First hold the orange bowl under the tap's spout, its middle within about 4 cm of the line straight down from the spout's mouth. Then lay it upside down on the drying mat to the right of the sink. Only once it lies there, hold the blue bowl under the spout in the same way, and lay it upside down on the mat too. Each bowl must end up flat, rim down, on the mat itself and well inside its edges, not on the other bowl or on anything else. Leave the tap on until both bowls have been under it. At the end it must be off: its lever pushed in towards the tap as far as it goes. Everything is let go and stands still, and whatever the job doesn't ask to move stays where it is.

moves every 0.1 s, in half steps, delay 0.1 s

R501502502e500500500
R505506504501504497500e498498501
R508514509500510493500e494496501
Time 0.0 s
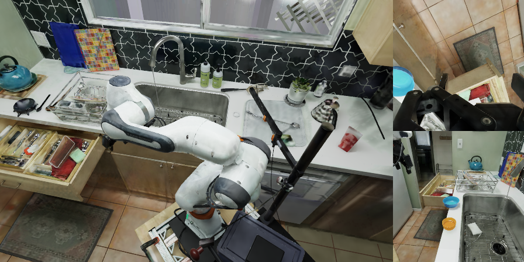C548 R418691403476597500443486419088e535635338

R514524515502516487500e489494504
R521534525504522484500e482492506
R527542530506528478500e478490506
R532550535508534474500e474488506
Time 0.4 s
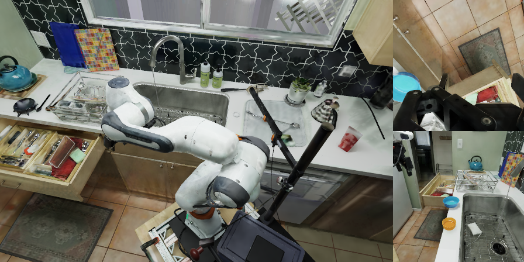C548 R420694405480598502437489423088e534634339

R538554541509540472500e469486507
R544556544512544470500e464486510
R549558548516548468500e461484509
R555558551518552467500e459484513
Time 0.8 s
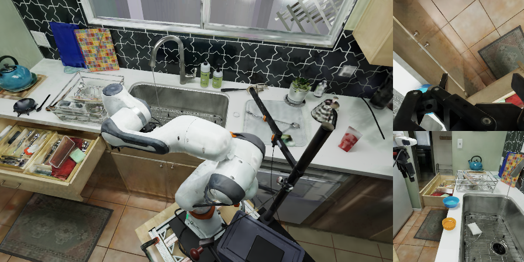C548 R425702410494599509423501436088e531632340

R559556553521554465500e457484514
R564554558525556464500e454484516
R565552559529556467500e452484517
R566548561535556468500e451484519
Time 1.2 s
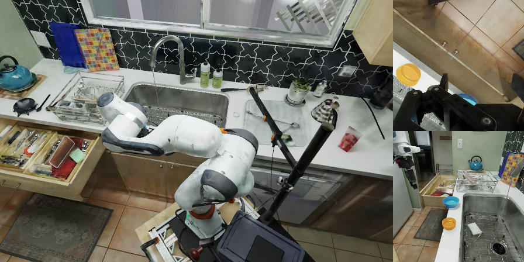C548 R433711418513597519411520460088e526630342

R567544563538556471500e451484519
R567538563543554470500e450486522
R564534562547552473500e450486525
R561528561550550475500e450488525
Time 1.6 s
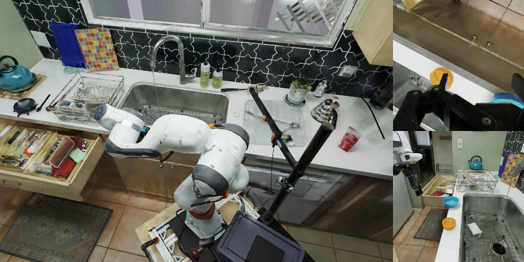C548 R443718427533589530408538490088e519628346

R557524562553546480500e451488527
R552518562555542484500e452490528
R548514562556536486500e453492527
R543510561557532490500e454492529
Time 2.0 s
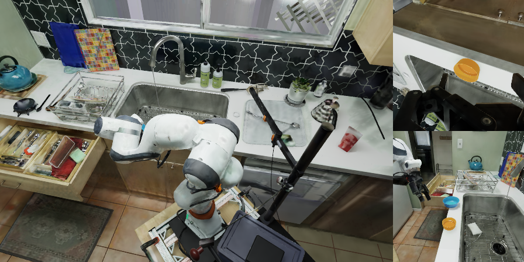C548 R451723437549576543413544522088e513626349

R536508558558528492500e454494529
R531506556557524494500e455494531
R524504553556520497500e457496530
R518502550554514501500e460496530
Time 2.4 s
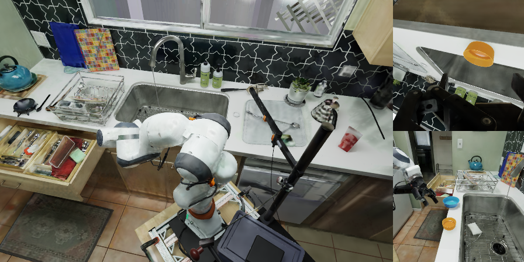C548 R456725445558560555418537545088e507625354

R513502546550510503500e463498528
R509500543549508504500e467498526
R506498538545506506500e468500525
R502498536541504506500e470500524
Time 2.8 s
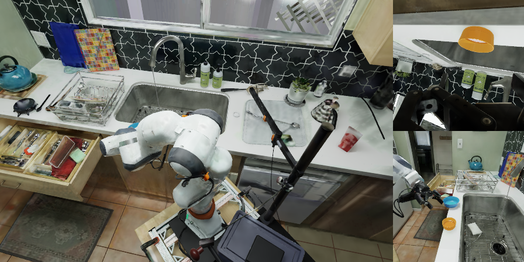C548 R457726452559546566420522556088e502625358

R499500531537502508500e474500522
R497498527534500506500e477502520
R498498524529498506500e480502517
R498498520524498505500e483502515
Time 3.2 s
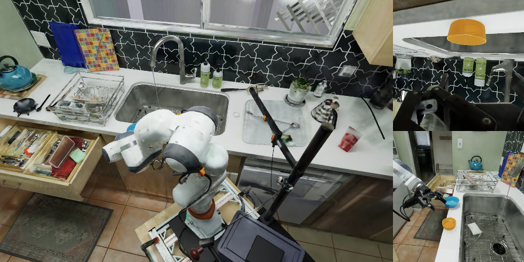C548 R456727456557537573420508559088e498625361

R500496516518498503500e487502510
R502494511514500501500e491500508
R502492508510500501500e493500504
R504492507507500500500
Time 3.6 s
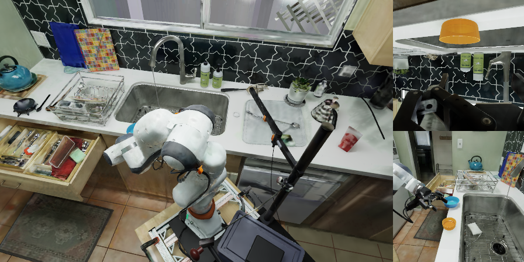C548 R456727458555533576419501558088e497625362

R504492507506500499500
R505492504
R505494504
R504496502
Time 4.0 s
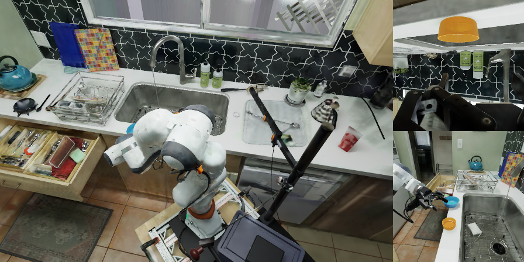C548 R456727458555532577419500558088e497625362

hold
hold
hold
hold
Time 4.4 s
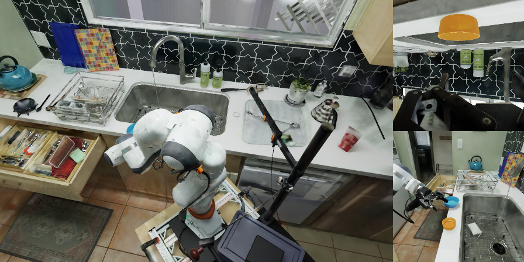C548 R456726458555531577419500558088e496625363

R518522492506500494500
R539542484515502489500
R548556491515502489500
R548562502513500490500
R541556522506500494500
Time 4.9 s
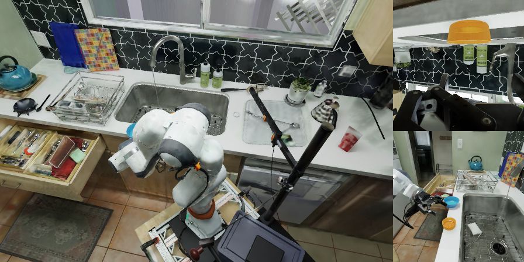C548 R461731457557523579419500559088e494625366

R537550536
R531542542
R528536539
R522534534
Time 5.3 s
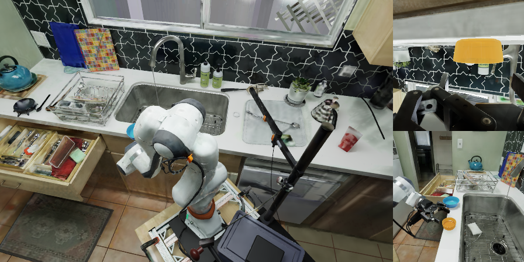C548 R467738461557519580419500558088e489626373

R512526521
R508524518
R505522516
R506522518
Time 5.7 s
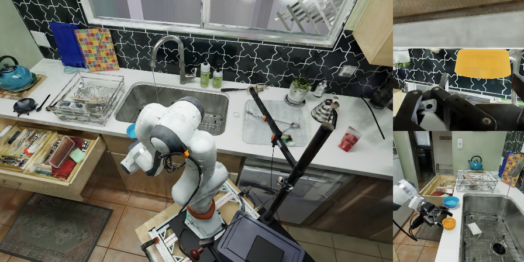C548 R470740464557519580419500558088e488627377

R507522519
R507524519
R507524519495502503500
R504522519495502503500
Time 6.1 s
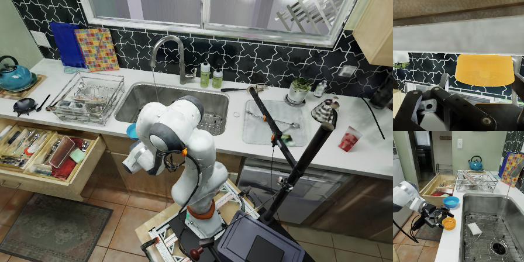C548 R471742466557518580419500558088e487628379

R501518513496502505500
R497516511496502505500
R496512509496500505500
R495510507495500503500
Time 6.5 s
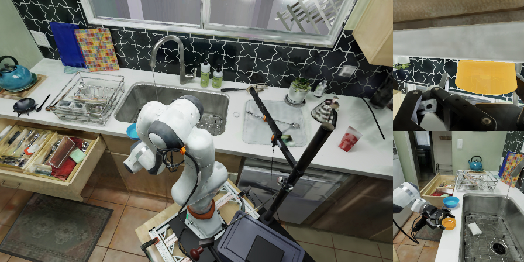C548 R472743467558518580419500559088e486628380

R497510506495500503500
R497510506495500503500
R496508505
R497504502
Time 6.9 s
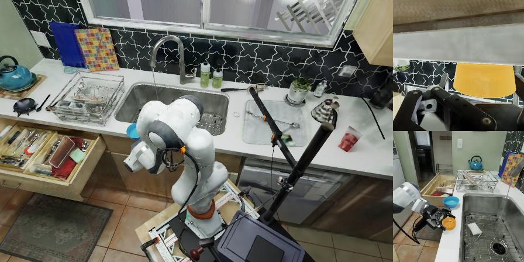C548 R472744468558520579419500559088e486628381

hold
hold
hold
hold
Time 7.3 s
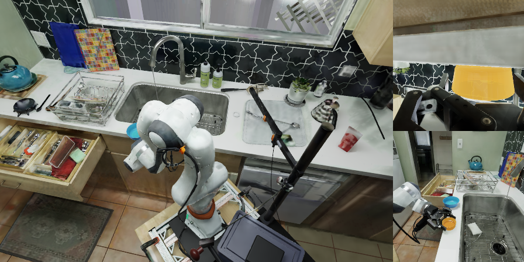C548 R472745468557521579419499559088e486628381

R499498498499500498460
R499498498499500498460
R499498498500500500460
R500498500500500500460
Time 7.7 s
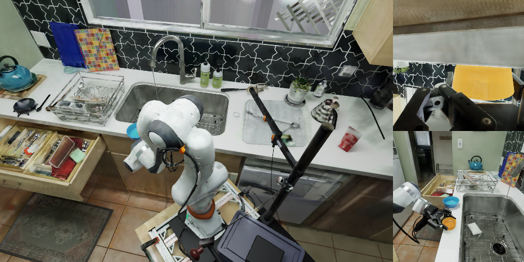C548 R471745468557521579419500559075e486628381

R502498499500502500460
R502498499500502500460
hold
hold
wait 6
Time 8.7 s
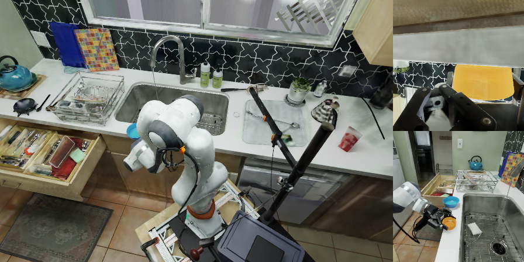C548 R471745468558521579419500559074e486628381

hold
hold
R501468502
R501438502
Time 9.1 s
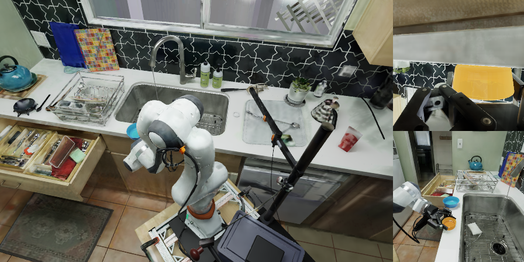C548 R471745468558521579419500559074e487628380

R504396514
R506364526
R502360547
R500370563
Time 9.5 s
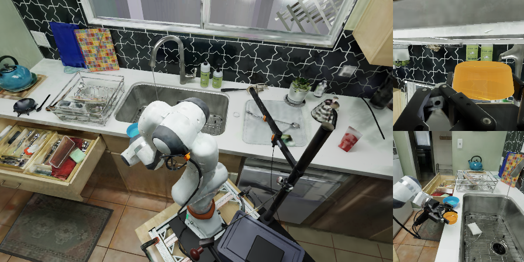C548 R471732471559520578420501560074e492626373

R492412577499496503490
R483450586
R475480596500494500490
R467498603500494500490
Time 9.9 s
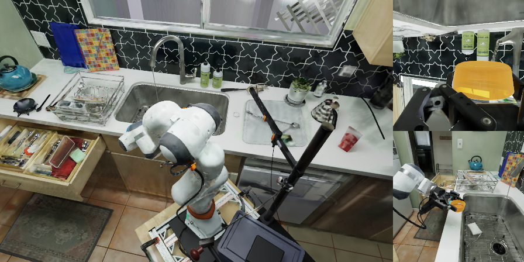C548 R469717480558520579420500560074e497625367

R463510607500494500490
R458516610497494499490
R466516589497494499490
R465516590
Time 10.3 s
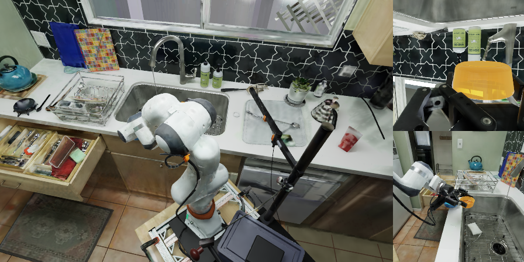C548 R465716493557521579419500559074e494626375

R462512594500494500490
R458510603500494500490
R467512586500494500490
R467514591499494498490
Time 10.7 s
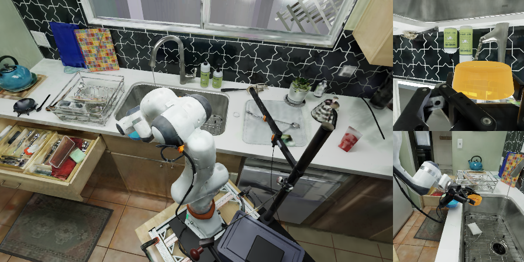C548 R460715504557521580418500558074e490628383

R463514596499494498490
R458512603500492500490
R465512587500494500490
R466512592500494500490
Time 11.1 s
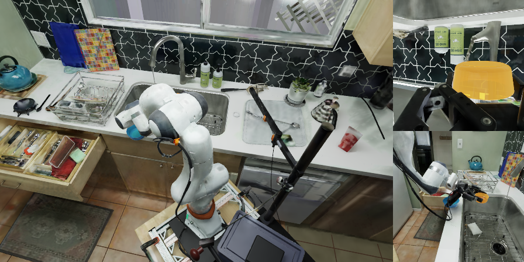C548 R456715515556520580418500557074e487631391

R463512596500494500490
R458512606500492500490
R465512587500494500490
R466514592500494500490
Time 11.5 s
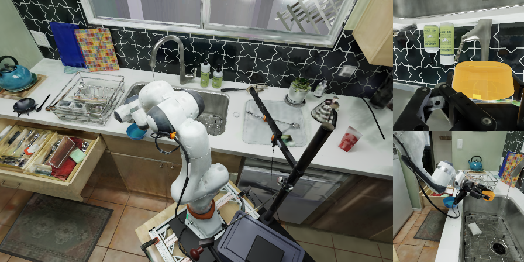C548 R452715526555520581417500556074e484635399

R463514596500494500490
R458512606500492500490
R465514590500494500490
R464514593500494500490
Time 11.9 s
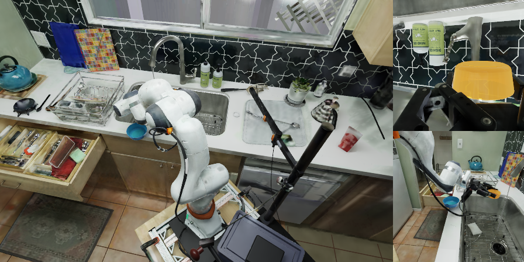C548 R447715536554521582417500555074e481640406

R463514598500494500490
R460512602500492500490
R467514591500494500490
R471514584500494500490
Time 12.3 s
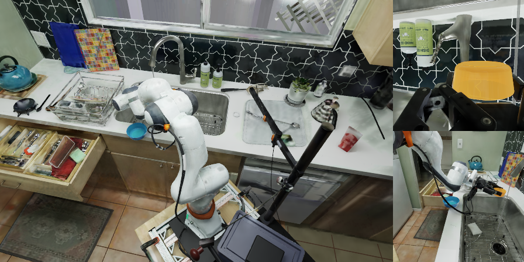C548 R443714547553521582416500554074e479645412

R473516576
R474514571500494500490
R477512564500494500490
R479512556502494499490
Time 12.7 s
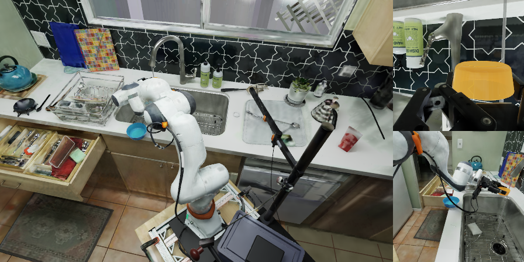C548 R440715555553521582416501554074e476651418

R483512550
R487512545
R488512542
R487512540
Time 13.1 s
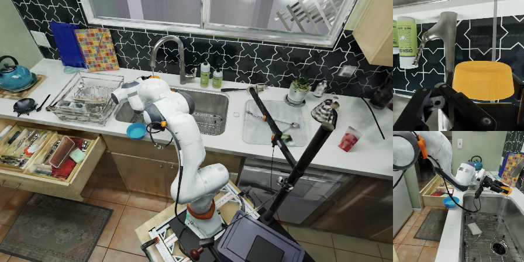C548 R438715559553521582416501554074e475654420

R487512540
R490512534
R491512528
R493512523
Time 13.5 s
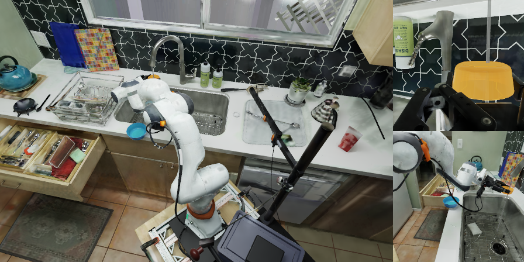C548 R437715562553521582416501554074e474657422

R495512519
R495510519
R496510516
R497510515
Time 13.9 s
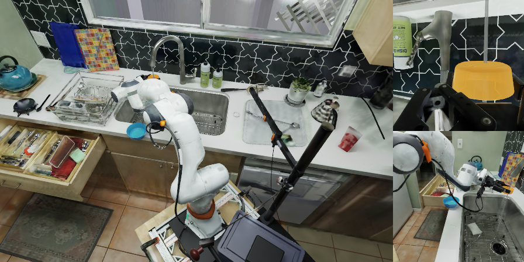C548 R436715563552521583415501553074e474657423

R500508512
R501506506
R499502503
hold
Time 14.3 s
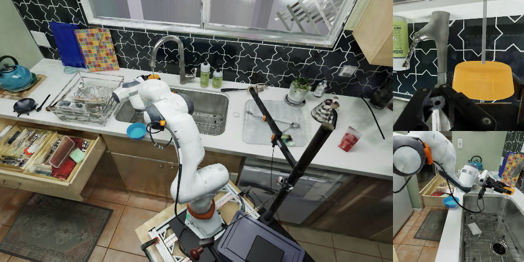C548 R436716565551520584414501552074e474659424

R498498497
R498498497
hold
hold
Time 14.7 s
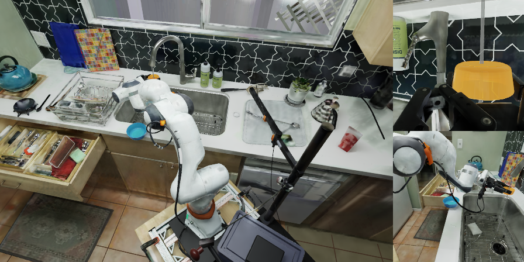C548 R436716565551520584414501552074e474659424

R503500498
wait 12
R530500487488500491490
R558502476477498484490
R563500473473498481490
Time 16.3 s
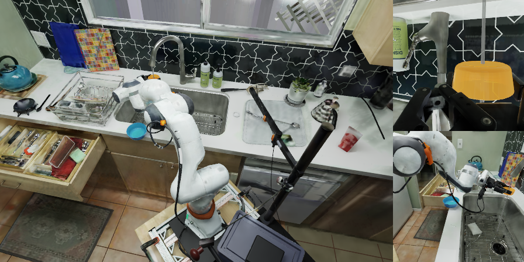C548 R437717565551521583415502552074e475658424

R577496465465498479490
R581496457459498478490
R566496459463496480490
R570498457462496478490
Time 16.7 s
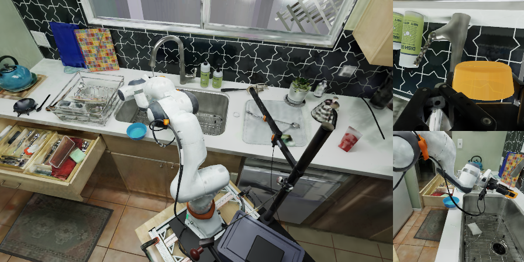C548 R448717562554526580416518551074e479653422

R577500453458496476490
R564504458463496480490
R570502457462496478490
R576502456459496478490
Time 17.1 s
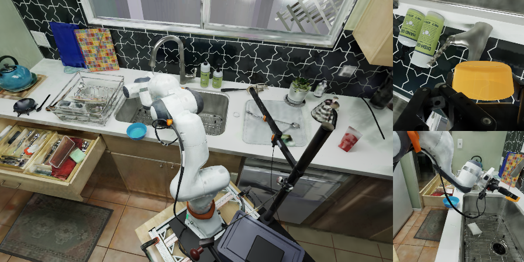C548 R459717558557532575419535547074e484648418

R565502460464496482490
R569500460463496480490
R576498456459496478490
R563500461464496482490
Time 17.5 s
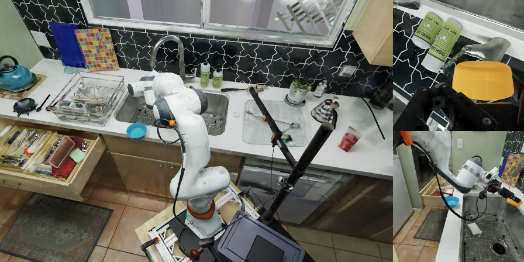C548 R469717554561537570424550540074e488644415

R569498460461496481490
R575498458459496478490
R564498463464496482490
R570498461463496480490
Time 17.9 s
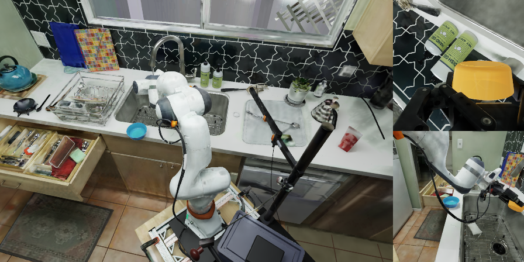C548 R480718549565541564430565530074e491641413

R578498459460496479490
R567498463467498482490
R575496461464498482490
R578496459460498479490
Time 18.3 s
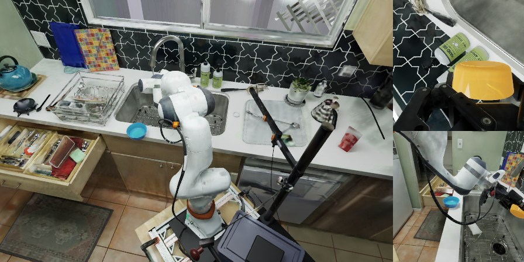C548 R490718545569543558437575519074e494639410

R567496463464498482490
R576494463463498480490
R582496461460498479490
R572496465465498483490
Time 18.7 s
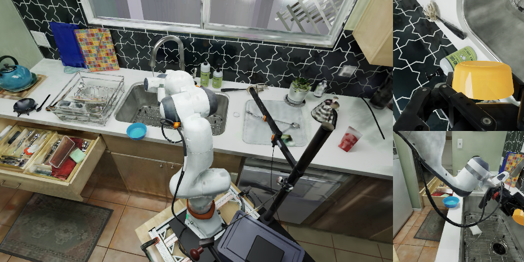C548 R499719542572545553444582507074e495637409

R578494464464498482490
R583494463461498481490
R570494466465498483490
R578496466461498485490
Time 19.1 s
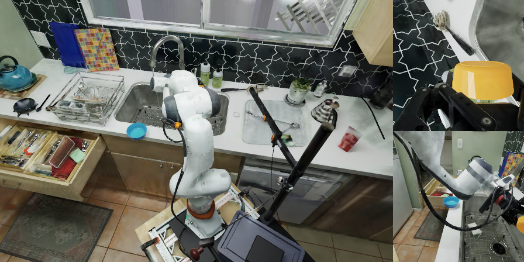C548 R512720539576546546453588490074e498636407

R583498468459496485490
R573496471462498487490
R579498472462496487490
R582498473460496487490
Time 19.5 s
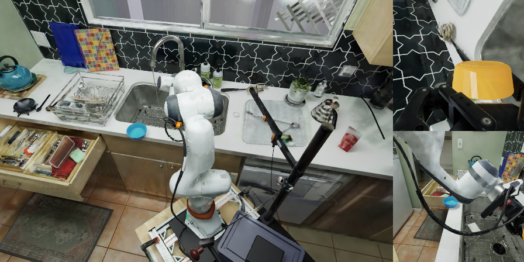C548 R524720536579546540461589474074e500636407

R569498476463496489490
R575500477462496490490
R580502479457496490490
R572502481461496493490
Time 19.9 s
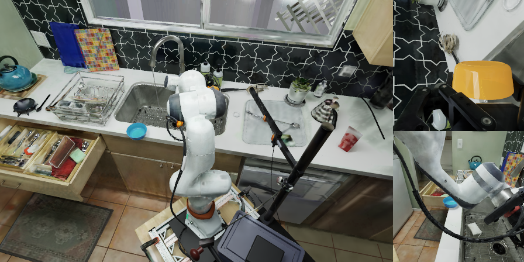C548 R535721533582546533469585458074e503636407

R577504485461496493490
R582508489459494494490
R572510493462494494490
R577514497460494495490
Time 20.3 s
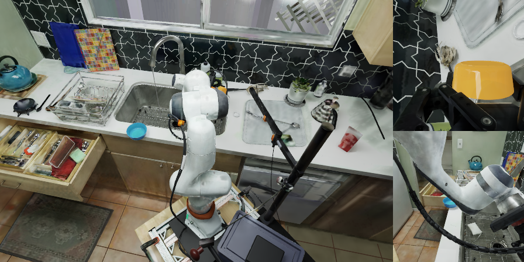C548 R548721530585546526475578443074e505636407

R581516499459494496490
R570516505463494496490
R578516510461494497490
R581516513459492496490
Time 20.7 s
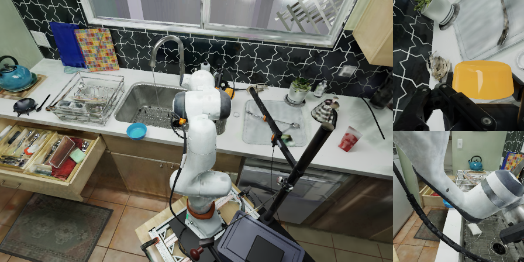C548 R560723527587546520480567429074e508636409

R574514515464494498490
R578514515463494496490
R584514516460492495490
R575512517463492496490
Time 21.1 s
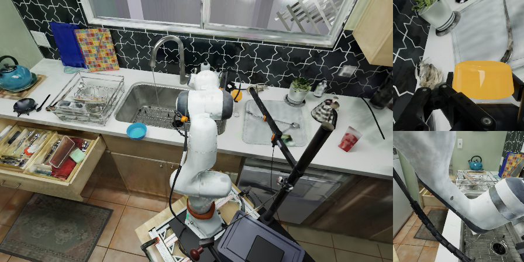C548 R572724525588545513485553417074e511638411

R582512517462492494490
R586512517461492493490
R578510519466492494490
R586508519463492492490
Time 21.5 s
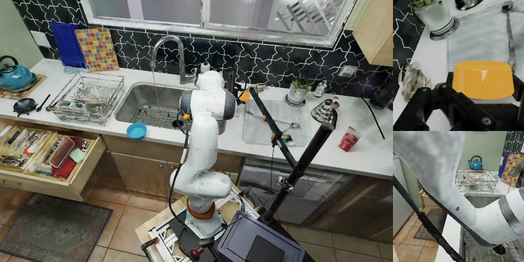C548 R582726524589544508489539409074e513640414

R590508519462492490490
R581506520464492491490
R587508518464492491490
R591510516462492490490
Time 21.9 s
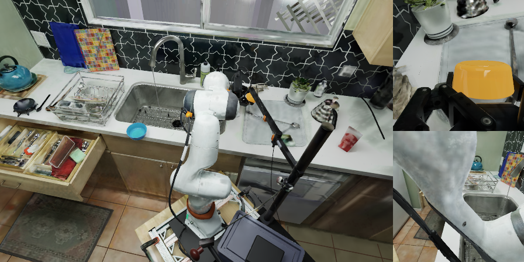C548 R595728523591541502493521402074e517644418

R580508518467492491490
R581522515473494493490
R577534517478494494490
R564534518484496496490
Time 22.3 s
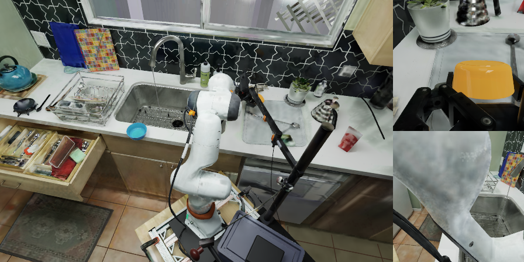C548 R607731521593537498496506400074e520648421

R556540521489496497490
R545540522495496499490
R539538523
R535532524
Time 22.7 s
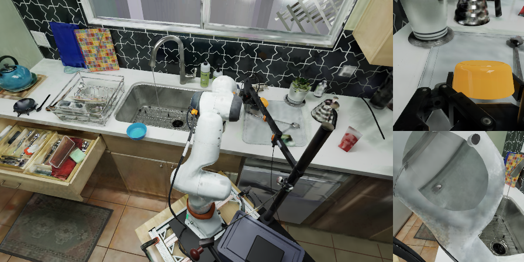C548 R614737520593536497496500400074e523652425

R528524523
R521520525
R514518524
R511518523
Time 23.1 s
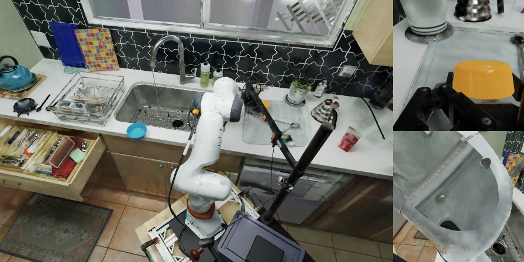C548 R617741520593536497497498400074e525654426

R511518523
R511518523
R513518522
R513512522
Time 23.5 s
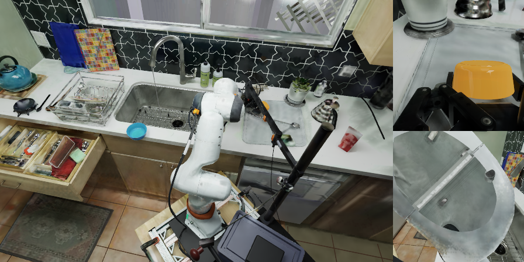C548 R617744520593536497497498400074e525656427

R513508522
R510502522
R510500522
R510500522
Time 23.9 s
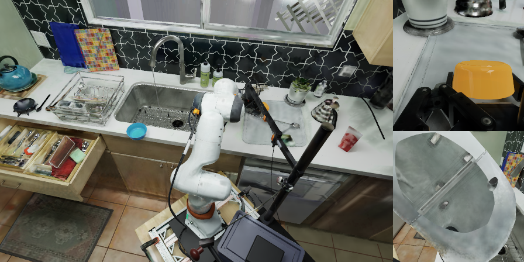C548 R617745520593536497497498400074e525656428

R510500522
R508500518
R505502513
R502502508
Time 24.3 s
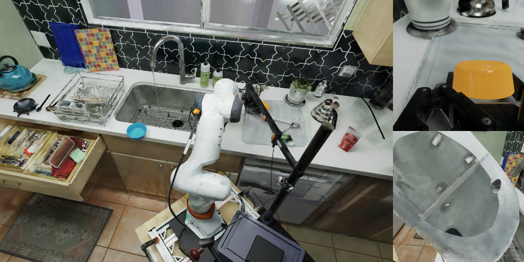C548 R618745522593536498498500400074e526657429

hold
hold
hold
R496498498
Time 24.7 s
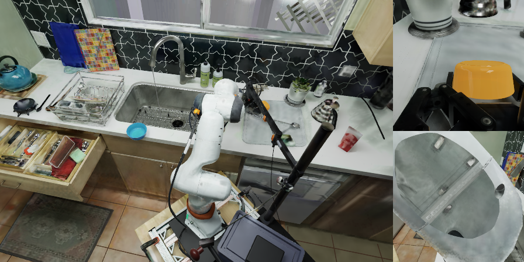C548 R619746523593536498498500400074e526658429

R496498498
hold
R500498496
R500500496
R500500496
R500500496
R498500497
R498500497
R498500497498500501514
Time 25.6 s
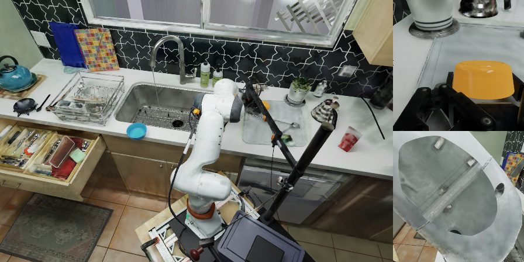C548 R619745524593535498498500400074e526658429

R498500497498500501514
R498500497498500501514
R498500497498500501507
hold
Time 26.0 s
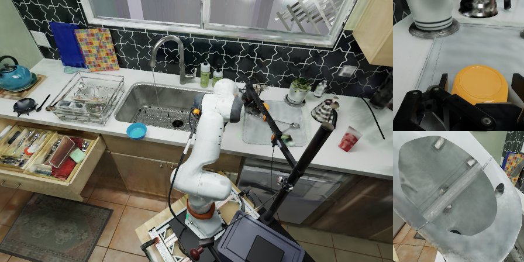C548 R619745523593535498498500400088e526658429

hold
hold
hold
hold
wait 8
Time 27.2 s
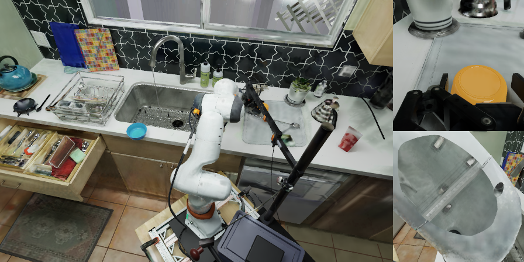C548 R619745523593536498498499400088e525658429

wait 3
R481474499
R462446502
R441426498505502501500
R424418489512504500500
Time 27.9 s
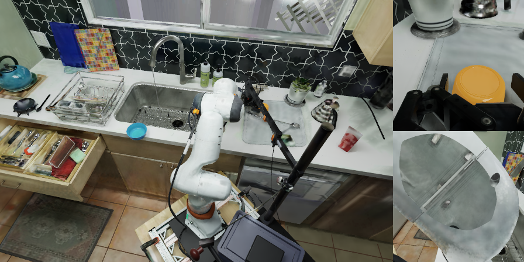C548 R616742524593537499499500400088e524656428

R412434477522508501500
R408454466532510502500
R425476463532512502500
R426484460536514502500
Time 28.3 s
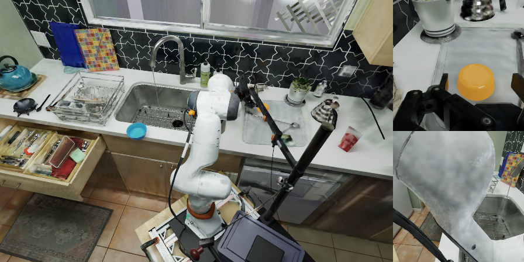C548 R603733524592539502498509400088e519648422

R425488458539516503500
R432488463538514501500
R425484463539514500500
R420480463542516501500
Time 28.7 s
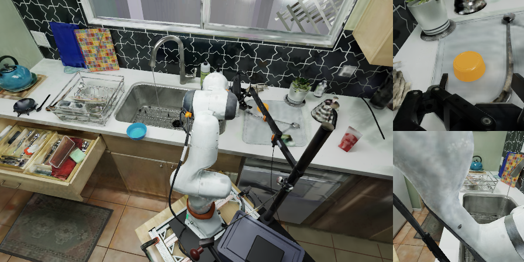C548 R591732520591542504493525404088e515643417

R431482466538514501500
R427480466540514502500
R424478466543516503500
R434480467538514501500
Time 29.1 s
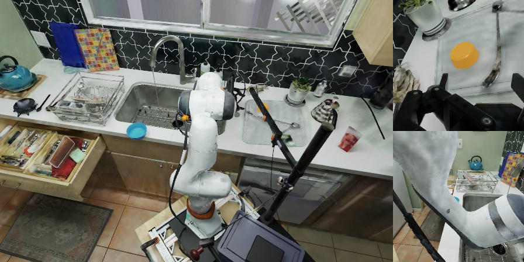C548 R579730517590543507487542410088e512638411

R427478466540514502500
R424478466543516503500
R433480469540516502500
R429478470540516502500
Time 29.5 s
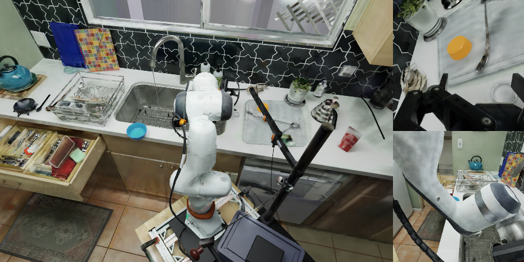C548 R567729513589544511481557420088e508635406

R425478470542516501500
R435480473539514500500
R430478471540514502500
R427478471543514503500
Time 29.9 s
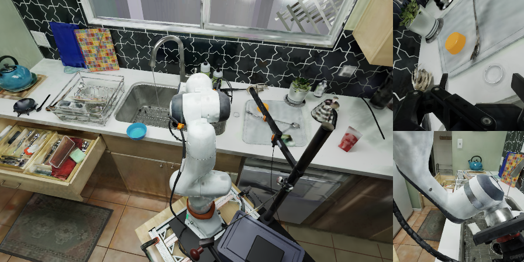C548 R555727510588545514476570432088e505632401

R435478473540514502500
R431476473542514501500
R427476473543516503500
R435478476540514502500
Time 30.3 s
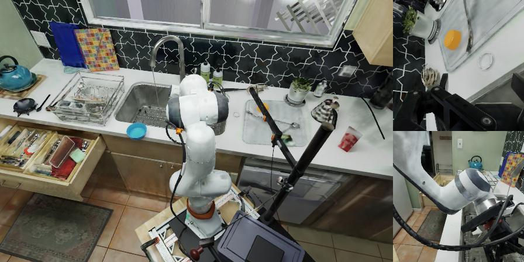C548 R544725506588544518471580447088e503630396

R430478476541514504500
R427478473544516504500
R437480476540514505500
R432480475541514506500
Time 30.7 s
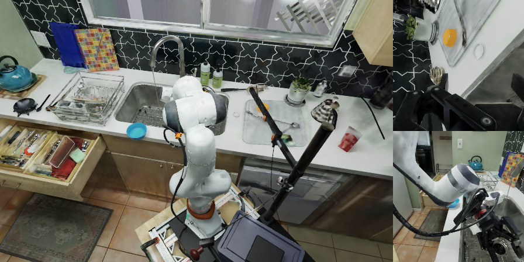C548 R532724503587544522466587464088e501629392

R428480472542514508500
R437480476536514507500
R434482474537514508500
R428482472541514511500
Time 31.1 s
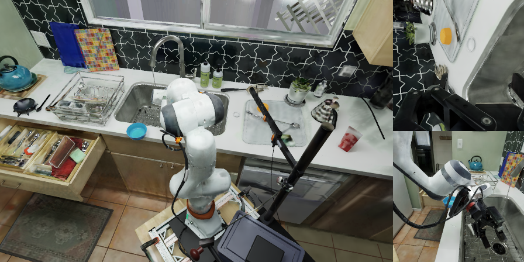C548 R521723499586544525460589481088e499628388

R440486477537512511500
R435486473538512513494
R432486470540512516494
R441486474536512514495
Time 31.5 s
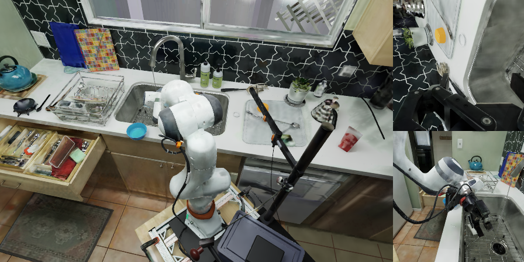C548 R510723495584546529453588497084e497627384

R434488471535510517500
R431490469539510519500
R443490473533508518500
R437494472535506521493
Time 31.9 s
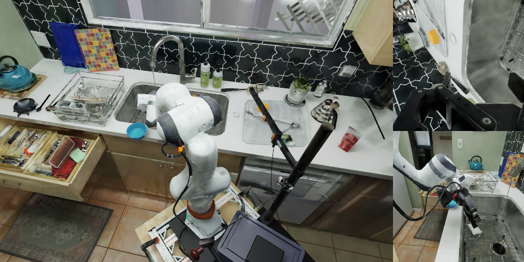C548 R499722490581549533445583512082e497626380

R431496469536506525493
R440498477532504523495
R434500474534504526496
R428504472536504530495
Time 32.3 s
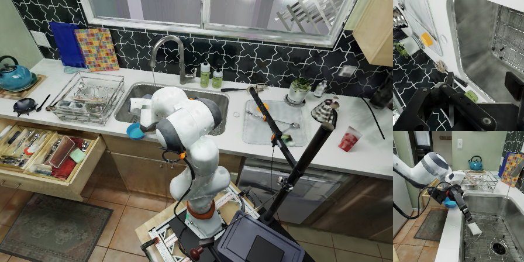C548 R489723485576552539438574524074e496625374

R439504478530504527500
R433502472531502528495
R427502471535502533500
R437502476531502528500
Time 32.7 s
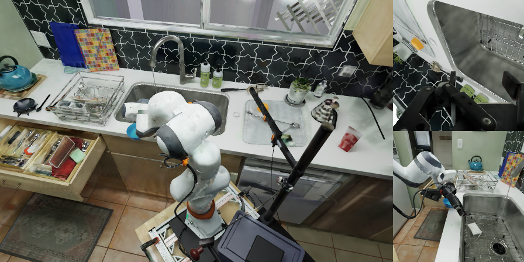C548 R479724480570555545429562534066e497625369

R433502472532502530500
R426502469534502531500
R436502475531502528500
R430502471532502530491
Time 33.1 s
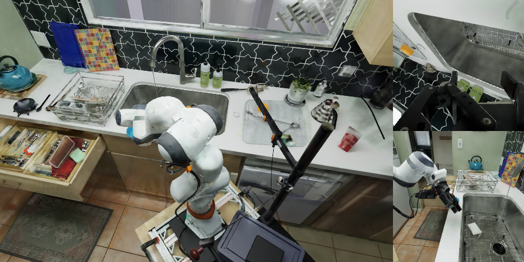C548 R470725475562557553422546542064e498625364

R425502470534504534491
R436500477529504529494
R428500475530502531500
R421502472533502532500
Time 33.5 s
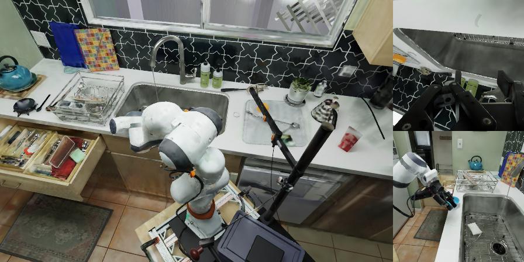C548 R460727470555557561417529548055e498625360

R431500478528502528500
R426500476532500530491
R420500477535500533491
R430498483531500528494
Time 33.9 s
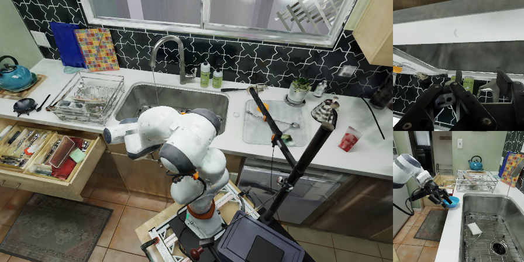C548 R450728464549556567415511552050e498625358

R426498481531498528496
R425500483531498528500
R426500485530500527500
R442502492522500522500
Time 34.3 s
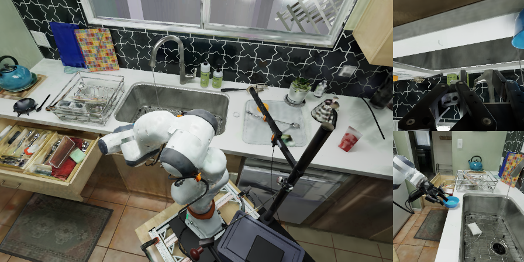C548 R441728459542552575415493552042e497625357

R447502496520500518496
R453502499518502515500
R454500501517502513500
R456500500516502512500
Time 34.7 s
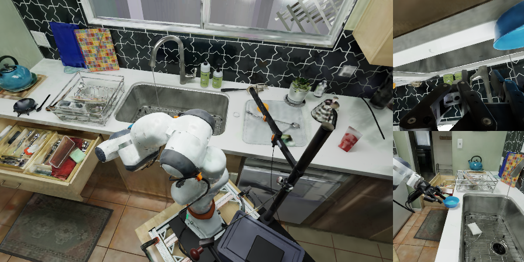C548 R436729456537549579416482551038e496625357

R455498503516502512500
R456496505513502511500
R457494506513500511500
R456494507513500511500
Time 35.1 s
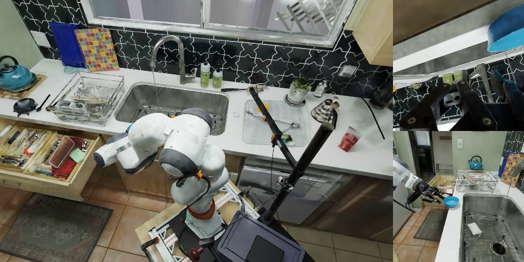C548 R433730454535547581417476550038e495625358

R458492508512502509500
R463494508510502508500
R467494510507502505500
R470492513507500505500
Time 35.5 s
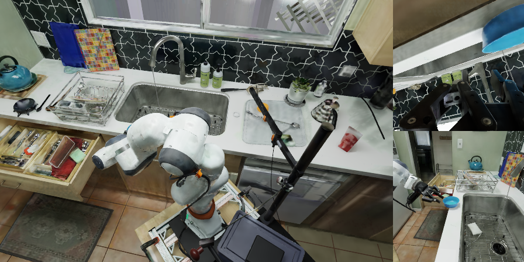C548 R431730453534546582418472550038e494625359

R471492514506500503500
R473492513506500503500
R473492513505502504500
R477496511
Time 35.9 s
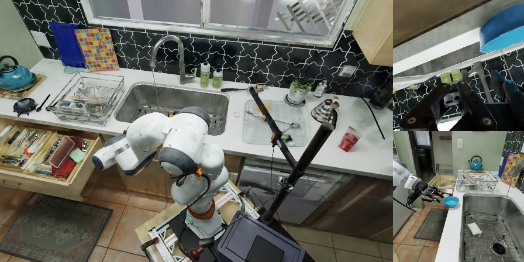C548 R430730454534544583418471549038e494625360

R483500507
R491502505
hold
hold
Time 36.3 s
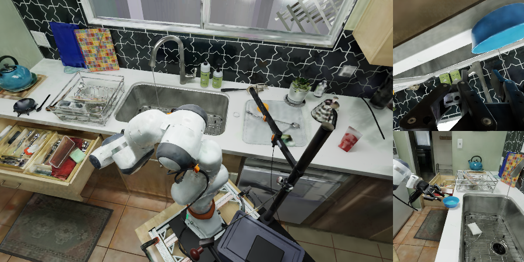C548 R427730455534544583419469550038e492626363

R503496498
R503496498
R503496498
R504496500
R504496500
R504496500
R504496500
R504496500
R509514516
R512532528
R513536530
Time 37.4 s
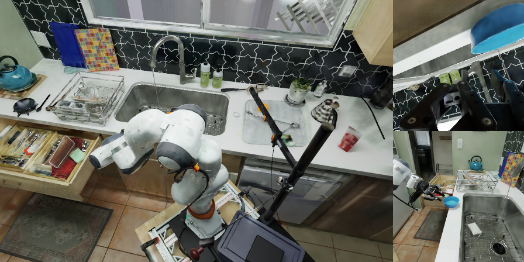C548 R427730456534544583419469549038e492626364

R510548533
R506552534
R502552531
R498544524
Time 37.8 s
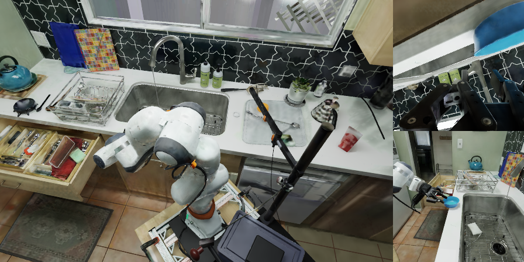C548 R430733460534542584418469549038e490626367

R494538522
R493534520
R493532523
R493532523
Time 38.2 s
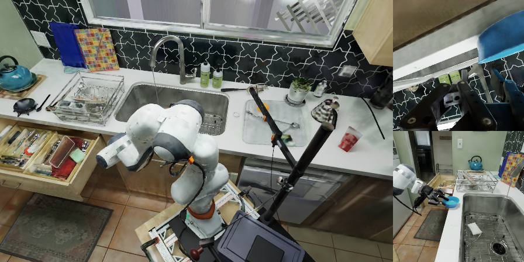C548 R431736462534542584418469549038e489626371

R493534523
R493534523
R491532519
R490528515
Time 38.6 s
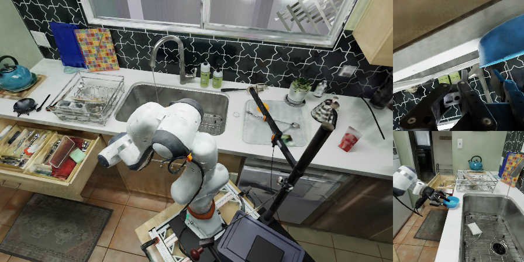C548 R431738464534542584418469549038e488627373

R489524513
R490520511
R490518511
R491518508
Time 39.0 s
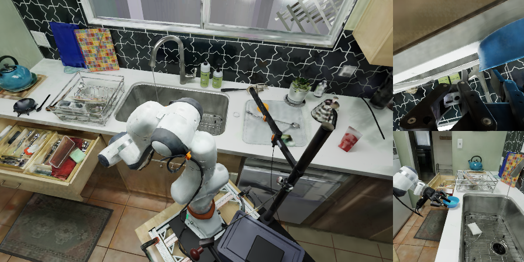C548 R431739465534542584418469549038e487627375

R494516506
R494510501
R496506500
hold
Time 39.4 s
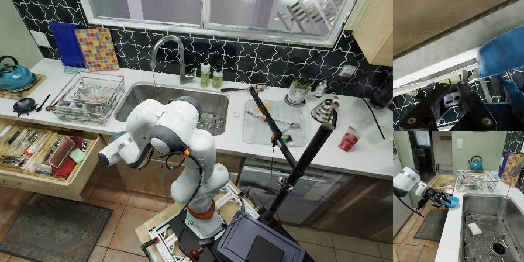C548 R430741466534544583419470550038e486628377

R499496498
R501496497
R501496497
R502496499
R503496498
R503496498
R503496498
R503496498
R503496498502498499462
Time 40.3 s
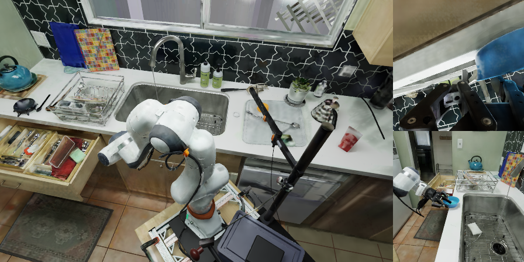C548 R430742466534545583419469550038e486628377

R503496498502498499462
R503496498502498499465
R502498496500500500476
R502498496500500500486
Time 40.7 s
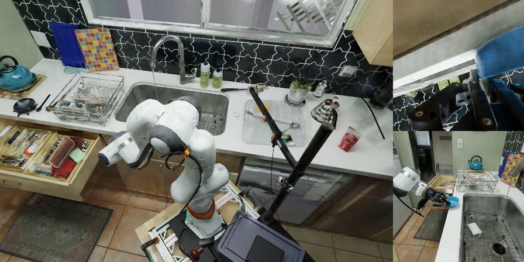C548 R430741466534544583419469549009e486628377

R502500499500500500495
R502500499500500500495
R502500499500500500495
hold
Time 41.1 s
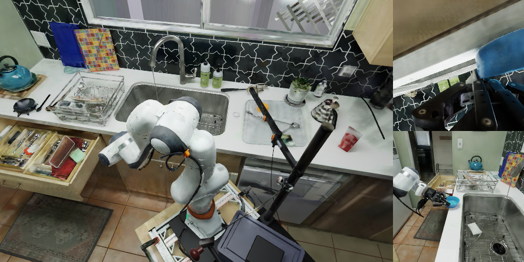C548 R430741466533544583418469549005e487627376

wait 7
R499472503
R499444503
R505412525
R512390544
R517404569
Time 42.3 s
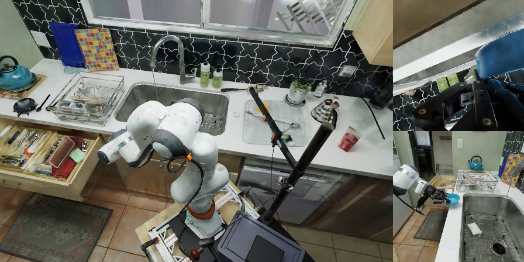C548 R430734467533543584419467548005e489626372

R521428583
R519458584495502496495
R516480590494500497495
R511492598495500496495
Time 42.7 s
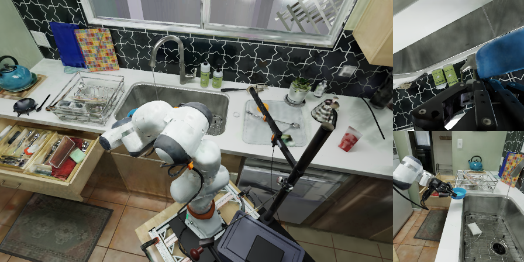C548 R434722477533542584419466549005e493625367

R509498606494498494495
R505504611494498494495
R502508615493498495495
R503508616493500495495
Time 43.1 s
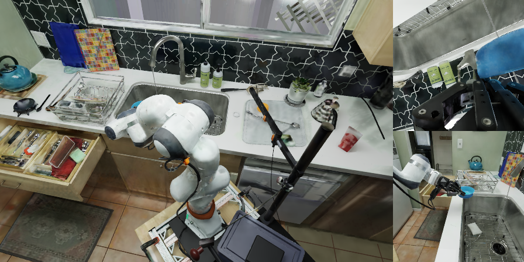C548 R437719490533542584419466548005e493626372

R503508616493500495495
R502508619494498497495
R502510619495498496495
R505510620495498496495
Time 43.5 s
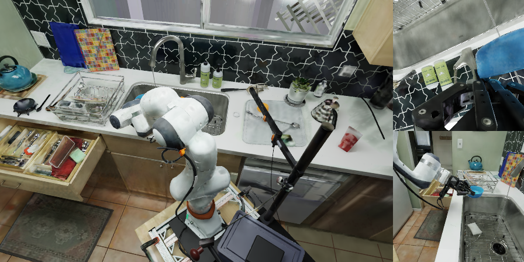C548 R440718504533543584420466549004e492627380

R505510620494498494495
R503510621494498494495
R503510621495498496495
R504512623495498496496
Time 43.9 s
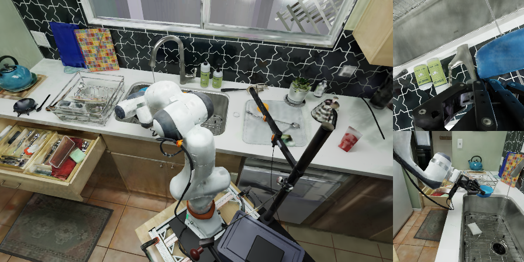C548 R442716519533543584419467549004e492629389

R506514621495498496495
R507514623495498496495
R507514623495498496496
R507514619494498494496
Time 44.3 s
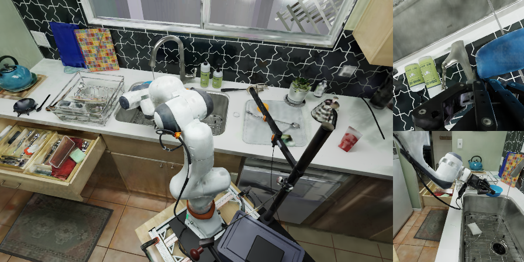C548 R445714533533543584420466549004e492632398

R503518596494498494496
R499520586495498496496
R498520575495498496496
R499520570497498495496
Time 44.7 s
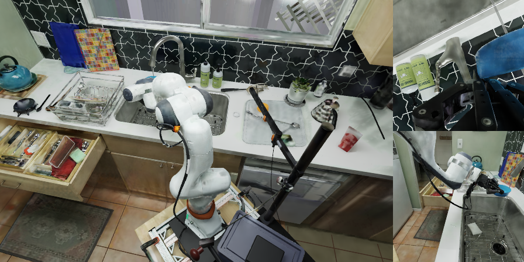C548 R446714544533544584420467549004e492636405

R501520564497498495496
R501520557496498493496
R500522551496498493496
R499522547497498495496
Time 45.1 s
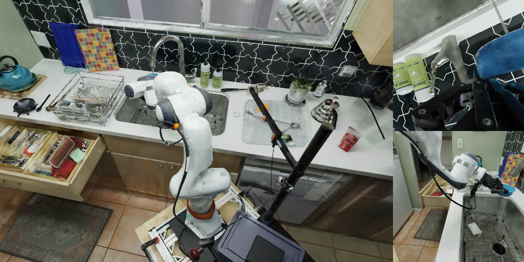C548 R447713550533543584420467549004e491638409

R498522545497498495496
R500522544497498495496
R502522543496498493496
R502522538496498493496
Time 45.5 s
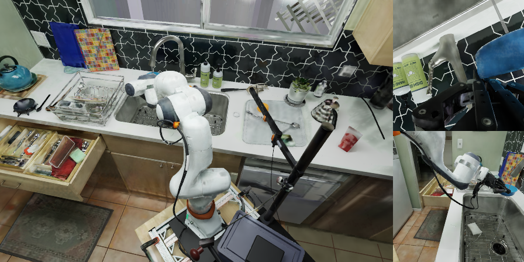C548 R447713553533543584420466549004e491640411

R500524532496498493496
R499524526495498496496
R498524524495498496496
R499524522497498495496
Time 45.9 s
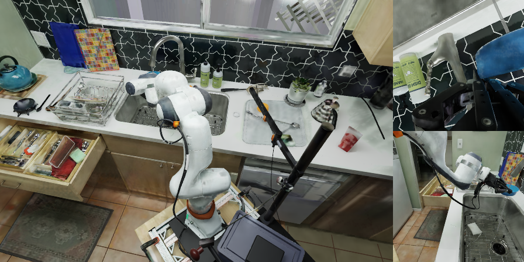C548 R447712555533543584419467549004e491641412

R499526522497500495496
R499524519
R497516515
R496506509
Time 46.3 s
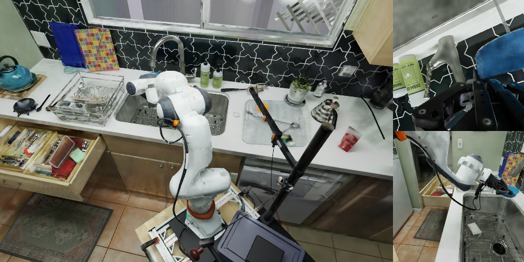C548 R448715557533544583419468549004e491642414

R497498502
R496492498
R500492496
R503494494
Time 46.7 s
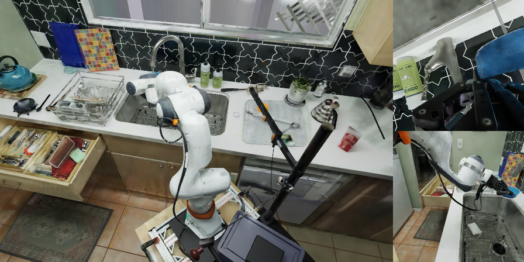C548 R447716558533544583418469549004e490643416

R508496493
R508498493
R508498493
R506498494
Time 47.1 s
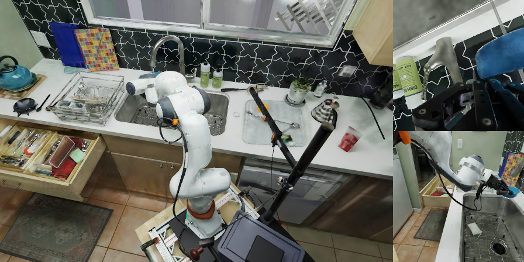C548 R447716558533544583418469549004e490643416

R505498493
R503498494
R503498494
R503498494
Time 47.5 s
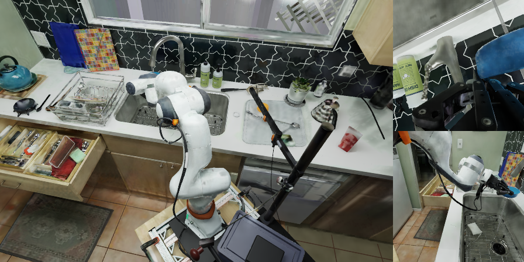C548 R447716558534544583419469549004e490643415

R501498495
R501500495
R502500496
hold
hold
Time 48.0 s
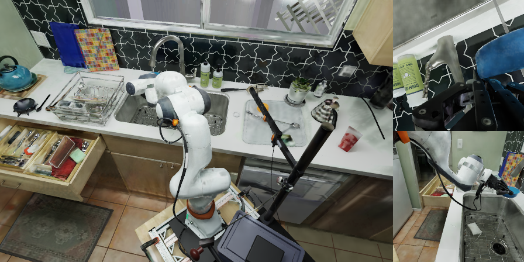C548 R447715558534544583418469549004e490643415

hold
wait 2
R527502491488498488496
R555504479477496476496
R579504468466496466496
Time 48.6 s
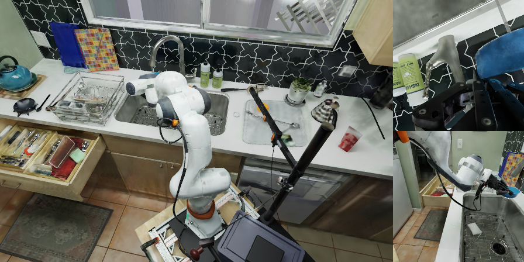C548 R449716557535544583418472549004e491642414

R591502461462496462496
R593500457461494460496
R591502454458492460496
R590504452458492460496
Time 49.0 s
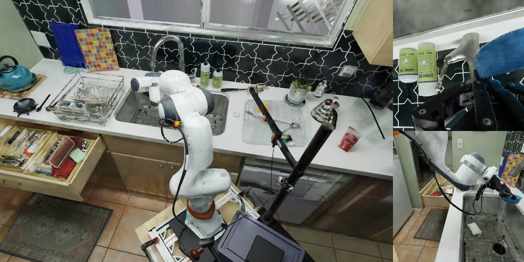C548 R462716553542550575414496551004e494639411

R588506453458492460496
R587506454458494460496
R587506454458494460496
R586504457458492460496
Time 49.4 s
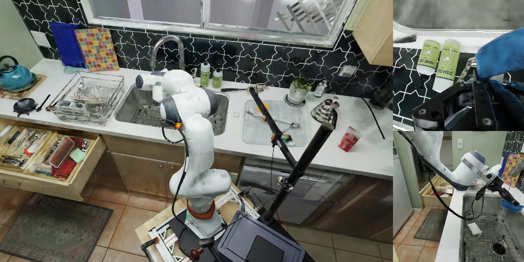C548 R476717547552554566415523547004e496636407

R586504457456492461496
R587504458456492461496
R587504458456492461496
R585504459457492462496
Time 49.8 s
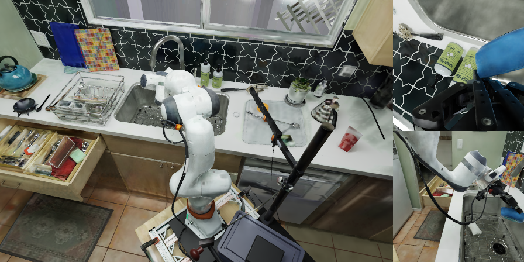C548 R490717541562553557422549539004e497635405

R584504458455492463496
R584504458454492464496
R585504459455492466496
R586504461453492467496
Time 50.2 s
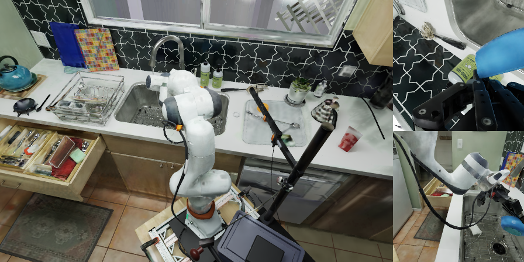C548 R504718536571550549433570525004e499634403

R586504461452490470496
R558502473465492479496
R558502473465492479496
R564502472462492478496
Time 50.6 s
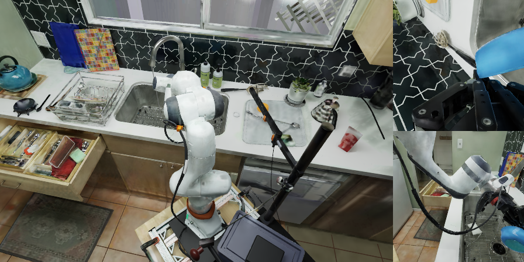C548 R517719531578548541444583508004e500633402

R548500479469492483496
R557502478466492481496
R567500477462492478496
R553498483469492483496
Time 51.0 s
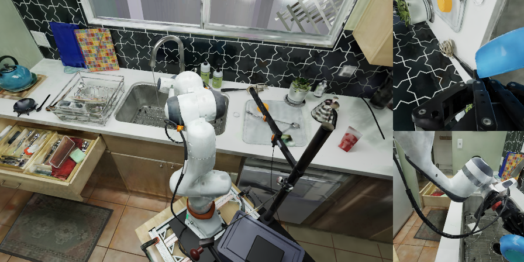C548 R526719526582546535453588494004e502633401

R560500484465492483496
R568500481461490481496
R552498486468492484496
R560500484465492483496
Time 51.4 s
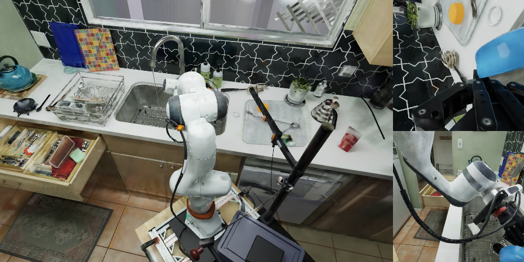C548 R536720522585544529461589478004e503632401

R568500481459490482496
R555498487466492485496
R563500484463492484496
R569500483459490482496
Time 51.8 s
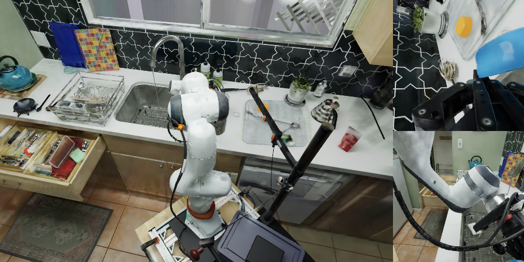C548 R546721519588542523468587463004e504632401

R554500489466492485496
R562502487463492484496
R568502486459492485496
R555502491467492487496
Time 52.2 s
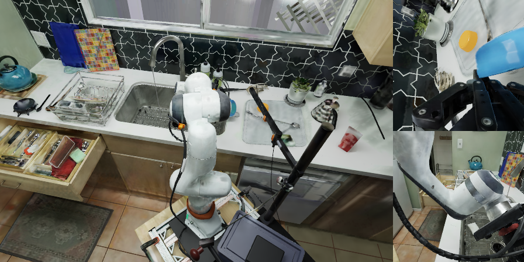C548 R556721515591538518476582448004e506632401

R564506490464492486496
R570508489459492485496
R554508494464492486496
R563510493461492485496
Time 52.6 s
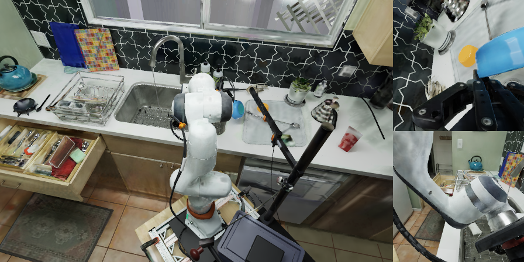C548 R566721510593535514483573434004e508632401

R569512492458492483496
R556512497464494486496
R565514497461494485496
R571514495459492485496
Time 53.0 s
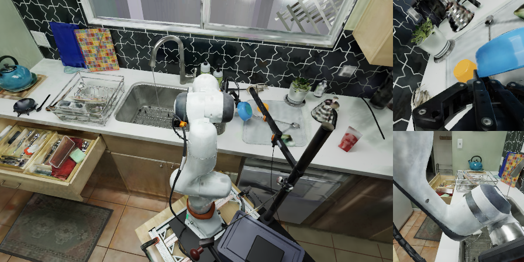C548 R576722506595530510489561422004e510633402

R557512499465494488496
R565516497464494486496
R571518495460494484496
R556516500467494487496
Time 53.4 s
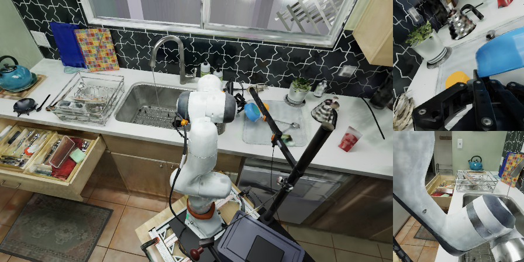C548 R586723503597524507495548412004e512634404

R558534501473494490496
R558544503478494494496
R546544508484496496496
R542552512487496498496
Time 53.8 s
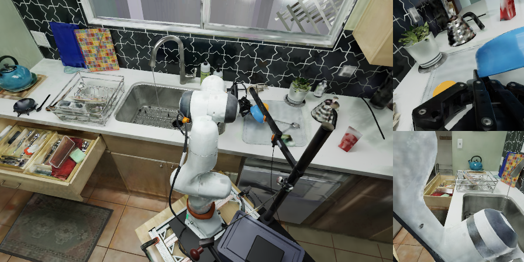C548 R595726500598519506498537407004e514635406

R533554518491496501496
R529554522495496503496
R527552526498496504496
R522544529500496504496
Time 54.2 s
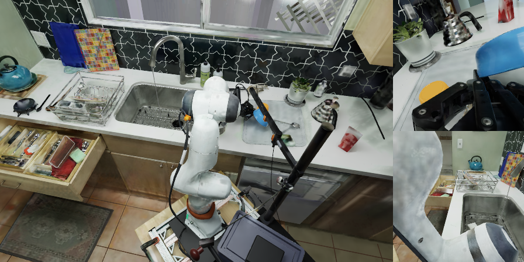C548 R599731497598518504498532405004e516637409

R516542532503494505496
R512540532503494505496
R510538533503496505496
R509540532503496505496
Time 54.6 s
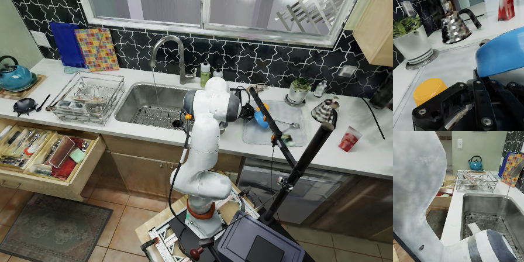C548 R601735497598517505499532405004e517639411

R508540533505496504496
R508540533505496504496
R508534533503496505496
R508528533503496505496
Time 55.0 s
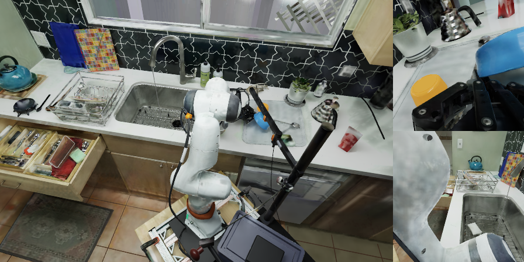C548 R601738497598517505499532405004e517640413

R508522533503496505496
R508520530503496505496
R508520530503496505496
R508520530503496505496
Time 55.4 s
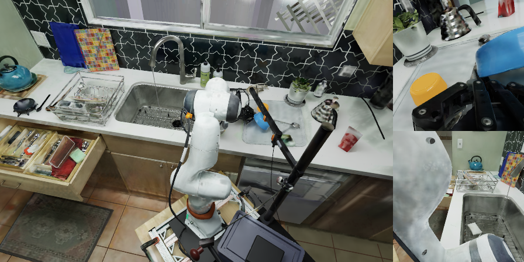C548 R601738498598518505499532405004e517641414

R506518526
R506514518
R502508511
R500504504
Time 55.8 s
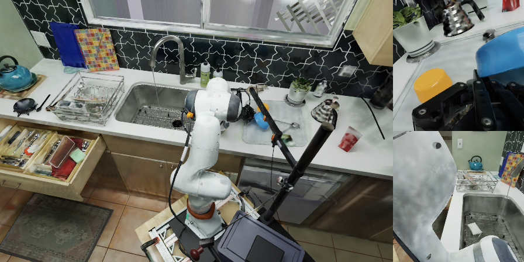C548 R602741501598519507500533406004e518642415

hold
R496496498
R498496497
R498496497
R498496497
R498496497
R498496497
R498496497
R498496497
R498496497500500500522
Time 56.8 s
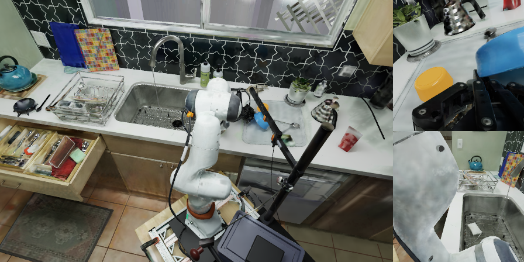C548 R602741502598520507500533406004e518643416

R498496497500500500522
R498498497500500500520
R498498497500500500510
R497500495
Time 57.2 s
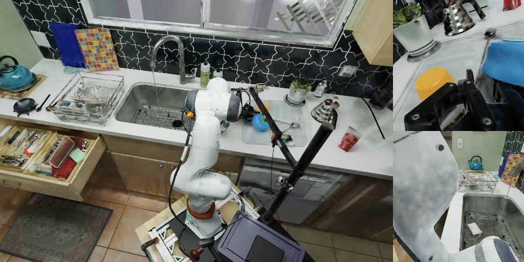C548 R602741502598519507500533406026e518642416

R497500495
R498500497
hold
hold
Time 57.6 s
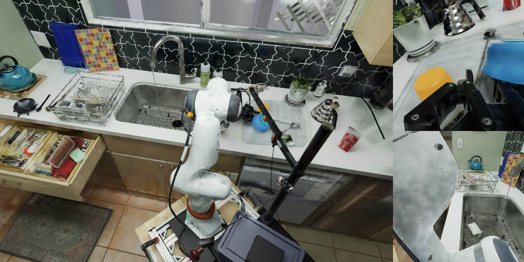C548 R602741501598520507500533406026e518642416

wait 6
R495504499497500506500
R490508499494498513500
R485510497491498519500
R484510493486500524500
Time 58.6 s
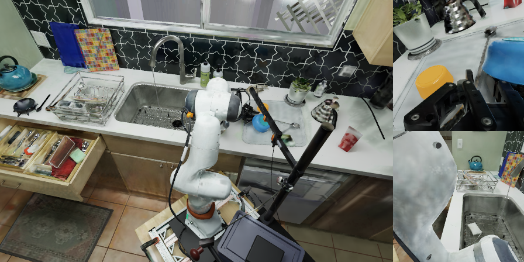C548 R601741502597522508500533406026e518642415

R483510491486500527500
R482510492486500527500
R465506492486498524500
R450502490487498521500
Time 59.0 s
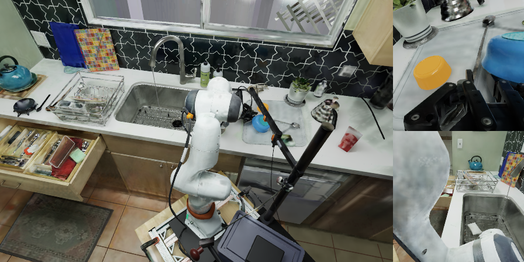C548 R598743502594533508498529404026e518639412

R433494488489498520500
R423490487490498518500
R411460487490492515500
R401434486491486512500
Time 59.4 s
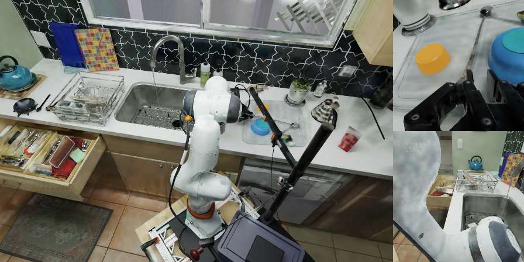C548 R589741501591541508497526403026e516636407

R394416490492478510500
R391406492493474509500
R399422501491470505500
R408440512490468503500
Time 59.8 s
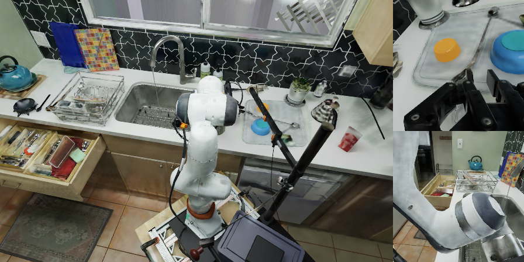C548 R576731503589544516505525403026e511631398

R427464515489472502500
R434480529488470500492
R436488545487466498492
R443492549488466495495
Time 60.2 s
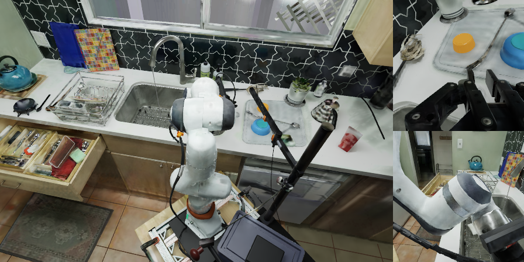C548 R563723505585545528519523405024e508627388

R440490556489464493500
R438488560489462493500
R441488558489464493500
R440484563489464493493
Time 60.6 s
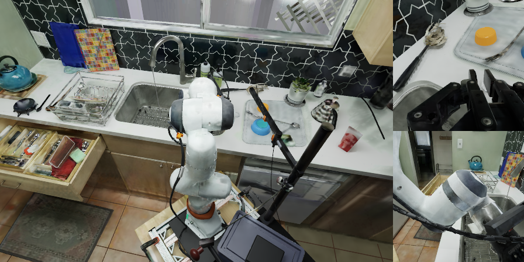C548 R552721513579544543539518410018e507627387

R436482570490462492493
R442482567491466493495
R439482570491464493500
R435482575490462492500
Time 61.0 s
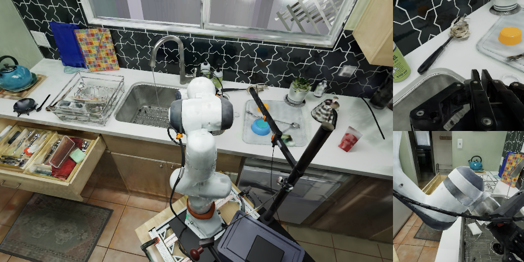C548 R543719521572543555555514418011e506627387

R440486572490464492500
R438488576490464492492
R435490582490462492492
R440494579491466493494
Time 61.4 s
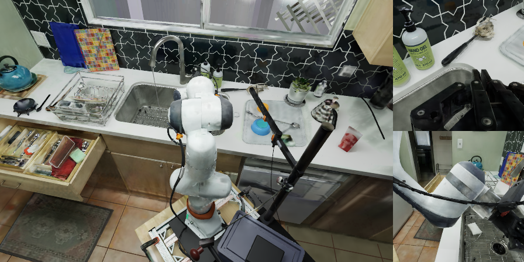C548 R533716528562543566569510429006e506627387

R439498586491466493500
R439502594491466493500
R442504594493466492500
R441506602493468492490
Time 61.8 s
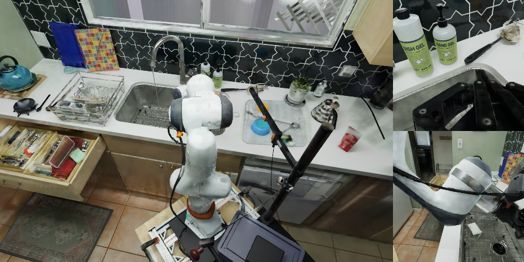C548 R524713536551543574581506441003e506628390

R442508606495468491497
R442510606496470493500
R456512591497478495500
R463514584497482495500
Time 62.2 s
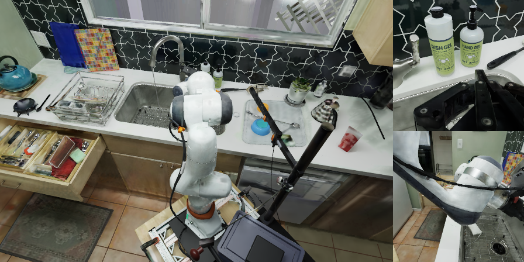C548 R515712546541543581588503453000e507630397

R467514577497484495500
R468512572498484497500
R472512567498484497500
R477512560498486497500
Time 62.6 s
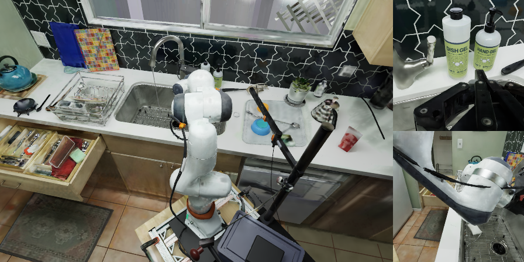C548 R511713553536542583591502459000e507633402

R481512555498488497500
R484512551498490497500
R484512549498492497500
R483512547498492497500
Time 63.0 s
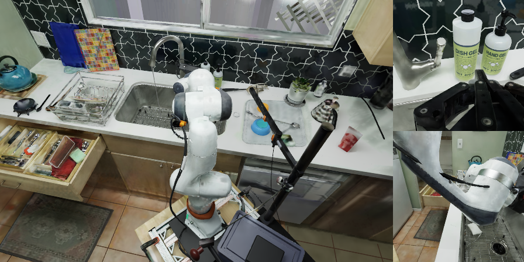C548 R509713557533542585593501463000e508634405

R483514547499490498500
R485514541499492498500
R491514536499494498500
R493514532
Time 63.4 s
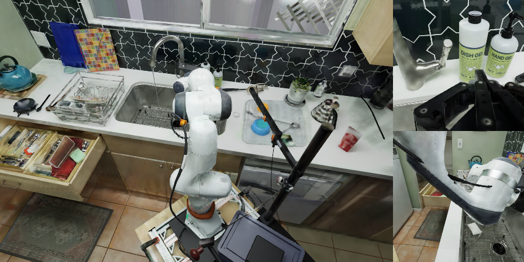C548 R507713559531542585594501466000e508635407

R494512529
R496512528
R495512526
R495512524
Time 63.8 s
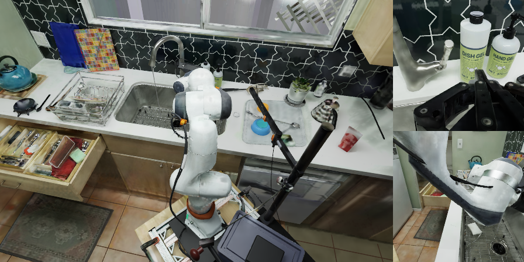C548 R507713560530542586594501466000e508636408

R497510518
R500504512
R500500504
R502496499
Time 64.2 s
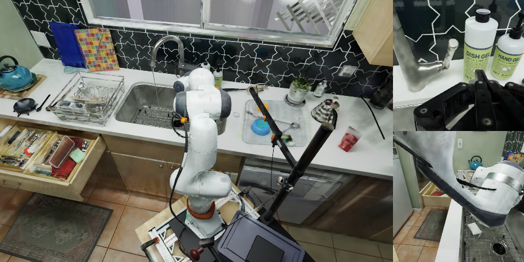C548 R506715563529542586595500468000e508638411

R502496496
R503496494
R503498494
R501498495
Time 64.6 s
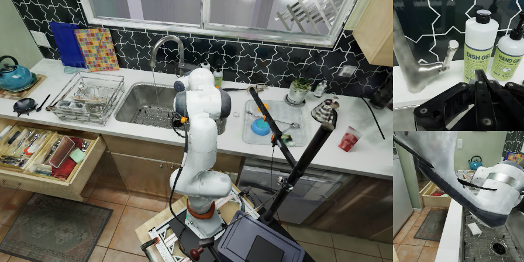C548 R506715564529542586595500468000e508638411

R500498493
R500498493
R500498493
R501498495
R501498495
R503500521
R506504550
R506506573
R506514594
R503520596
R500524591
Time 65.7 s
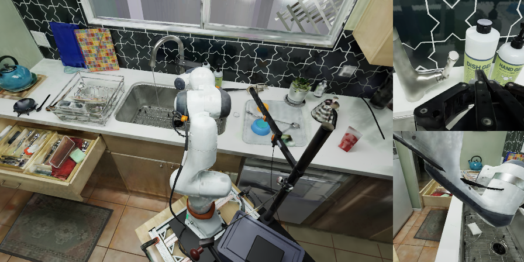C548 R508713570530541586594499467000e509641415

R497522583
R495518575
R487514561
R480514549
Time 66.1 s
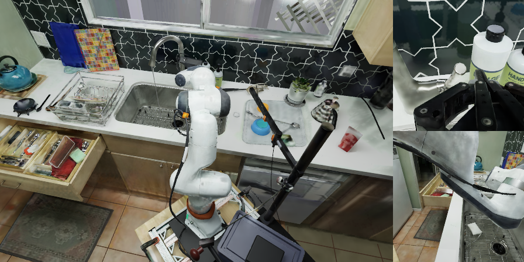C548 R508714577530542586594499467000e509646421

R476514537
R475514533
R475512529
R473510530
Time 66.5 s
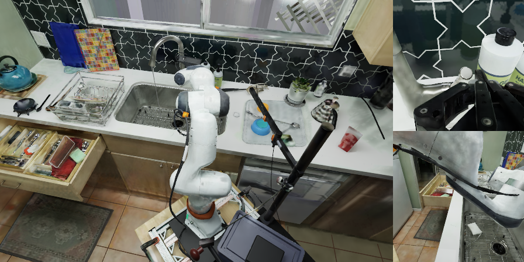C548 R506714581530542586595499468000e509648423

R472510528
R472512528
R478514527
R484514523
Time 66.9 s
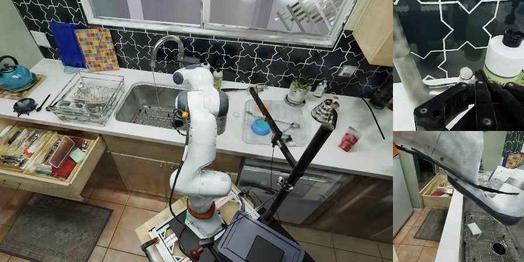C548 R503714582529542586595499468000e508649424

R485514522
R487514521
R487514521
R487514521
R486512520
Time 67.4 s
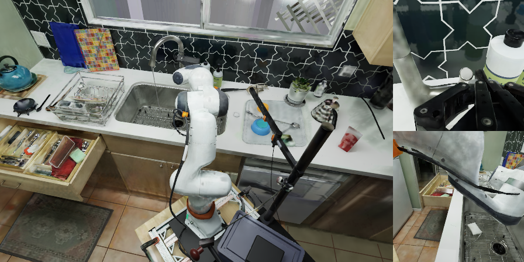C548 R503714583529542586595499468000e508649425

R484510516
R484504512
R482502508
R482500508
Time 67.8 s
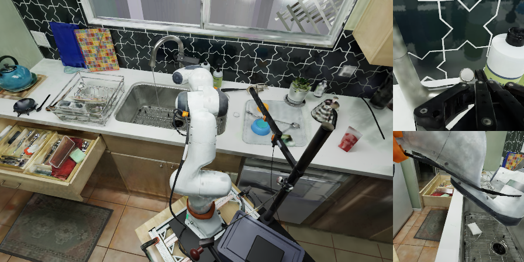C548 R504716584531542585594499467000e508651426

R481500507
R481500507
R481500507
R481500507
R481500507
R481500507
R481500507
R490498492
R500498477
R506494459
R513492439
R511484412499498503514
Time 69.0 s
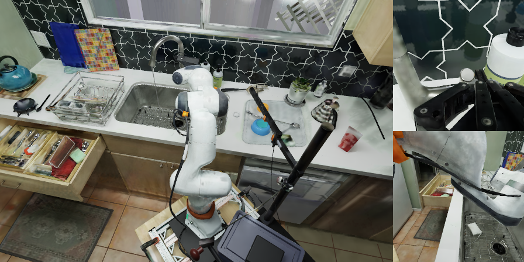C548 R504716584531542585594498467000e508650426

R512476389500500504506
R513474391
R512470382499502503534
R512470377499502503539
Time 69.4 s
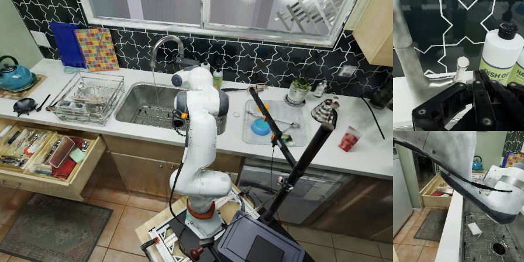C548 R502714577529542586595499468005e508645421

R510474378499502503535
R515482399499504503526
R515484408499504503540
R518488415499504503540
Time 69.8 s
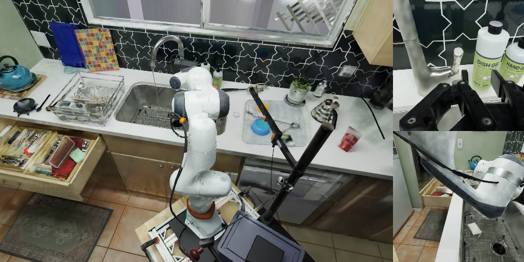C548 R500709565529542586595498469043e506638410

R518490420500504504540
R518490427500504504530
R519490433502504503521
R518492439502504503511
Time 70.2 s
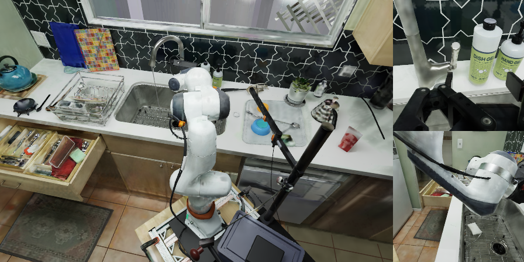C548 R500708559529543586595498469081e506634405

R518494443
R519494445
R520494447
R519494449
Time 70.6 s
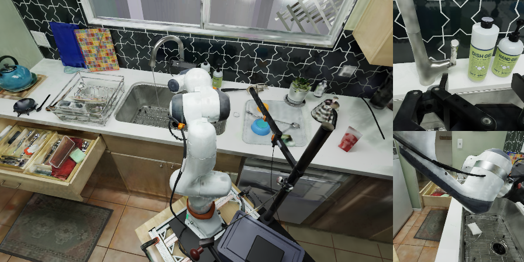C548 R499707555528543586595499469088e506633402

R520496456
R521496460
R522498466
R523500468
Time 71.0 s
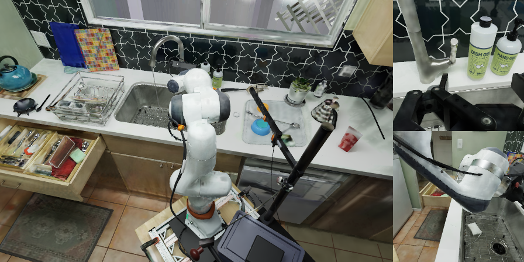C548 R499706553528543586595499469088e505632400

R521500469
R521500469
R522498471
R520498479
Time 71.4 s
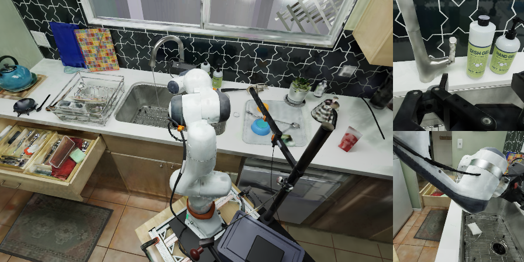C548 R499706552528543586595499469088e505631399

R514498487
R507500496
hold
R499502505
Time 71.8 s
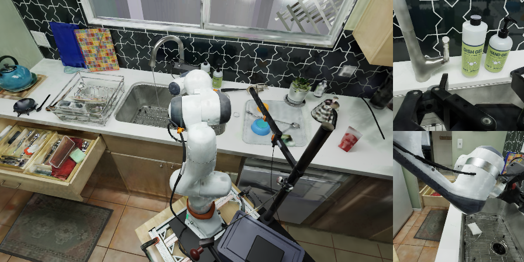C548 R502706549530542586594500467088e505630396

R497502506
R497502506
R497502506
R497502506
R497502506
R497502506
R497502506
R497502506
R497502506
R499502505
R499500505
R500500504
hold
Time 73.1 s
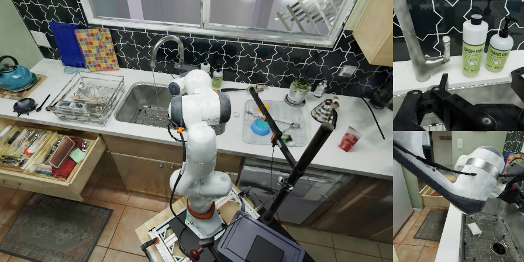C548 R501706549529543586595500467088e505630396

hold
hold
hold
hold
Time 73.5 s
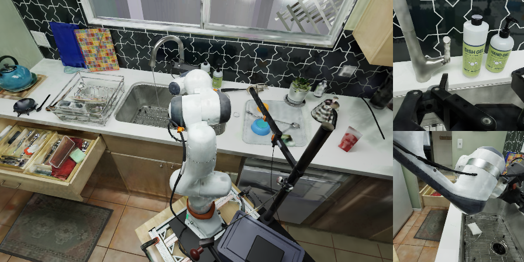C548 R501706550529542586595500467088e505630397

done
